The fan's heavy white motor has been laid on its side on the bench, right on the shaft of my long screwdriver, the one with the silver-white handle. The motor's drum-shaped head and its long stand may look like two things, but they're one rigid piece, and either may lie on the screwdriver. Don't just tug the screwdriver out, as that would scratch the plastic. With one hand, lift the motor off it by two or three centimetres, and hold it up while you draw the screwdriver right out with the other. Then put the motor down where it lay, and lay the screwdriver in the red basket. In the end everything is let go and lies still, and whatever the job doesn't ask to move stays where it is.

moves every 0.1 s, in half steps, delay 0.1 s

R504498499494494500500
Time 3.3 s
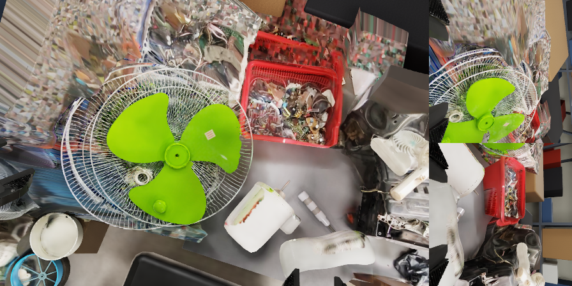C571 R562701245517531593598503481083e529642112 L406663301554558562576499435082e384673204

R507498497489490498500
R514492497481484496500e590474484
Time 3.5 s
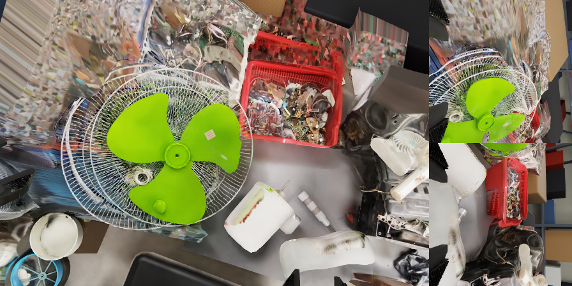C571 R563702245514535593599502485083e533641111 L406663301554558562576499435082e384673204

R518494495475478497500e617468487
R518488495472472494500
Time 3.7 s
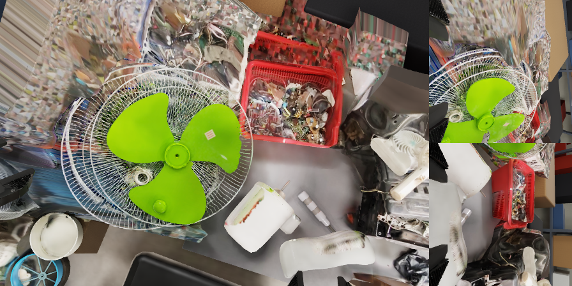C571 R564702244509541591599502489083e540640110 L406663301554558562576499435082e384673204

R521488494474474493500
R524486495474476493500
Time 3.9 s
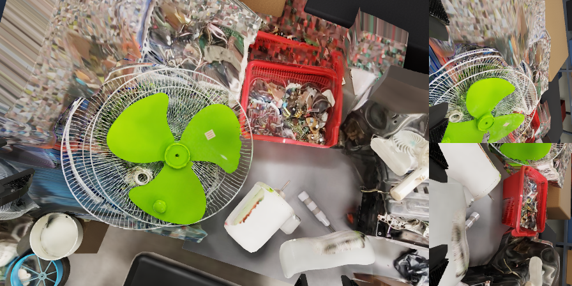C571 R565701243499552585600500501083e551638110 L406663301554558562576499435082e384673204

R525488499474476493500e597502523
R525484503475476490500e613508536
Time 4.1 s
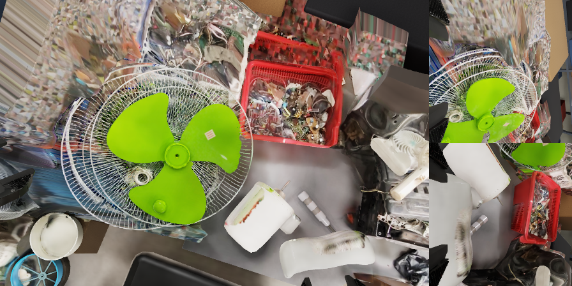C571 R567701242492561579600501509083e561638112 L406663301554558562576499435082e384673204

R525488503472478489500
R523488508472480489500
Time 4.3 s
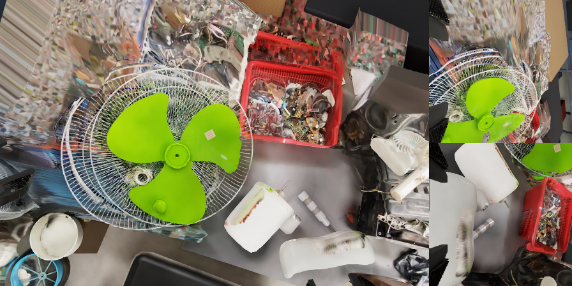C571 R568701241487569571598501517083e572640117 L406663301554558562576499435082e384673204

R522486513472480487500
R520486518472484487500
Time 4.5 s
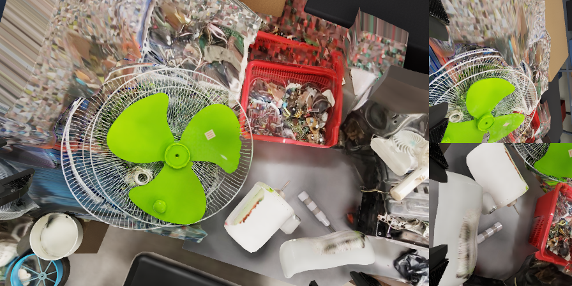C571 R568700241484575564597501523083e582642123 L406663301554558562576499435082e384673204

R519488522471486486500e639456633
R513492527471488486500e630406643
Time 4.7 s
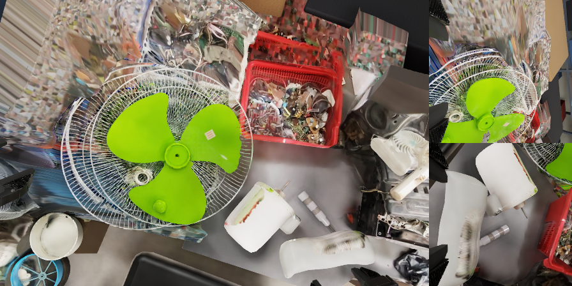C571 R569699243484582554596500528083e596641136 L406663301554558562576499435082e384673204

R508500527467490487500
R503502531467492487500
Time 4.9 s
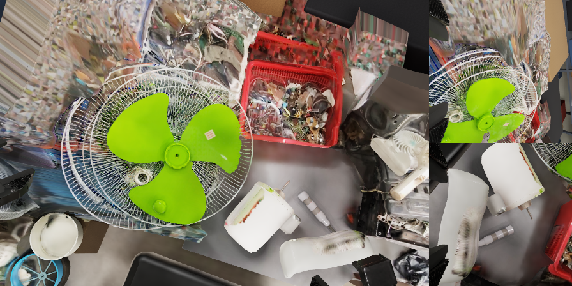C571 R569699245485589544594499533083e608631151 L406663301554558562576499435082e384673204

R503502535466494485500
R505504547466492485491
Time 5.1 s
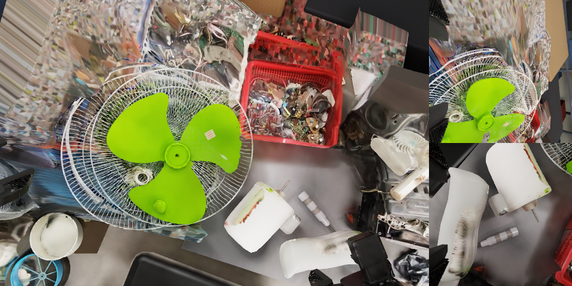C571 R569698249489595529593499536083e615615172 L406663301554558562576499435082e384673204

R509506561467490487491
R514506570477492490471
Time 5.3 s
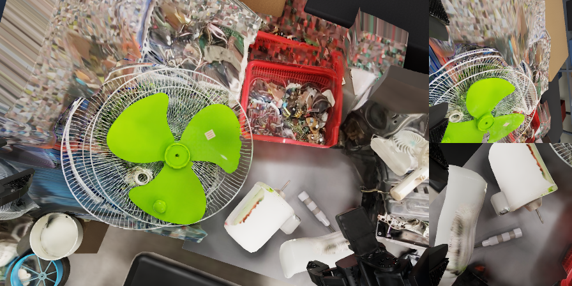C571 R569699253492598520592499539080e616607185 L406663301554558562576499435082e384673204

R520506574486492492474
R521506571490492495481
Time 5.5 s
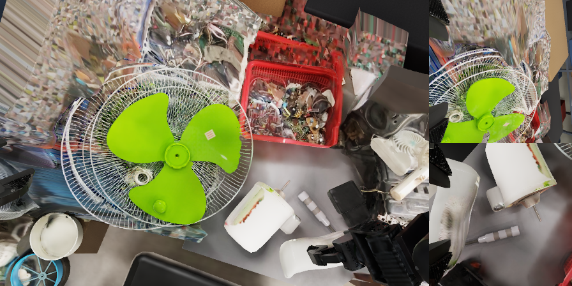C571 R570699260494599513590500543066e613600199 L406663301554558562576499435082e384673204

R520512569494488500482
R519518561495486504488
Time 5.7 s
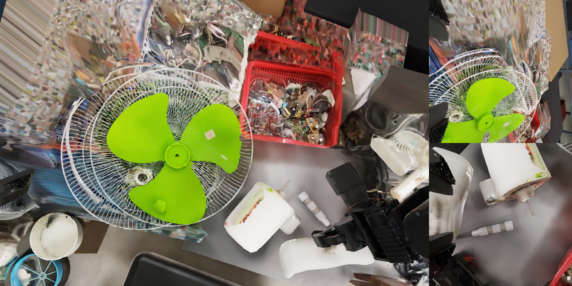C571 R572700267495599510589500546052e610598207 L406663301554558562576499435082e384673204

R516520547495486504491
R512514536497490503500
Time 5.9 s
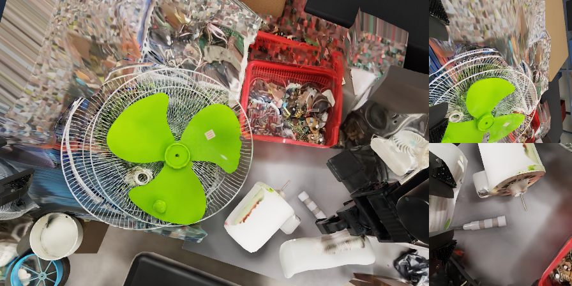C571 R574702273493599508586502551044e608598212 L406663301554558562576499435082e384673204

R509516524500490504495
R508516521500490506500
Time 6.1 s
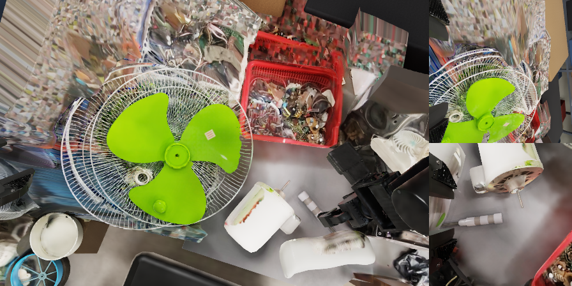C571 R576703277491599507583503555041e607599215 L406663301554558562576499435082e384673204

R506516515498492507500
R507514512500492504500
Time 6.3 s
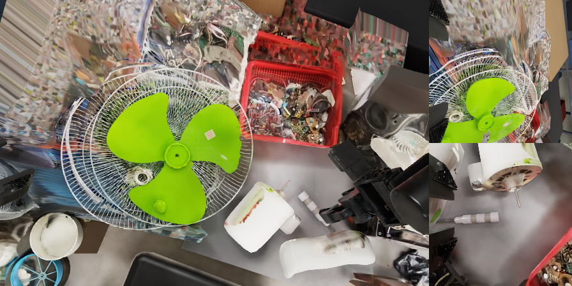C571 R576704279489599507582505558039e607600215 L406663301554558562576499435082e384673204

R505514509499494503500
R503512507499494503500
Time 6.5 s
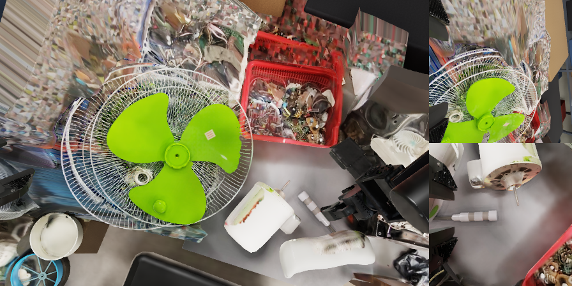C571 R577706280487599506580506560038e607601216 L406663301554558562576499435082e384673204

R504512509500494504500
R505512509500494504500
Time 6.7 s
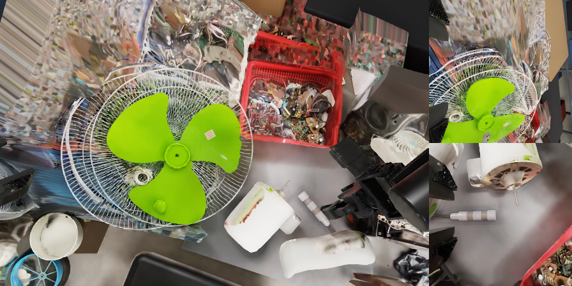C571 R577706281486599506578507562038e607601216 L406663301554558562576499435082e384673204

R505510507
R501506502
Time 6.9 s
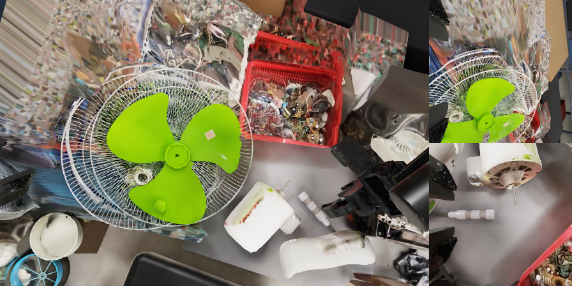C571 R578707282485599506577508563038e606601217 L406663301554558562576499435082e384673204

hold
hold
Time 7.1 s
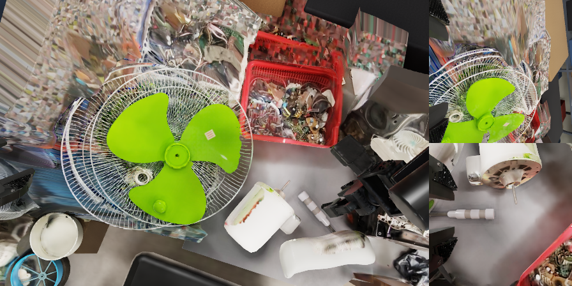C571 R578708282485599506577508563038e606602217 L406663301554558562576499435082e384673204

hold
Le498498501
L498498505500502504500e491492504
L495496510499504509500e479484508
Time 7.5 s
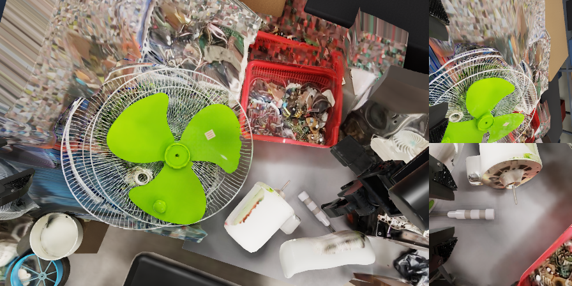C571 R578708282485599506577508563038e606602217 L406663302554558561575500434082e383672205

L495494515500506511500e473476513
L496490519499508513500e465468516
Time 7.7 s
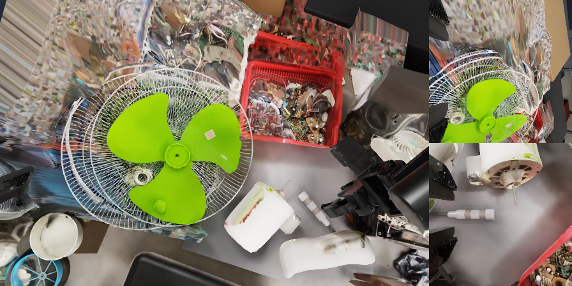C571 R578708282485599506577508563038e606602217 L406663303553559561574502433082e382671206

L495488526498510518500e457458523
L497486531499514520500e453448529
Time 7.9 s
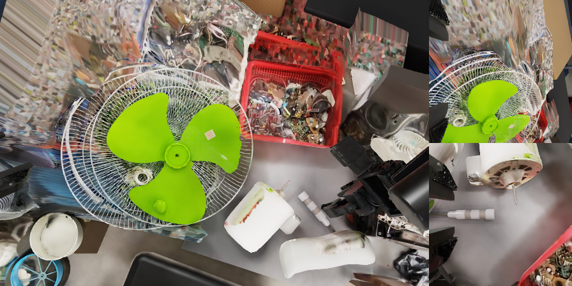C571 R578708282485599506577508563038e606602217 L405661306551563559571507430082e377666208

L502484533500516522500e453440533
L508482538499518524500e451432540
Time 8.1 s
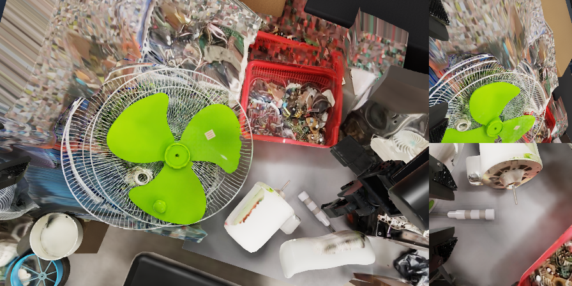C571 R578708282485599506577508563038e606602217 L405659309549567556567512426082e372660212

L514480542499520526500e453422550
L523482547497522527500e458416557
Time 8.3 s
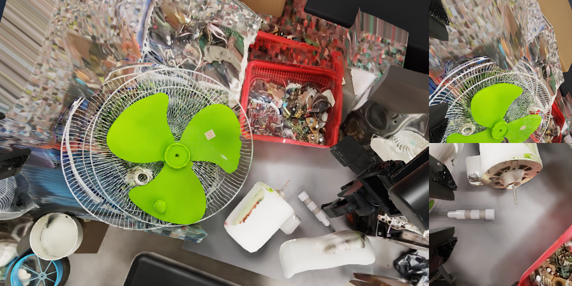C571 R578708282485599506577508563038e606602217 L407657314547571553560518422082e367653217

L532484550497522527500e463410566
L546484551497524527500e472404573
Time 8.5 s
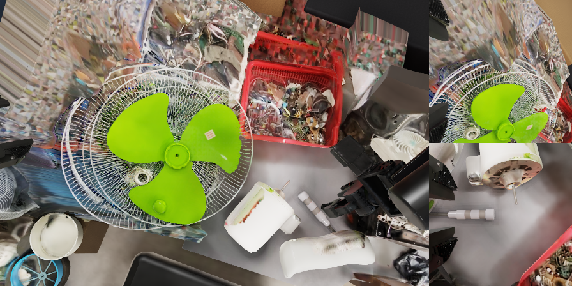C571 R578708282485599506577508563038e606602217 L409655317545574550554522419082e364646221

L558488550497528527500e484402581
L572492552497530527500e495402588
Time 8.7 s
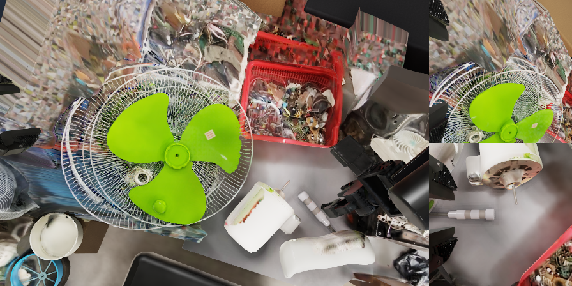C571 R578708282485599506577508563038e606602217 L414653323542579545545526414082e362637229

L583498549497530527500e511402594
L598506543497532525500e526404599
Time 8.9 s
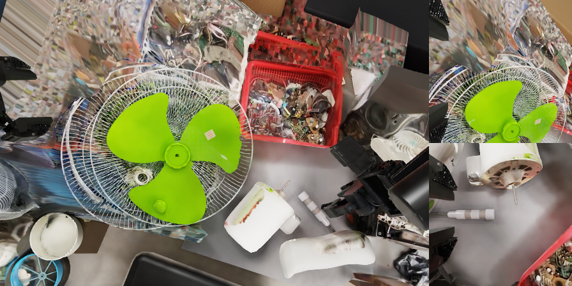C571 R578708282485599506577508563038e606602217 L421652328539582541533529410082e362627238

L611514538496532523500e542410602
L624522531495534521500e556416605
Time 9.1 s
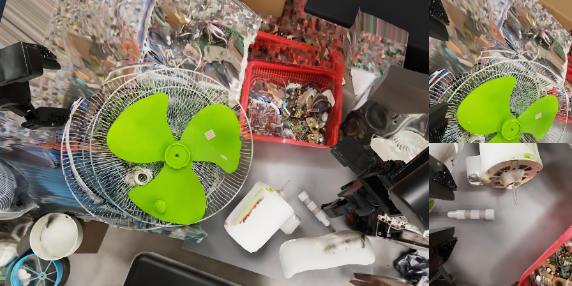C571 R578708282485599506577508563038e606602217 L435653334535587535517531406082e366615250

L635530521495534521500e570424604
L640540508495534519500e584432600
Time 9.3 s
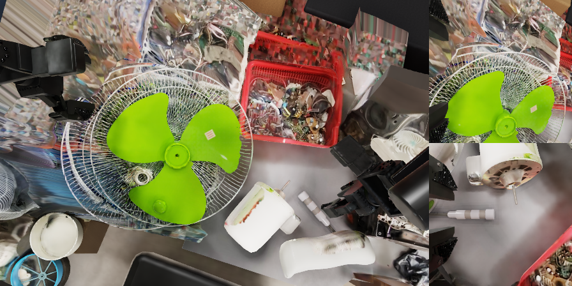C571 R578708282485599506577508563038e606602217 L448655336533590530503531405082e373607261

L650548495493536516500e597444595
L654558481492534514500e607456587
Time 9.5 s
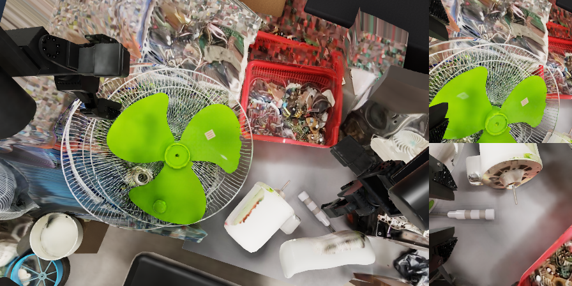C571 R578708282485599506577508563038e606602217 L460658336532591526493529405082e379603268

L657566467492532512500e615468582
L655572451491532510500e622480571
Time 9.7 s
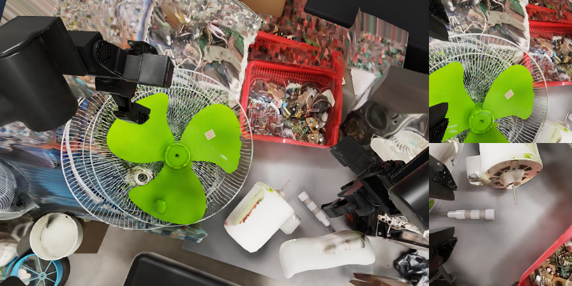C571 R578708282485599506577508563038e606602217 L480665333530593519478526406082e393598278

L651574437490532508500e625490561
L646576424490532508500e627498550
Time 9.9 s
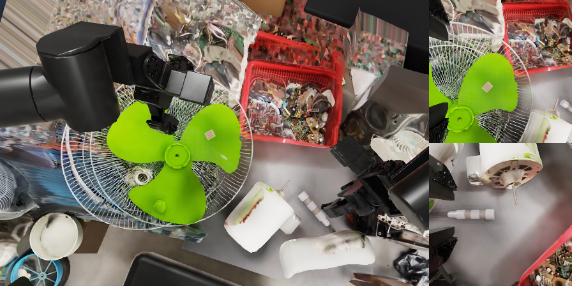C571 R578708282485599506577508563038e606602217 L495672328529595513467523408082e406596284

L640578413490530506500e627506539
L630576404489528504500e622512528
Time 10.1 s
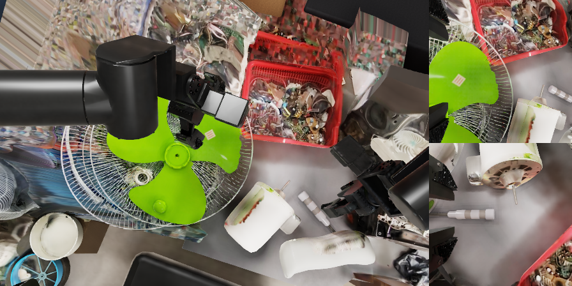C571 R578708282485599506577508563038e606602217 L510680319529596506457519412082e418596289

L619572398488524502500e614518518
L609566393490522502500e609520509
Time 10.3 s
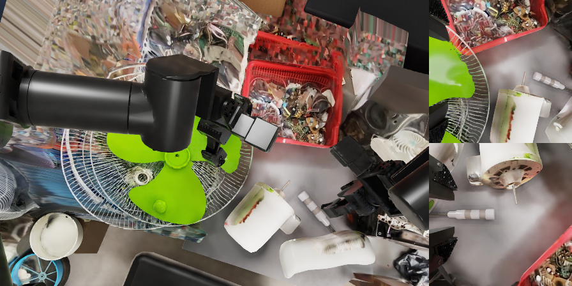C571 R578708282485599506577508563038e606602217 L522687309528596500449515415082e430598291

L598562393490522502500e601522501
L586556396489520500500e591524497
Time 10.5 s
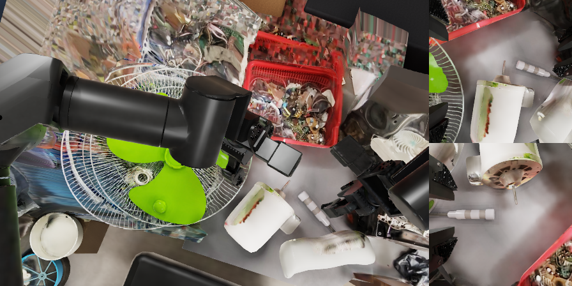C571 R578708282485599506577508563038e606602217 L533692298528596495442512419082e440600291

L572550403491516499500e579524493
L558542411492514501500e569522490
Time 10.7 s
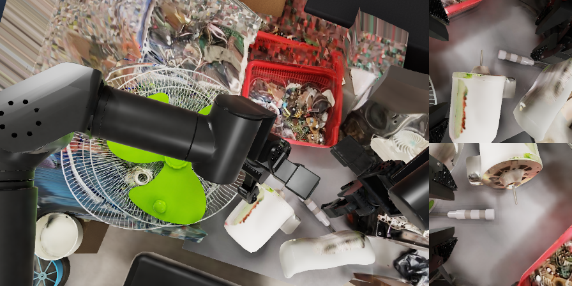C571 R578708282485599506577508563038e606602217 L541697289528596490438510422082e448602291

L549534421494512500500e558518488
L538526438496508500500e545516489
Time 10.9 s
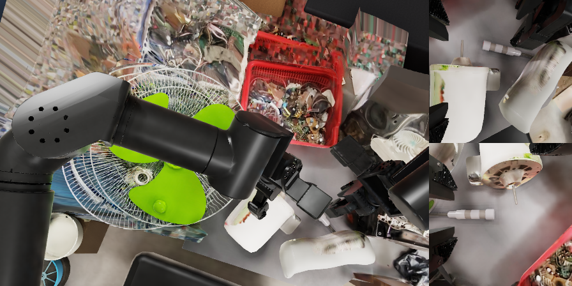C571 R578708282485599506577508563038e606602217 L544700282527595488435509424082e453603290

L525518454496506500500e531512492
L515510473e518508495
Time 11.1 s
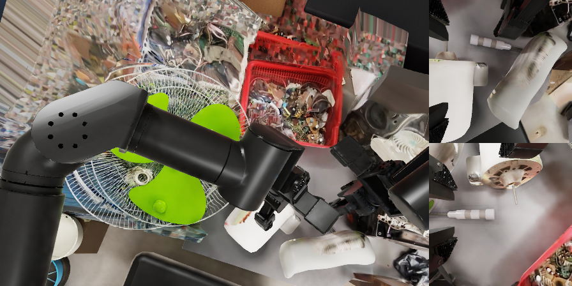C571 R578708282485599506577508563038e606602217 L548702277527595486433508426082e457604289

L508504488e507504497
L503502497
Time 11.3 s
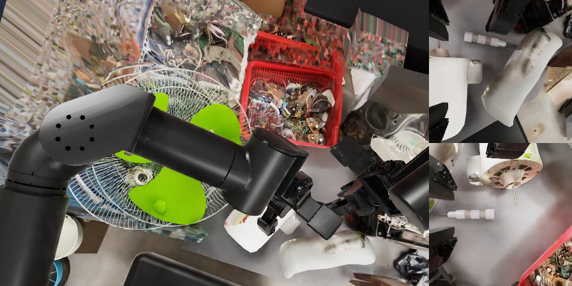C571 R578708282485599506577508563038e606602217 L549703274527595485432507427082e459605288

hold
hold
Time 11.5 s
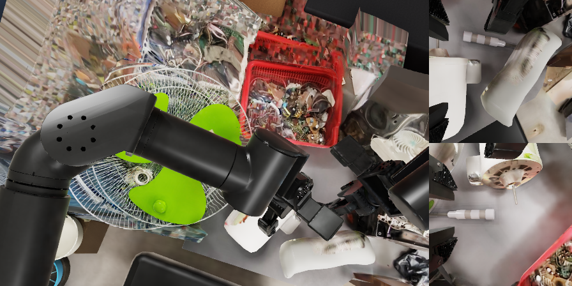C571 R578708282485599506577508563038e606602217 L549703274527595485432507427082e459605288

hold
L504512499
L507522495498500501500
L507524495
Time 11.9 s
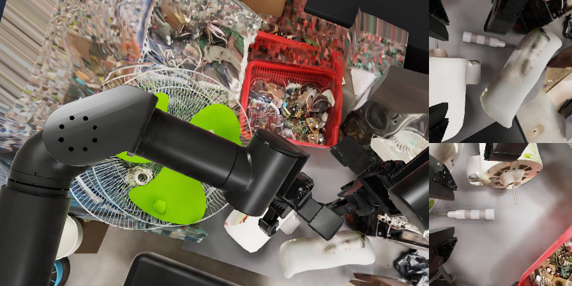C571 R578708282485599506577508563038e606602217 L550704274527595485433507426082e460606288

L505526496496502501490e505536502
L507528495496502501490e503542503
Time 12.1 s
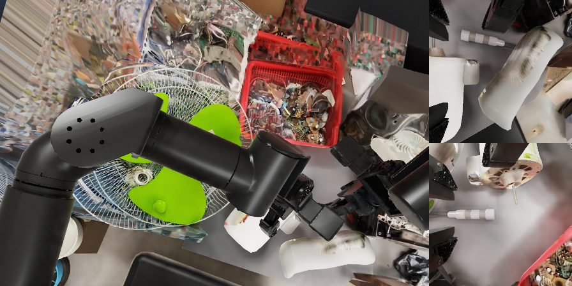C571 R578708282485599506577508563038e606602217 L551707274526595484432506427082e461609288

L508530493496500501491
L510528492496500501495
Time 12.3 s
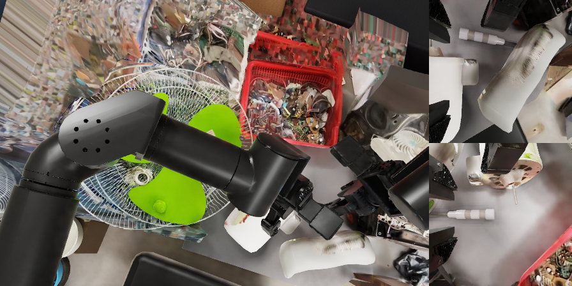C571 R578708282485599506577508563038e606602217 L552710274526595483432505427074e461613288

L508528493
L506530493496500501500
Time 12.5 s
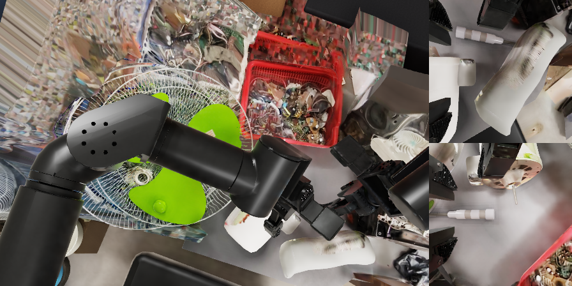C571 R578708282485599506577508563038e606602217 L553713273526595482432504427072e463615288

L506530493e504540499
L506530493e502544499
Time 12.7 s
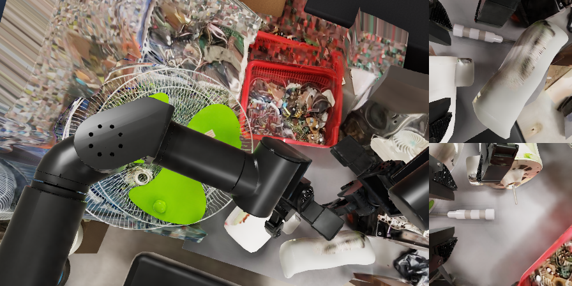C571 R578708282485599506577508563038e606602217 L553716273525595481432504427072e463618288

L505520492
L506520493
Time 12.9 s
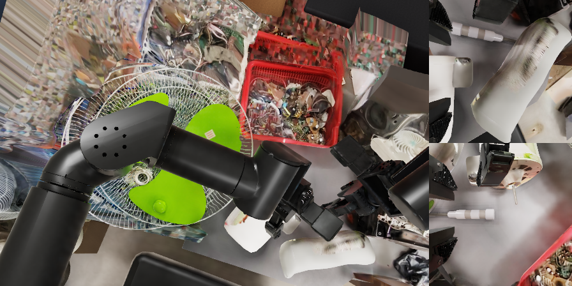C571 R578708282485599506577508563038e606602217 L554718272525595481432503427072e464621288

L506524493
L505526492
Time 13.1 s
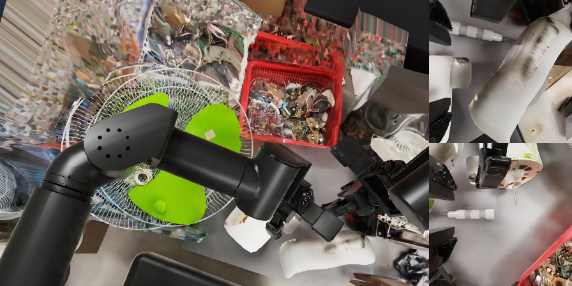C571 R578708282485599506577508563038e606602217 L554719272526595481432503427072e464622287

L506528493e502538495
L509528495e502542493
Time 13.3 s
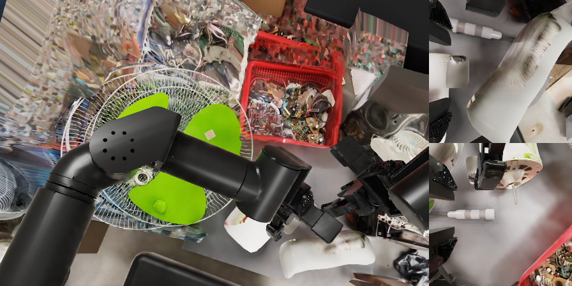C571 R578708282485599506577508563038e606602217 L555722271525595481432503427072e465625287

L506528487
L505526490
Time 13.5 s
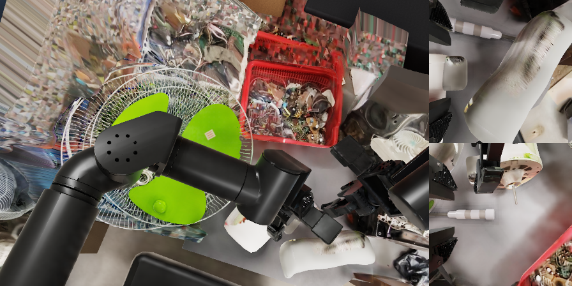C571 R578708282485599506577508563038e606602217 L556726270525595481432503427072e466629286

L506526493
L505526492
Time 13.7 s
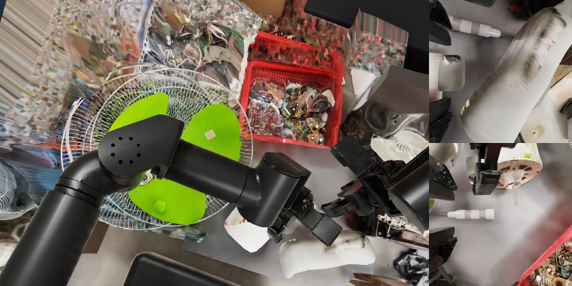C571 R578708282485599506577508563038e606602217 L556728270525595481432504427072e466633285

L505516492
L505514492
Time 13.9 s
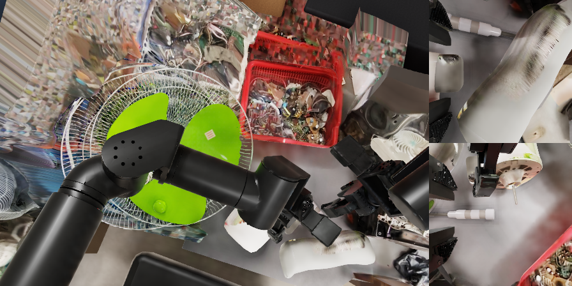C571 R578708282485599506577508563038e606602217 L557730270525595481432503427072e466636284

L504516494
L503516492
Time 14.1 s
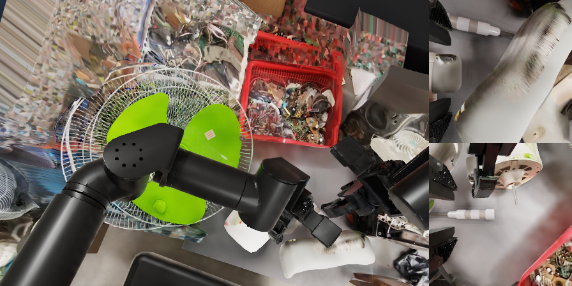C571 R578708282485599506577508563038e606602217 L557731270526595481432504427072e465640283

L502512493
L502508495
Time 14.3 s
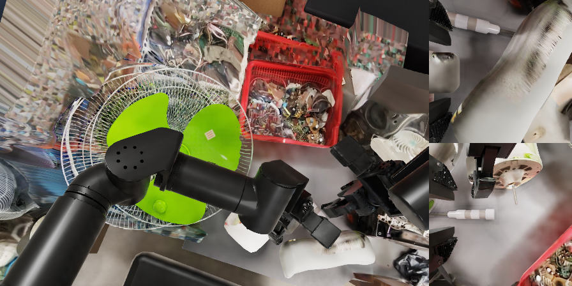C571 R578708282485599506577508563038e606602217 L558732269525595481432503427072e465642283

L501506497498500501460
L501502497498500501460
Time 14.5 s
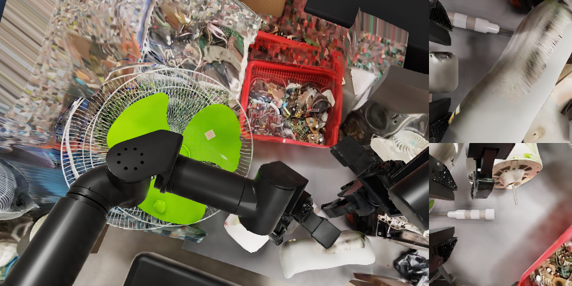C571 R578708282485599506577508563038e606602217 L558733269525595481432503427068e465644282

L501500497498500501460
L502500499500500500460
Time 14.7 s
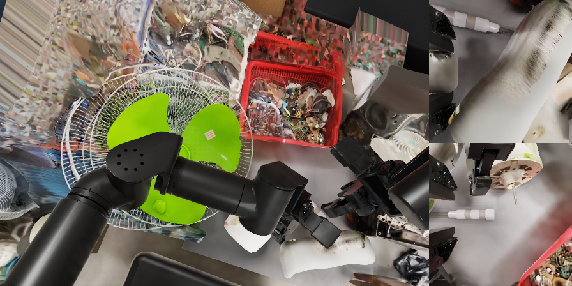C571 R578708282485599506577508563038e606602217 L558733269525595480432502427055e465645281

L502500499499500498460e501492504
L502498499499500498460e501488504
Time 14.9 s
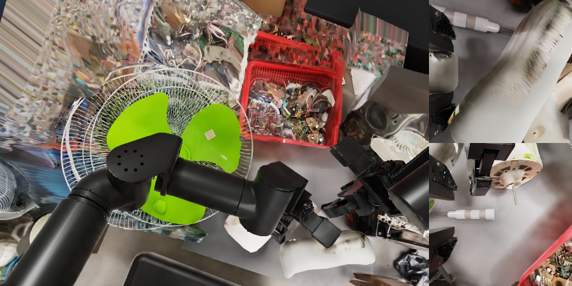C571 R578708282485599506577508563038e606602217 L558733269525595480432502427055e465645281

L500496500
L500494500
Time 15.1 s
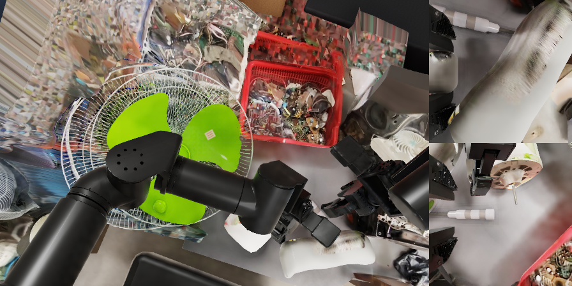C571 R578708282485599506577508563038e606602217 L558733269525595480433502426055e465644282

L500486500
L500478500
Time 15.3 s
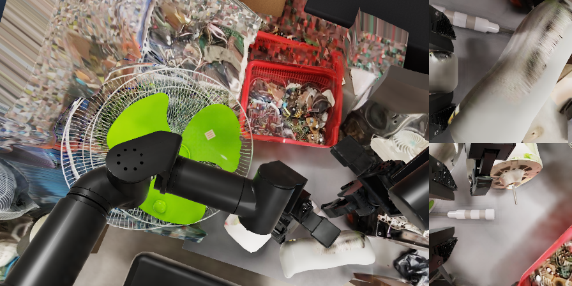C571 R578708282485599506577508563038e606602217 L558733269525595480432502426055e465644282

L504468500
L510460503
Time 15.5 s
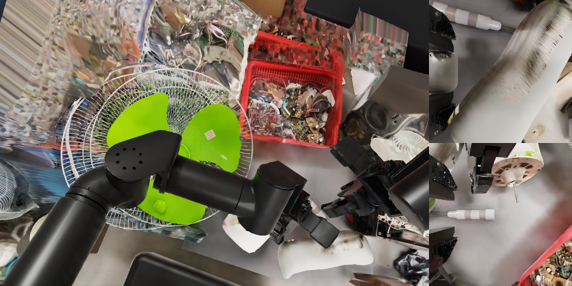C571 R578708282485599506577508563038e606602217 L556733268524595480433501426055e465644282

L516454502
L518452502
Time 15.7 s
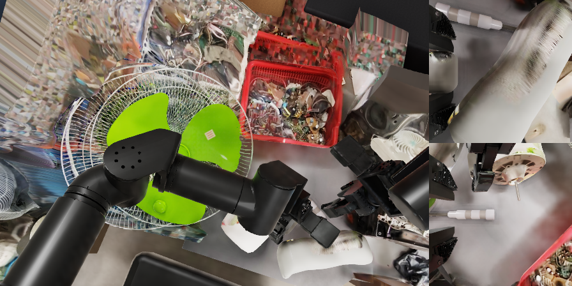C571 R578708282485599506577508563038e606602217 L555731269523595480433501426055e464642283

L517462500e499496503
L515472501e500500500
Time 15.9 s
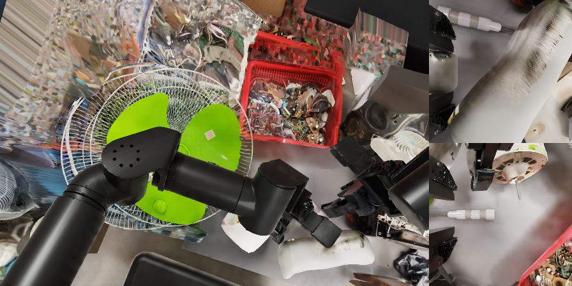C571 R578708282485599506577508563038e606602217 L556729269523595480432501426055e464642283

L514480499
L514480497
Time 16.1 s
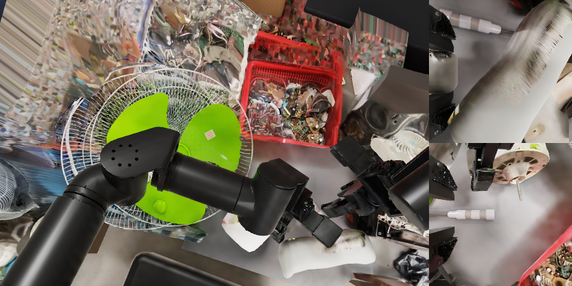C571 R578708282485599506577508563038e606602217 L556729269524595480433502426055e464642283

L516480496
L516480496
L516480496
L516480496
L516476496
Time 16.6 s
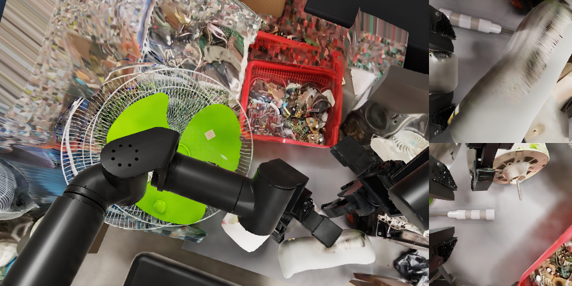C571 R578708282485599506577508563038e606602217 L556728269524595480433502426055e464642283

L512476498
L507480502
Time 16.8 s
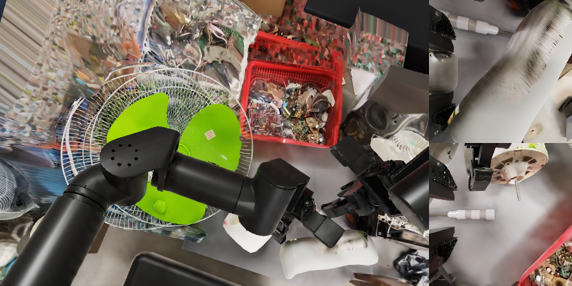C571 R578708282485599506577508563038e606602217 L557727268525595480432502426055e464642283

L506482504
L504486505
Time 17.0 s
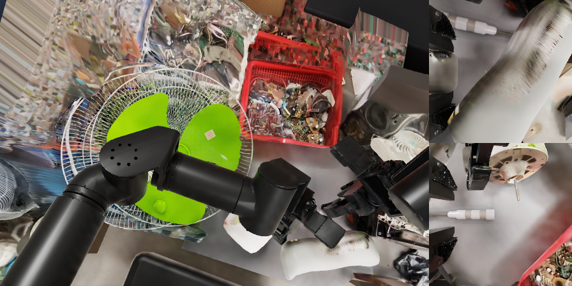C571 R578708282485599506577508563038e606602217 L557726268525595480432502427055e464642283

L505488502
L505490502
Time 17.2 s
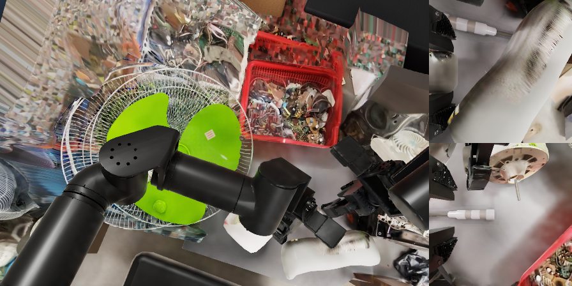C571 R578708282485599506577508563038e606602217 L557725268525595480432502427055e464641283

L505490502
L505490502
L505490502
L506490504
L506492504
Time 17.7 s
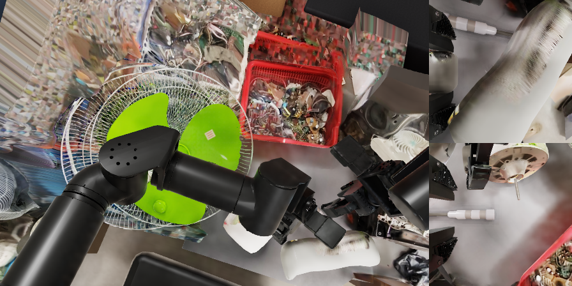C571 R578708282485599506577508563038e606602217 L557725268525595480432502427055e464641283

L503494503
L503496503
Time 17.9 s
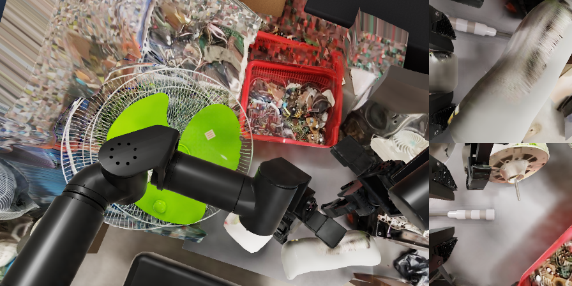C571 R578708282485599506577508563038e606602217 L557725268525595480432502427055e464641283

L503496503
L503496503
L503498501
L503500501
L503504501
L503504501
L502506499
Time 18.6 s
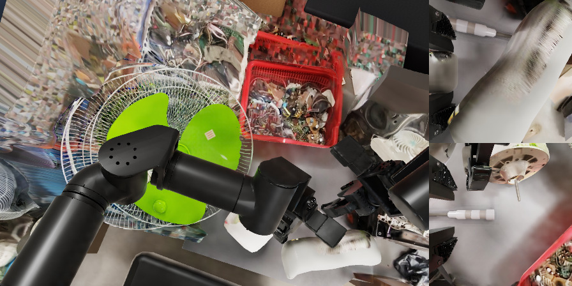C571 R578708282485599506577508563038e606602217 L557725269525595480432502426055e464641283

L501508497
L501508497
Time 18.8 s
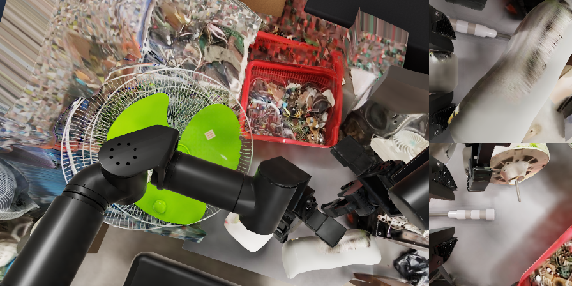C571 R578708282485599506577508563038e606602217 L558725269525595480432502426055e464641283

L499508498
L501506497
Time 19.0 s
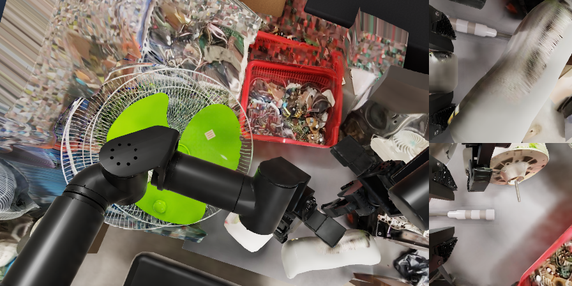C571 R578708282485599506577508563038e606602217 L558726269525595480432502426055e464642283

L501504497e500512496
hold
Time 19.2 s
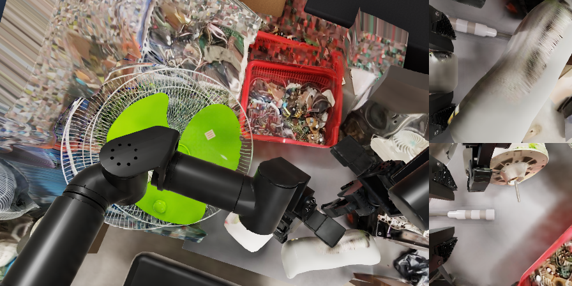C571 R578708282485599506577508563038e606602217 L558726269525595480432503427055e464642283

hold
hold
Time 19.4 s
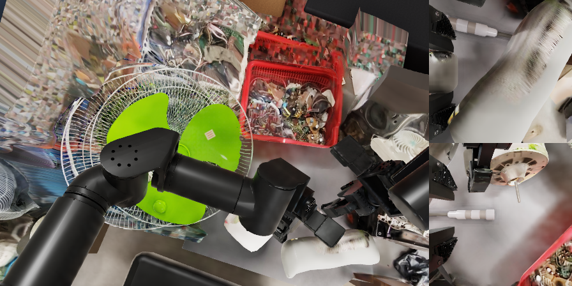C571 R578708282485599506577508563038e606602217 L558727269525595480432503427055e464643283

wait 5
R503514497
R506526493499500498500
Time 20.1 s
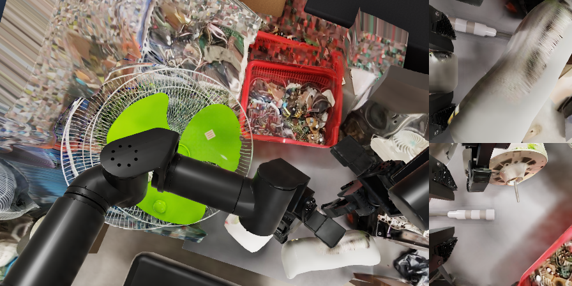C571 R578708282485599506577508563038e606602217 L558727269525595480432503427055e464643283

R511548485498500494500
R512562482496500495500
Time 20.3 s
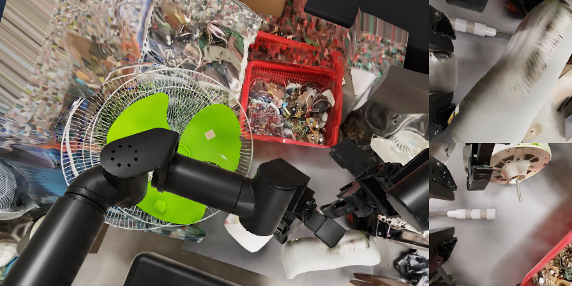C571 R579711282486599506577507563038e606603218 L558727269525595480432503427055e464643283

R507570480495500498500
R507568484495500498500
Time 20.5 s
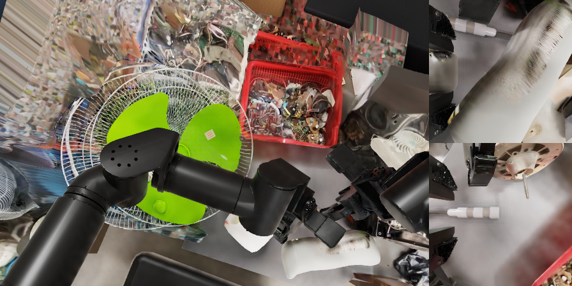C571 R580718280487599505577507563038e606606219 L558727269525595480432503427055e464643283

R501564491494500500500
R496560495495502504500
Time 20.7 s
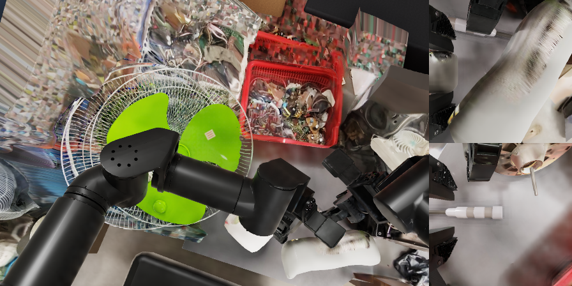C571 R580726279488599502577508564038e606610221 L558727269525595480432503427055e464643283

R495556498494502507500
R495554498494500507500
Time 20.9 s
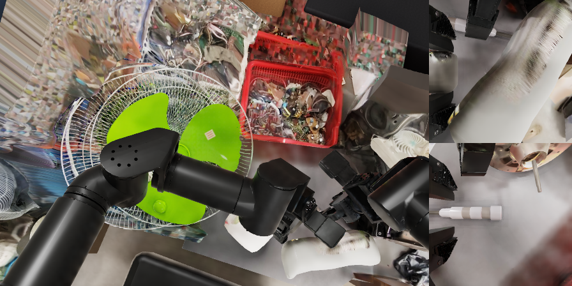C571 R579731279485599501577511563038e605613223 L558727269525595480432503427055e464643283

R496544500495500504500
R497534497
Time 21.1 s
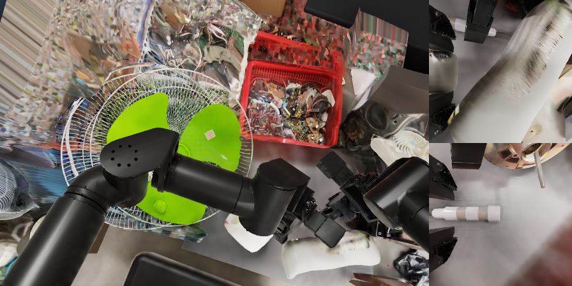C571 R578735279484599499577513563038e604615225 L558727269525595480432503427055e464643283

R497530499497500503500
R497530499
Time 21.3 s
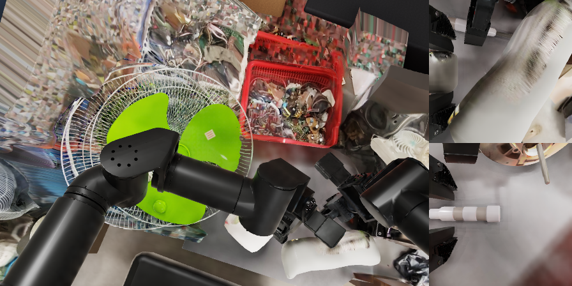C571 R578738279483599498576514563038e603617226 L558727269525595480432503427055e464643283

R499522498
R499514498
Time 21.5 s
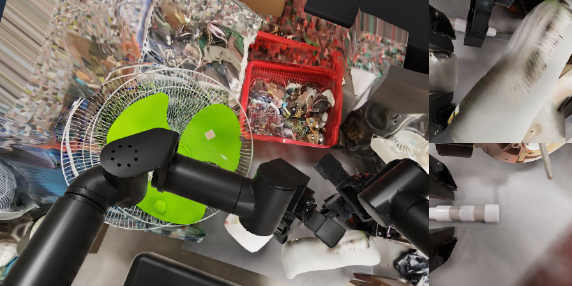C571 R578741279482598498576516563038e602619227 L558727269525595480432503427055e464643283

R501506502500500500462
R500504500500500500462
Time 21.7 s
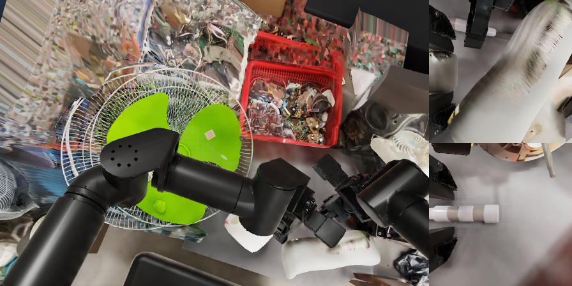C571 R578742279482598498576515563029e602619227 L558727269525595480432503427055e464643283

R500502500500500500471
R500500500500500500476
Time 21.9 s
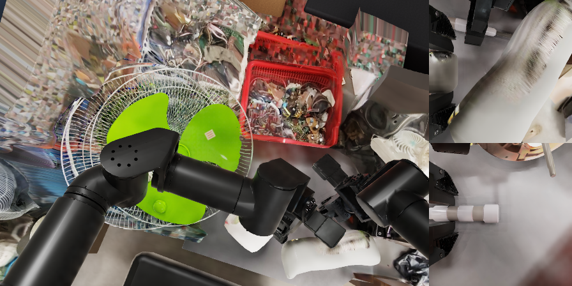C571 R577742279482598498576516563025e602620227 L558726269525595480432503427055e464643283

R500500500500500500476
R500502500500500500476
R505500507501504497490
R508498514505508496490
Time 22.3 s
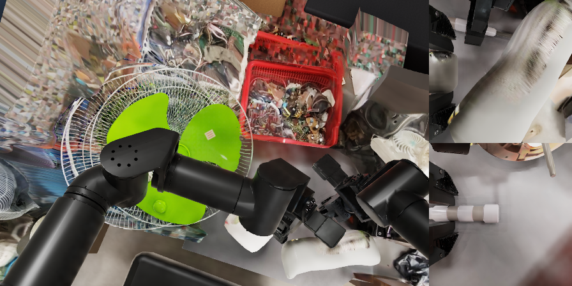C571 R577742279482598498577515562025e602620227 L558726269525595480432503427055e464643283

R517496528512516491490
R525496536518524485490
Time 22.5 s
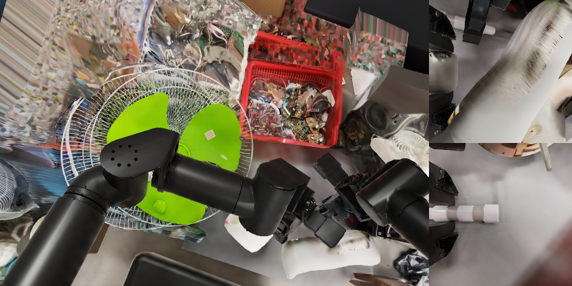C571 R579742282485599502581511558025e602620227 L558726269525595480432503427055e464643283

R521496543517526483490
R511496550517526483490
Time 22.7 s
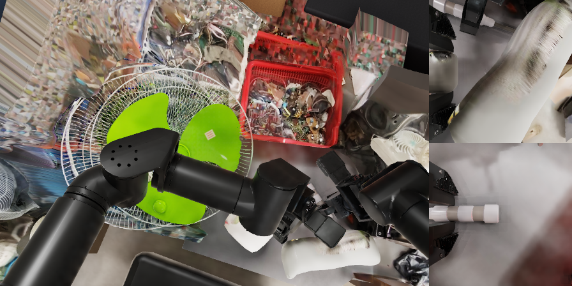C571 R582742285493599509586502550025e602621226 L558726269525595480432503427055e464643283

R498490561514518486490
R483488560512510491490
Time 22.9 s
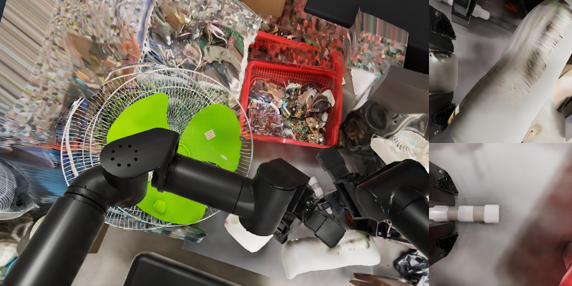C571 R582741290498599514589495545025e602622227 L558726269525595480432503427055e464643283

R474476560510500498490
R473468553508494503490
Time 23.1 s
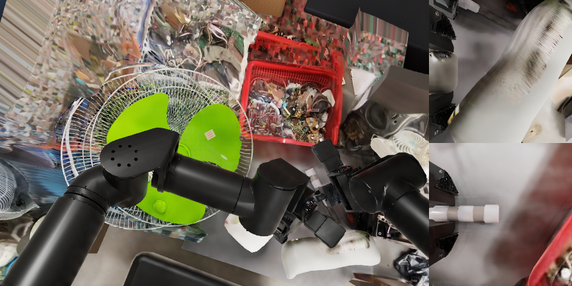C571 R579740296500598518590492543025e599622231 L558726269525595480432503427055e464643283

R474450542505486509490
R476436531502478512490
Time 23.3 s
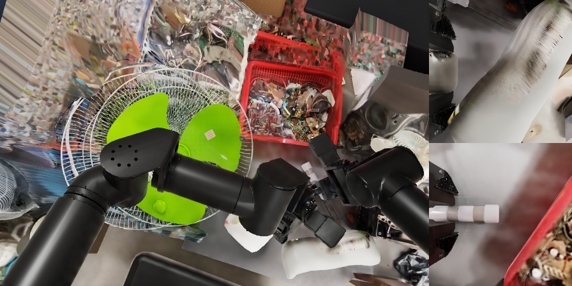C571 R577737299498598519589493546025e598621232 L558726269525595480432503427055e464643283

R478428515498476511490
R480424504497476510490
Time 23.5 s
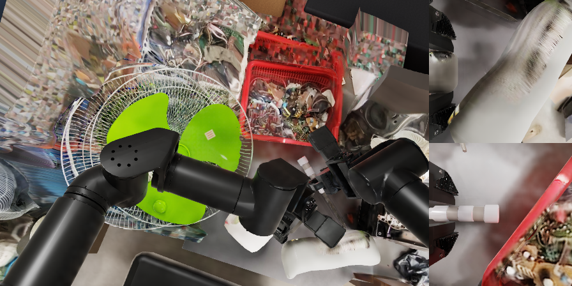C571 R573729302490598518583498555025e598616232 L558726269525595480432503427055e464643283

R477422507496476506490
R473420513496476501490
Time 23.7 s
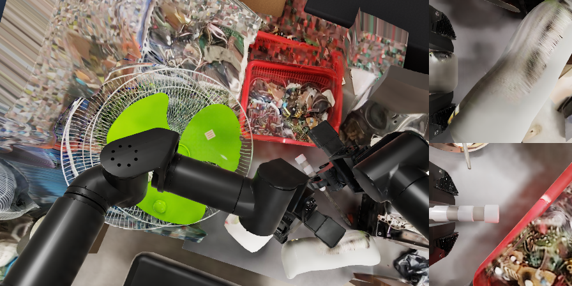C571 R572724302487598516580501560025e598613231 L558726269525595480432503427055e464643283

R468418534500480494490
R467420547500482489490
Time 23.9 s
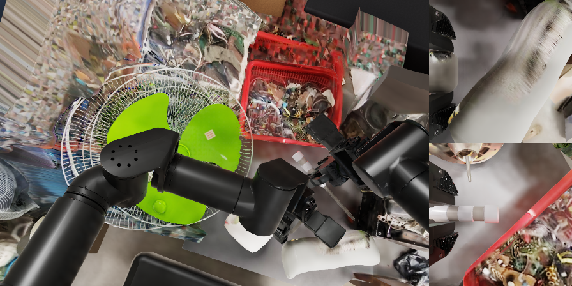C571 R568714304487598512573502568025e595607234 L558726269525595480432503427055e464643283

R464424568504486483490
R465428580508490482490
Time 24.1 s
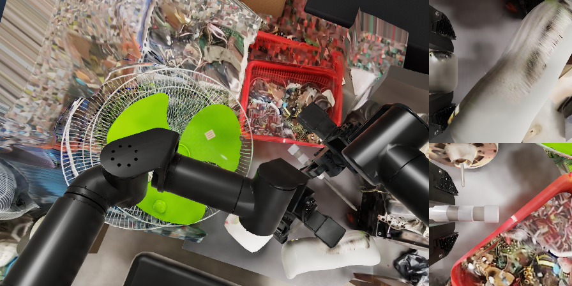C571 R564707309491599512569497572025e589603238 L558726269525595480432503427055e464643283

R472446567508494486490
R486464546505498490490
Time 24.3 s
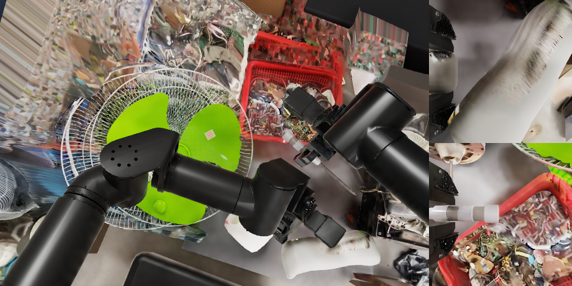C571 R561703315495599514567493574025e585601242 L558726269525595480432503427055e464643283

R496478529503500492490
R495482526502500495490
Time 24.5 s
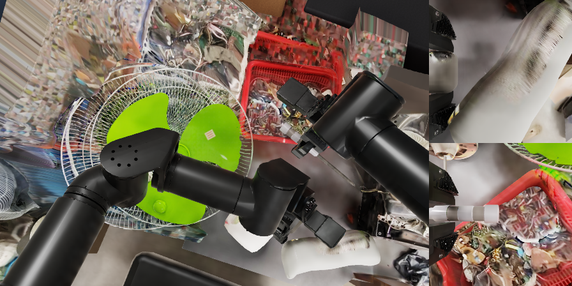C571 R559700319498599515566490574025e580600245 L558726269525595480432503427055e464643283

R497484520502500495490
R496486519
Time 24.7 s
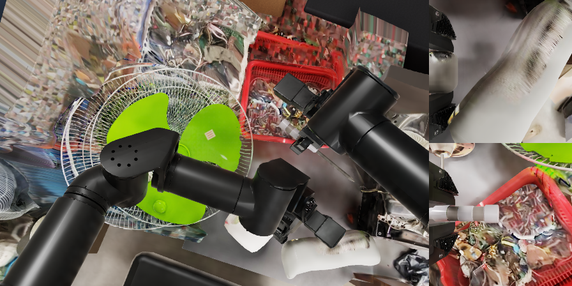C571 R559699321500599515566489574025e578599246 L558726269525595480432503427055e464643283

R499488515503500497490
R499488515
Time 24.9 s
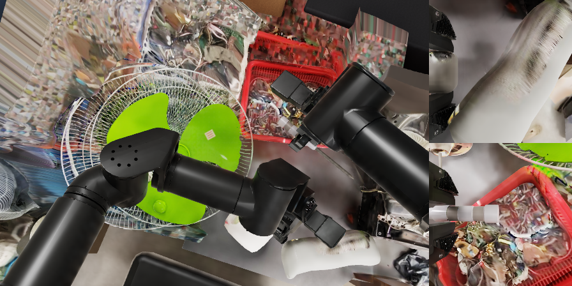C571 R558699322500599516566488574025e577599246 L558726269525595480432503427055e464643283

R498486516503500497490
R497486514
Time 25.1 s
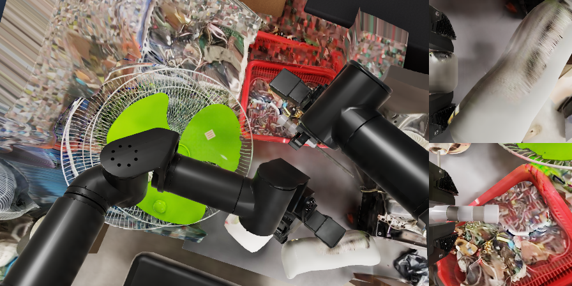C571 R558698323502599516566487574025e575599247 L558726269525595480432503427055e464643283

R499490509
R502494506e501506502
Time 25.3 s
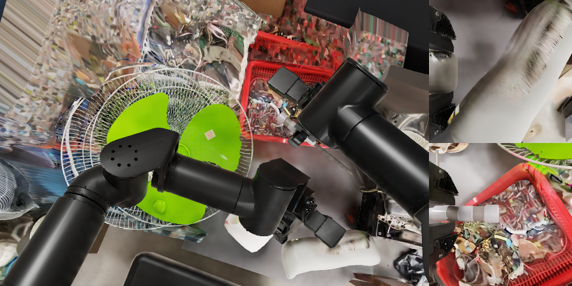C571 R558697324502599517566486574025e575599247 L558726269525595480432503427055e464643283

R501494504
hold
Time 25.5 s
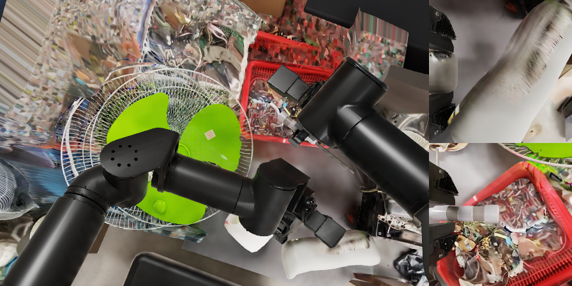C571 R558697325503598517565485574025e575599247 L558726269525595480432503427055e464643283

hold
hold
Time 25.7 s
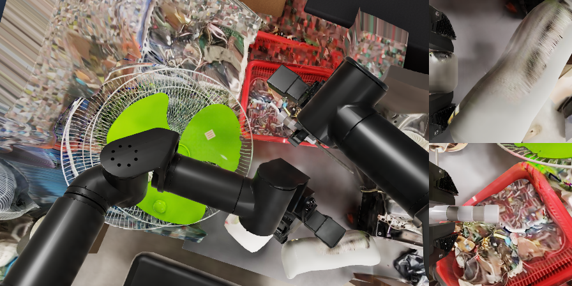C571 R558697325502598517566486574025e575599247 L558726269525595480432503427055e464643283

hold
L500510500
L500518500
L498528501
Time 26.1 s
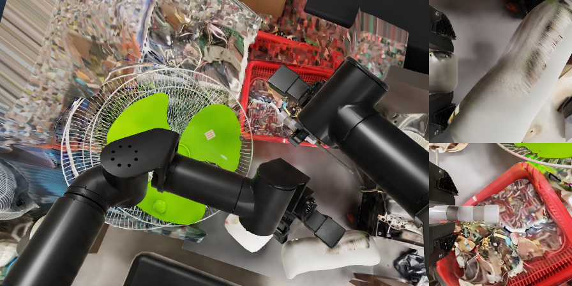C571 R558697325502598517566486574025e575599247 L558727269526595480432503427055e464644283

L498532501
L499524498
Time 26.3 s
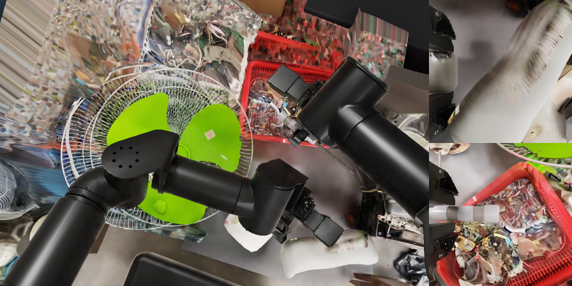C571 R558697325502598517566486574025e575599247 L558731269526595480432502426055e464645282

L499520498
L501520497
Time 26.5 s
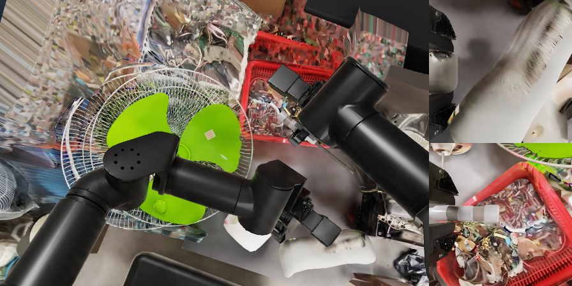C571 R558697325502598517566486574025e575599247 L557732269525595480432502426055e464646282

L499524498
L499522498
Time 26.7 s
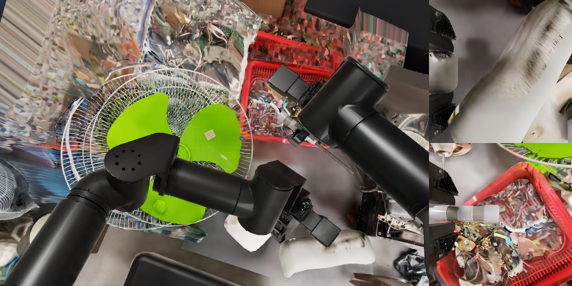C571 R558697325502598517566486574025e575599247 L558733269526594480432503426055e464647281

L498516501501500502515
L496514501503500501515
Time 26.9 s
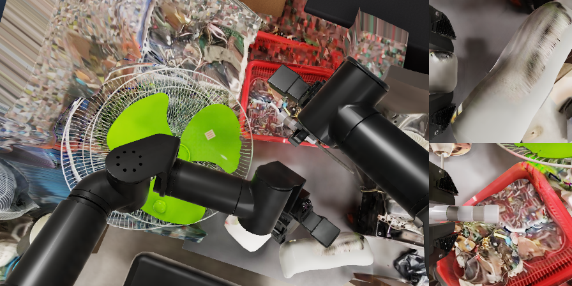C571 R558697325502598517566486574025e575599247 L558734269526594479432502427055e464647281

L496514501503500501513e498512494
L487516501501500504507
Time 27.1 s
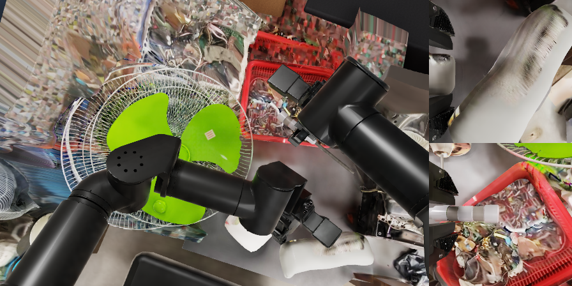C571 R558697325502598517566486574025e575599247 L560733269527594480432504427065e465647281

L484520498
L484520498
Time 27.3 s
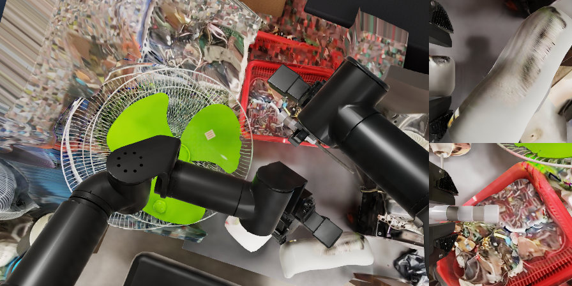C571 R558697325502598517566486574025e575599247 L560733269527594480432505427069e464648280

L484520498
L484520498
L479502502
L476482505
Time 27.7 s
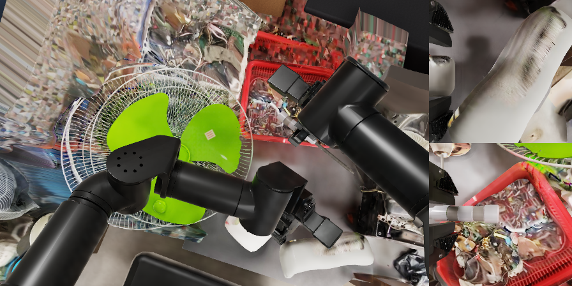C571 R558697325502598517566486574025e575599247 L559733269527594480432504427069e464647281

L477446513
L478422519
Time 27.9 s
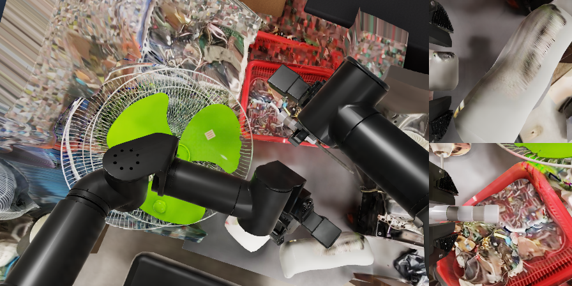C571 R558697325502598517566486574025e575599247 L557728269526594479432503427069e462645283

L469414520
L461416522503498503500
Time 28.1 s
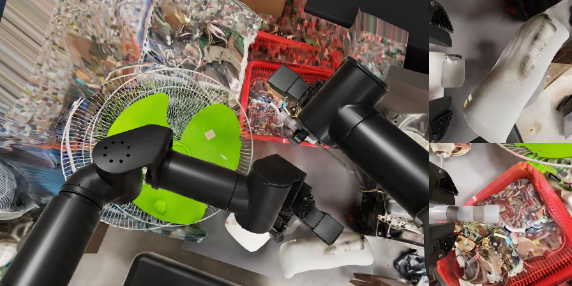C571 R558697325502598517566486574025e575599247 L555721270526594479432503427069e461642285

L450420521506498504500
L444420522508498505500
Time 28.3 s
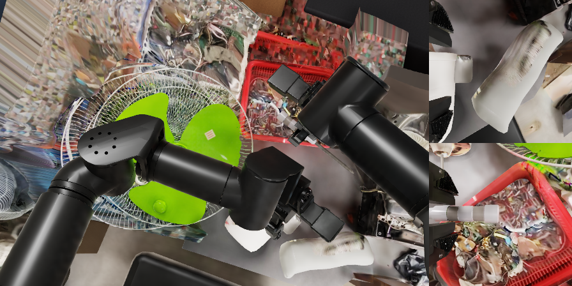C571 R558697325502598517566486574025e575599247 L552712272526595480432503427069e457637287

L439420519508498505500
L439420519508498505500
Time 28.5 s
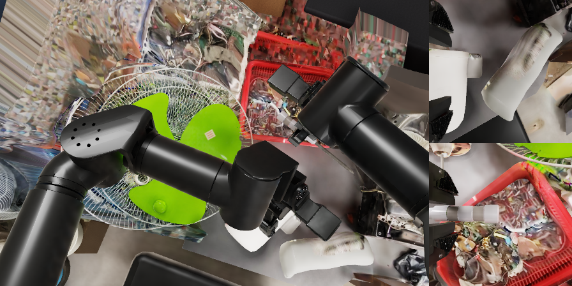C571 R558697325502598517566486574025e575599247 L546703273524595483432504427069e454631290

L461456515506498504500
L485490510
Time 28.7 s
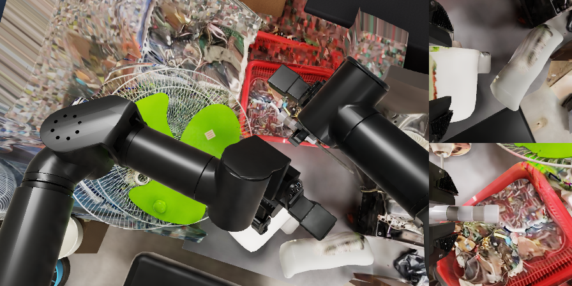C571 R558697325502598517566486574025e575599247 L541695274524596485432505427069e450627291

L490510502
L491510504
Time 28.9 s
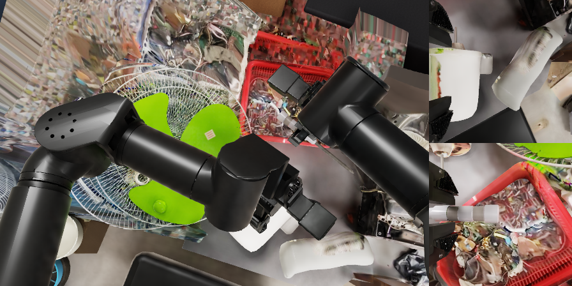C571 R558697325502598517566486574025e575599247 L541694275524596486432506427069e450626292

L493510503
L493510503
L493510503
L493510503
L493510503
L493510503
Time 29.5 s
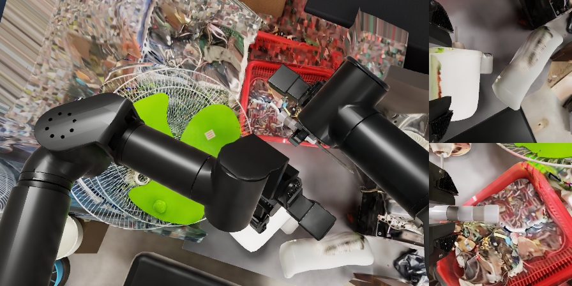C571 R558697325502598517566486574025e575599247 L541694275523596486432506427069e450626292

L495508504
L497506503
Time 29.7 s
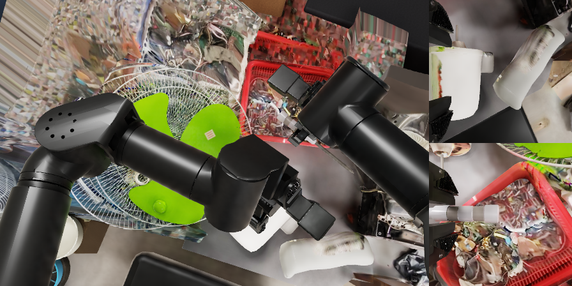C571 R558697325502598517566486574025e575599247 L540695275523596486432505427069e450626292

L499504503
hold
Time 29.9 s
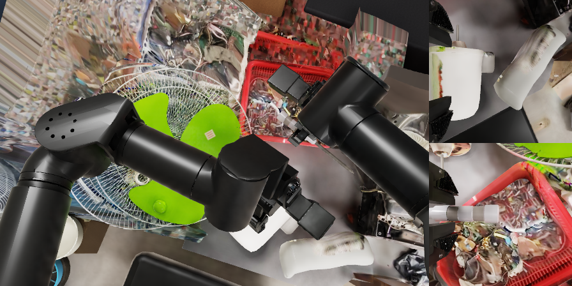C571 R558697325502598517566486574025e575599247 L540695275522596486433505426069e450626292

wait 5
R491500510500492496490
R482498520502486493490
R470500529505474492490
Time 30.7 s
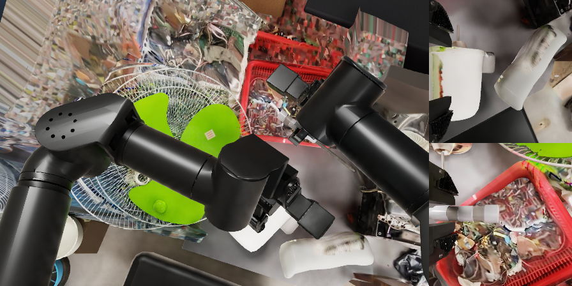C571 R557696326503598518563484576025e574599248 L540695275522596486433505426069e450626292

R470500533507468491490
R472502528505464492490
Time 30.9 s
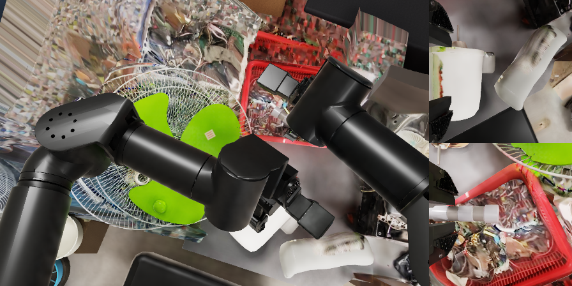C571 R554696330505598521552479583025e571599249 L540695275522596486433505426069e450626292

R473504525504462494490
R483506522504464494490e508512499
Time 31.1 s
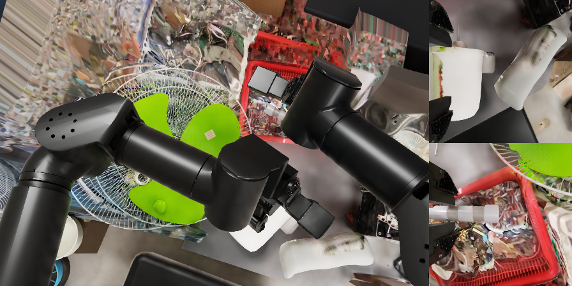C571 R552696333504597523543477587025e570598249 L540695275522596486433505426069e450626292

R484506519504464494490e513514499
R480512514501464497490
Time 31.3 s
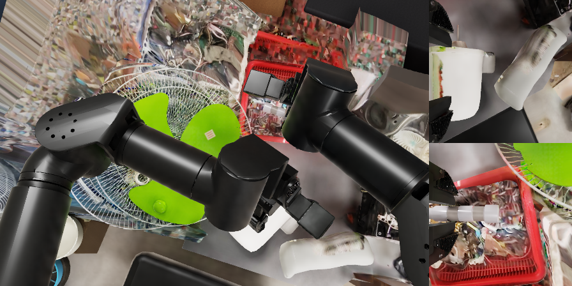C571 R550696336504596526527474592025e571599249 L540695275522596486433505426069e450626292

R484512513503464497490
R492514514503464497490
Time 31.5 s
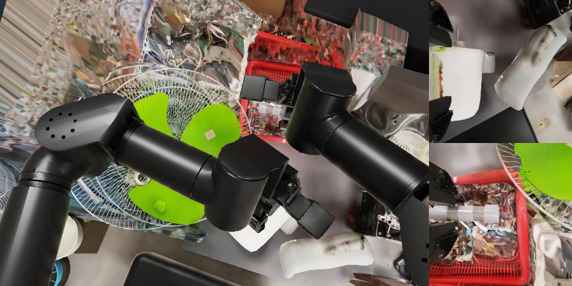C571 R548696338501596528514472595025e572600249 L540695275522596486433505426069e450626292

R494512511503464497490
R496512512503464497490
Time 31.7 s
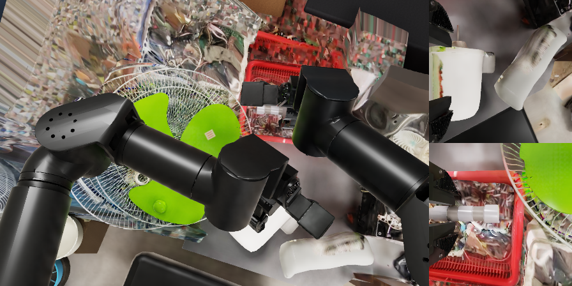C571 R547697340498595530501470595025e573600248 L540695275522596486433505426069e450626292

R499514509501464497490e522526496
R499518509502464499490e522532496
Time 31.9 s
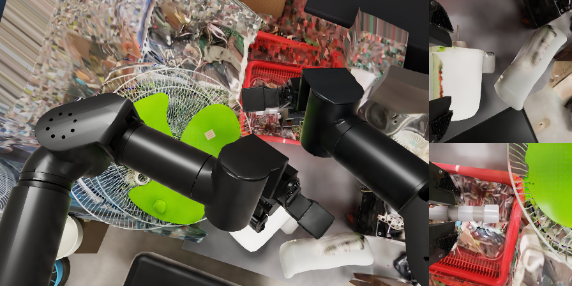C571 R547697341497595530491470595025e574601248 L540695275522596486433505426069e450626292

R493520509501464502490
R492520507501464502490
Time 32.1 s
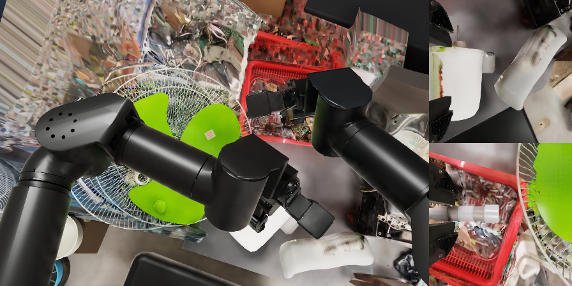C571 R547699342492595530475469592025e576605248 L540695275522596486433505426069e450626292

R499522509502466499490
R501528508502464499490
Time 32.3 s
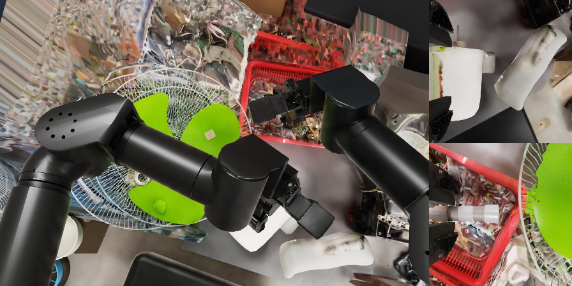C571 R547700343489595530466468588025e576606248 L540695275522596486433505426069e450626292

R499534509500464500490
R499546509500472500490
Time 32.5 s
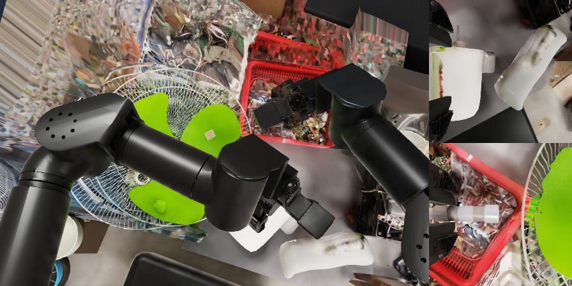C571 R546703344484595528451467581025e575611249 L540695275522596486433505426069e450626292

R501552508500478500490e473568515
R499546503498488501490e482556509
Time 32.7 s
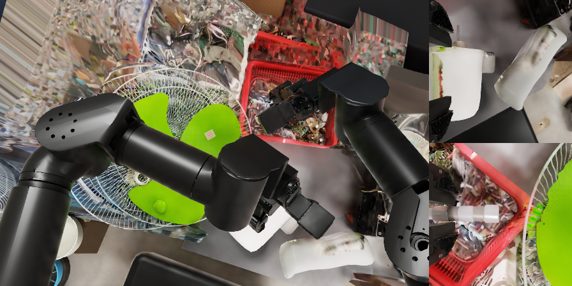C571 R547706345483595528446468578025e573615250 L540695275522596486433505426069e450626292

R496534500
R494522500
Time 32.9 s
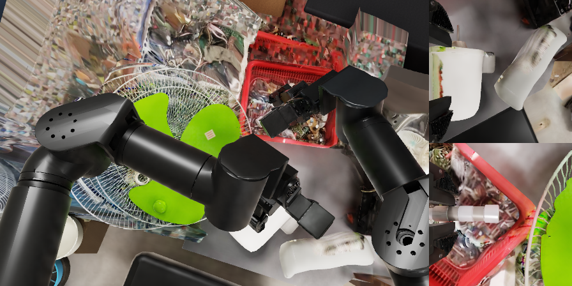C571 R547711346482595527444468576025e572621251 L540695275522596486433505426069e450626292

R493516498
R493510498501500502516
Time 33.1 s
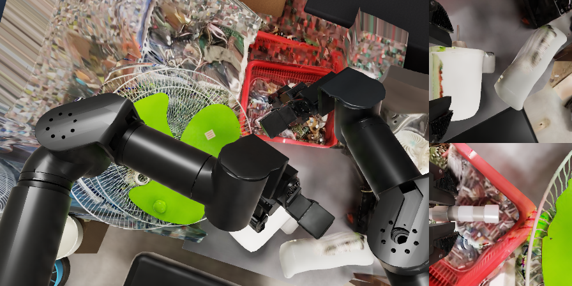C571 R547712346482595527444468576025e571622252 L540695275522596486433505426069e450626292

R493506498501500502516
R497504497498500501514
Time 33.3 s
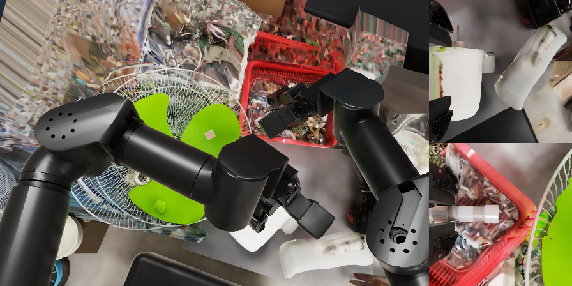C571 R547713346482594527444467576030e571622252 L540695275522596486433505426069e450626292

R499504496498500501507
R495504498
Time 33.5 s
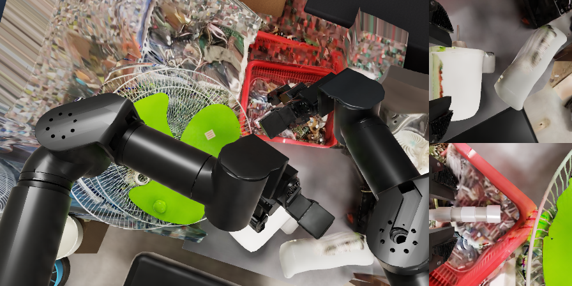C571 R547712346482595527444467576039e571622252 L540695275522596486433505426069e450626292

R492506495
R494506496
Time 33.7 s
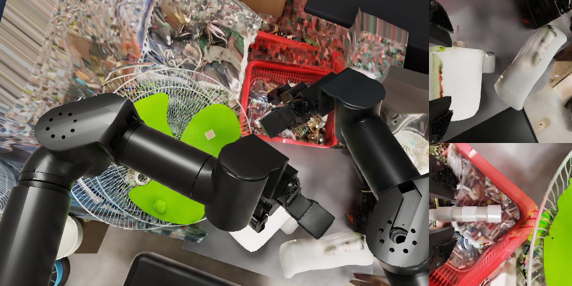C571 R547712346482595527444467577040e571622252 L540695275522596486433505426069e450626292

R494506496
R497484493
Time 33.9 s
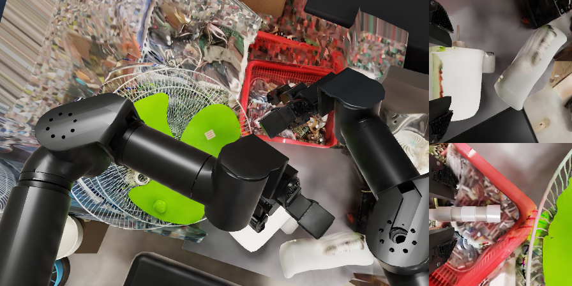C571 R547712346482595527445467577040e571622251 L540695275522596486433505426069e450626292

R498464488
R508430482
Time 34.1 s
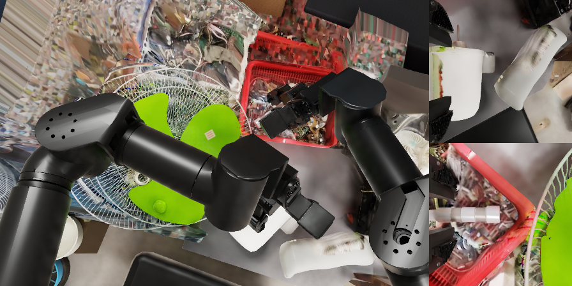C571 R547710345481595526444468577040e573620251 L540695275522596486433505426069e450626292

R512410476
R516400470e556440463
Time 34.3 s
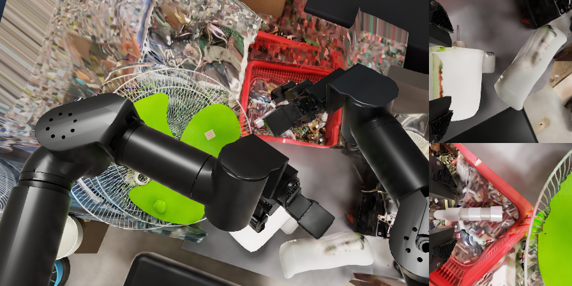C571 R549703343482595526445468577040e577615249 L540695275522596486433505426069e450626292

R516400468e551446461
R505442479
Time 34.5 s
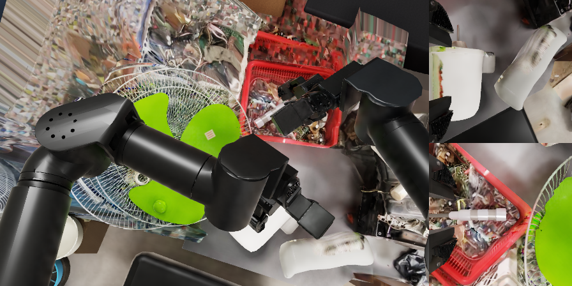C571 R552693340482595526445468577040e582609245 L540695275522596486433505426069e450626292

R493480494
R492506495
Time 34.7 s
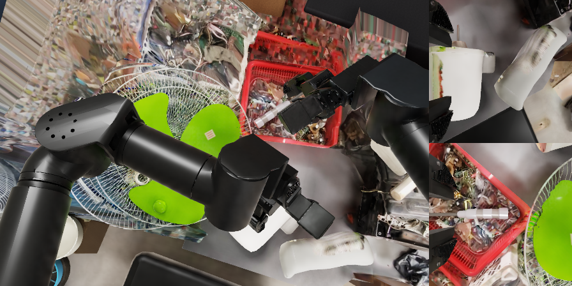C571 R552687339481594527444467576040e585605243 L540695275522596486433505426069e450626292

R496506495
R496506495
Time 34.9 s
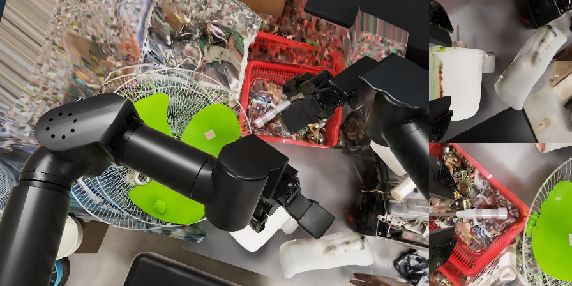C571 R552687339481594527444467576040e585605243 L540695275522596486433505426069e450626292

R497506497
R497506497
R497506497
R494506496
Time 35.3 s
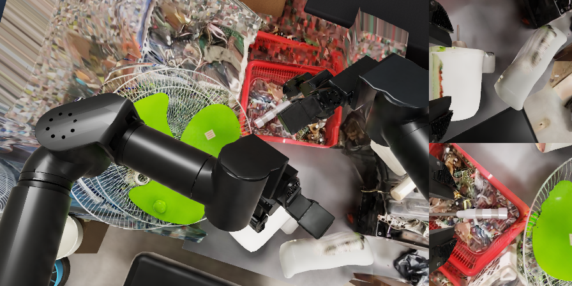C571 R552687339481594527445467576040e585605243 L540695275522596486433505426069e450626292

R494506496
R494506496
R494508496
R494506496
R497506497
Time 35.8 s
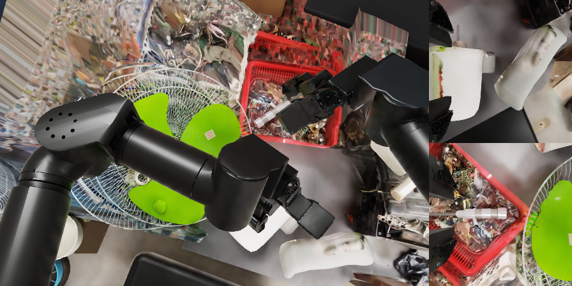C571 R552687339481594527444467576040e585605243 L540695275522596486433505426069e450626292

R499506496
R499506496
R499506496
R499506496
R499506496
R499504498
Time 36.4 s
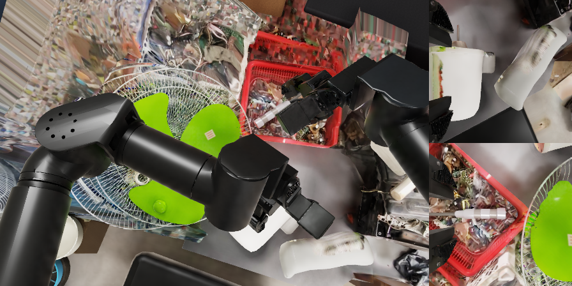C571 R552687339481595527444467576040e585605243 L540695275522596486433505426069e450626292

hold
hold
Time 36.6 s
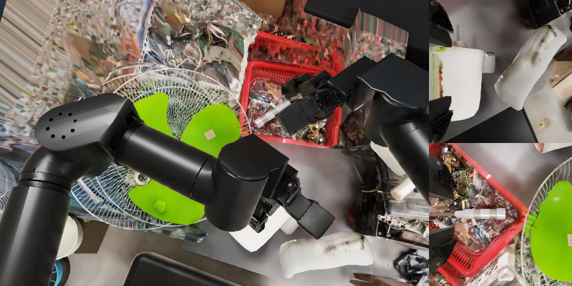C571 R552687339481595527444467576040e585605243 L540695275522596486433505426069e450626292

R499504498
hold
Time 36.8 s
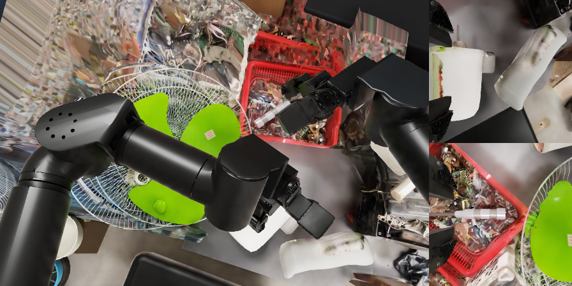C571 R552687339481595527444467576040e585605243 L540695275522596486433505426069e450626292

hold
hold
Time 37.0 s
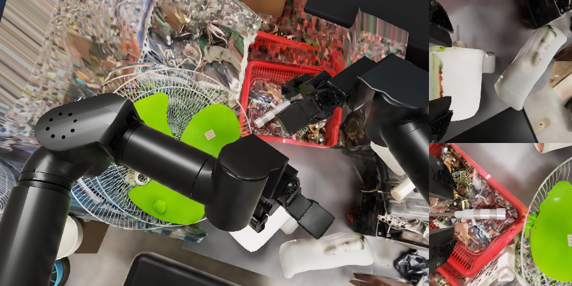C571 R552688339481595527444467576040e585606243 L540695275522596486433505426069e450626292

hold
hold
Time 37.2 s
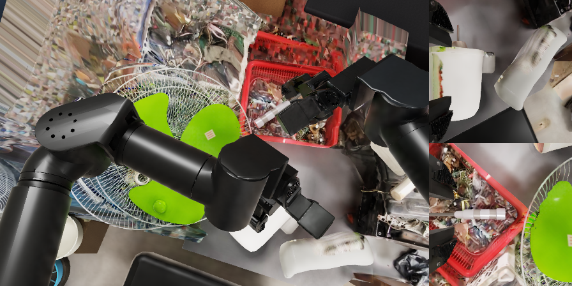C571 R552688339481595526444468576040e585606243 L540695275522596486433505426069e450626292

hold
hold
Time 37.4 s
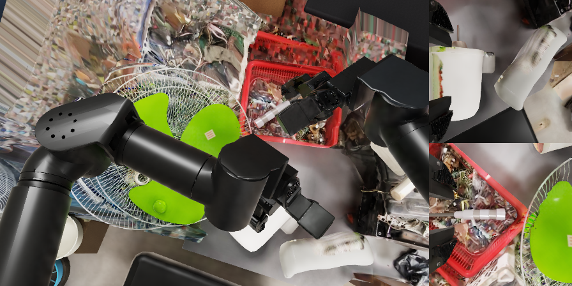C571 R552688339481595526444468576040e585606243 L540695275522596486433505426069e450626292

hold
hold
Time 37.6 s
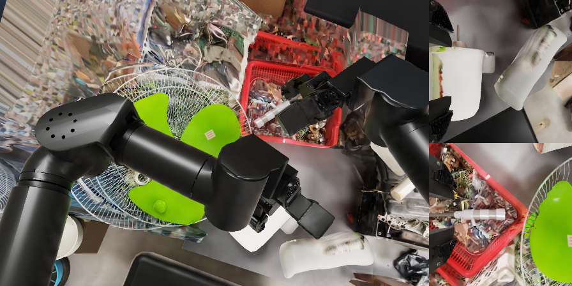C571 R552688339481595526444468576040e585606243 L540695275522596486433505426069e450626292

done
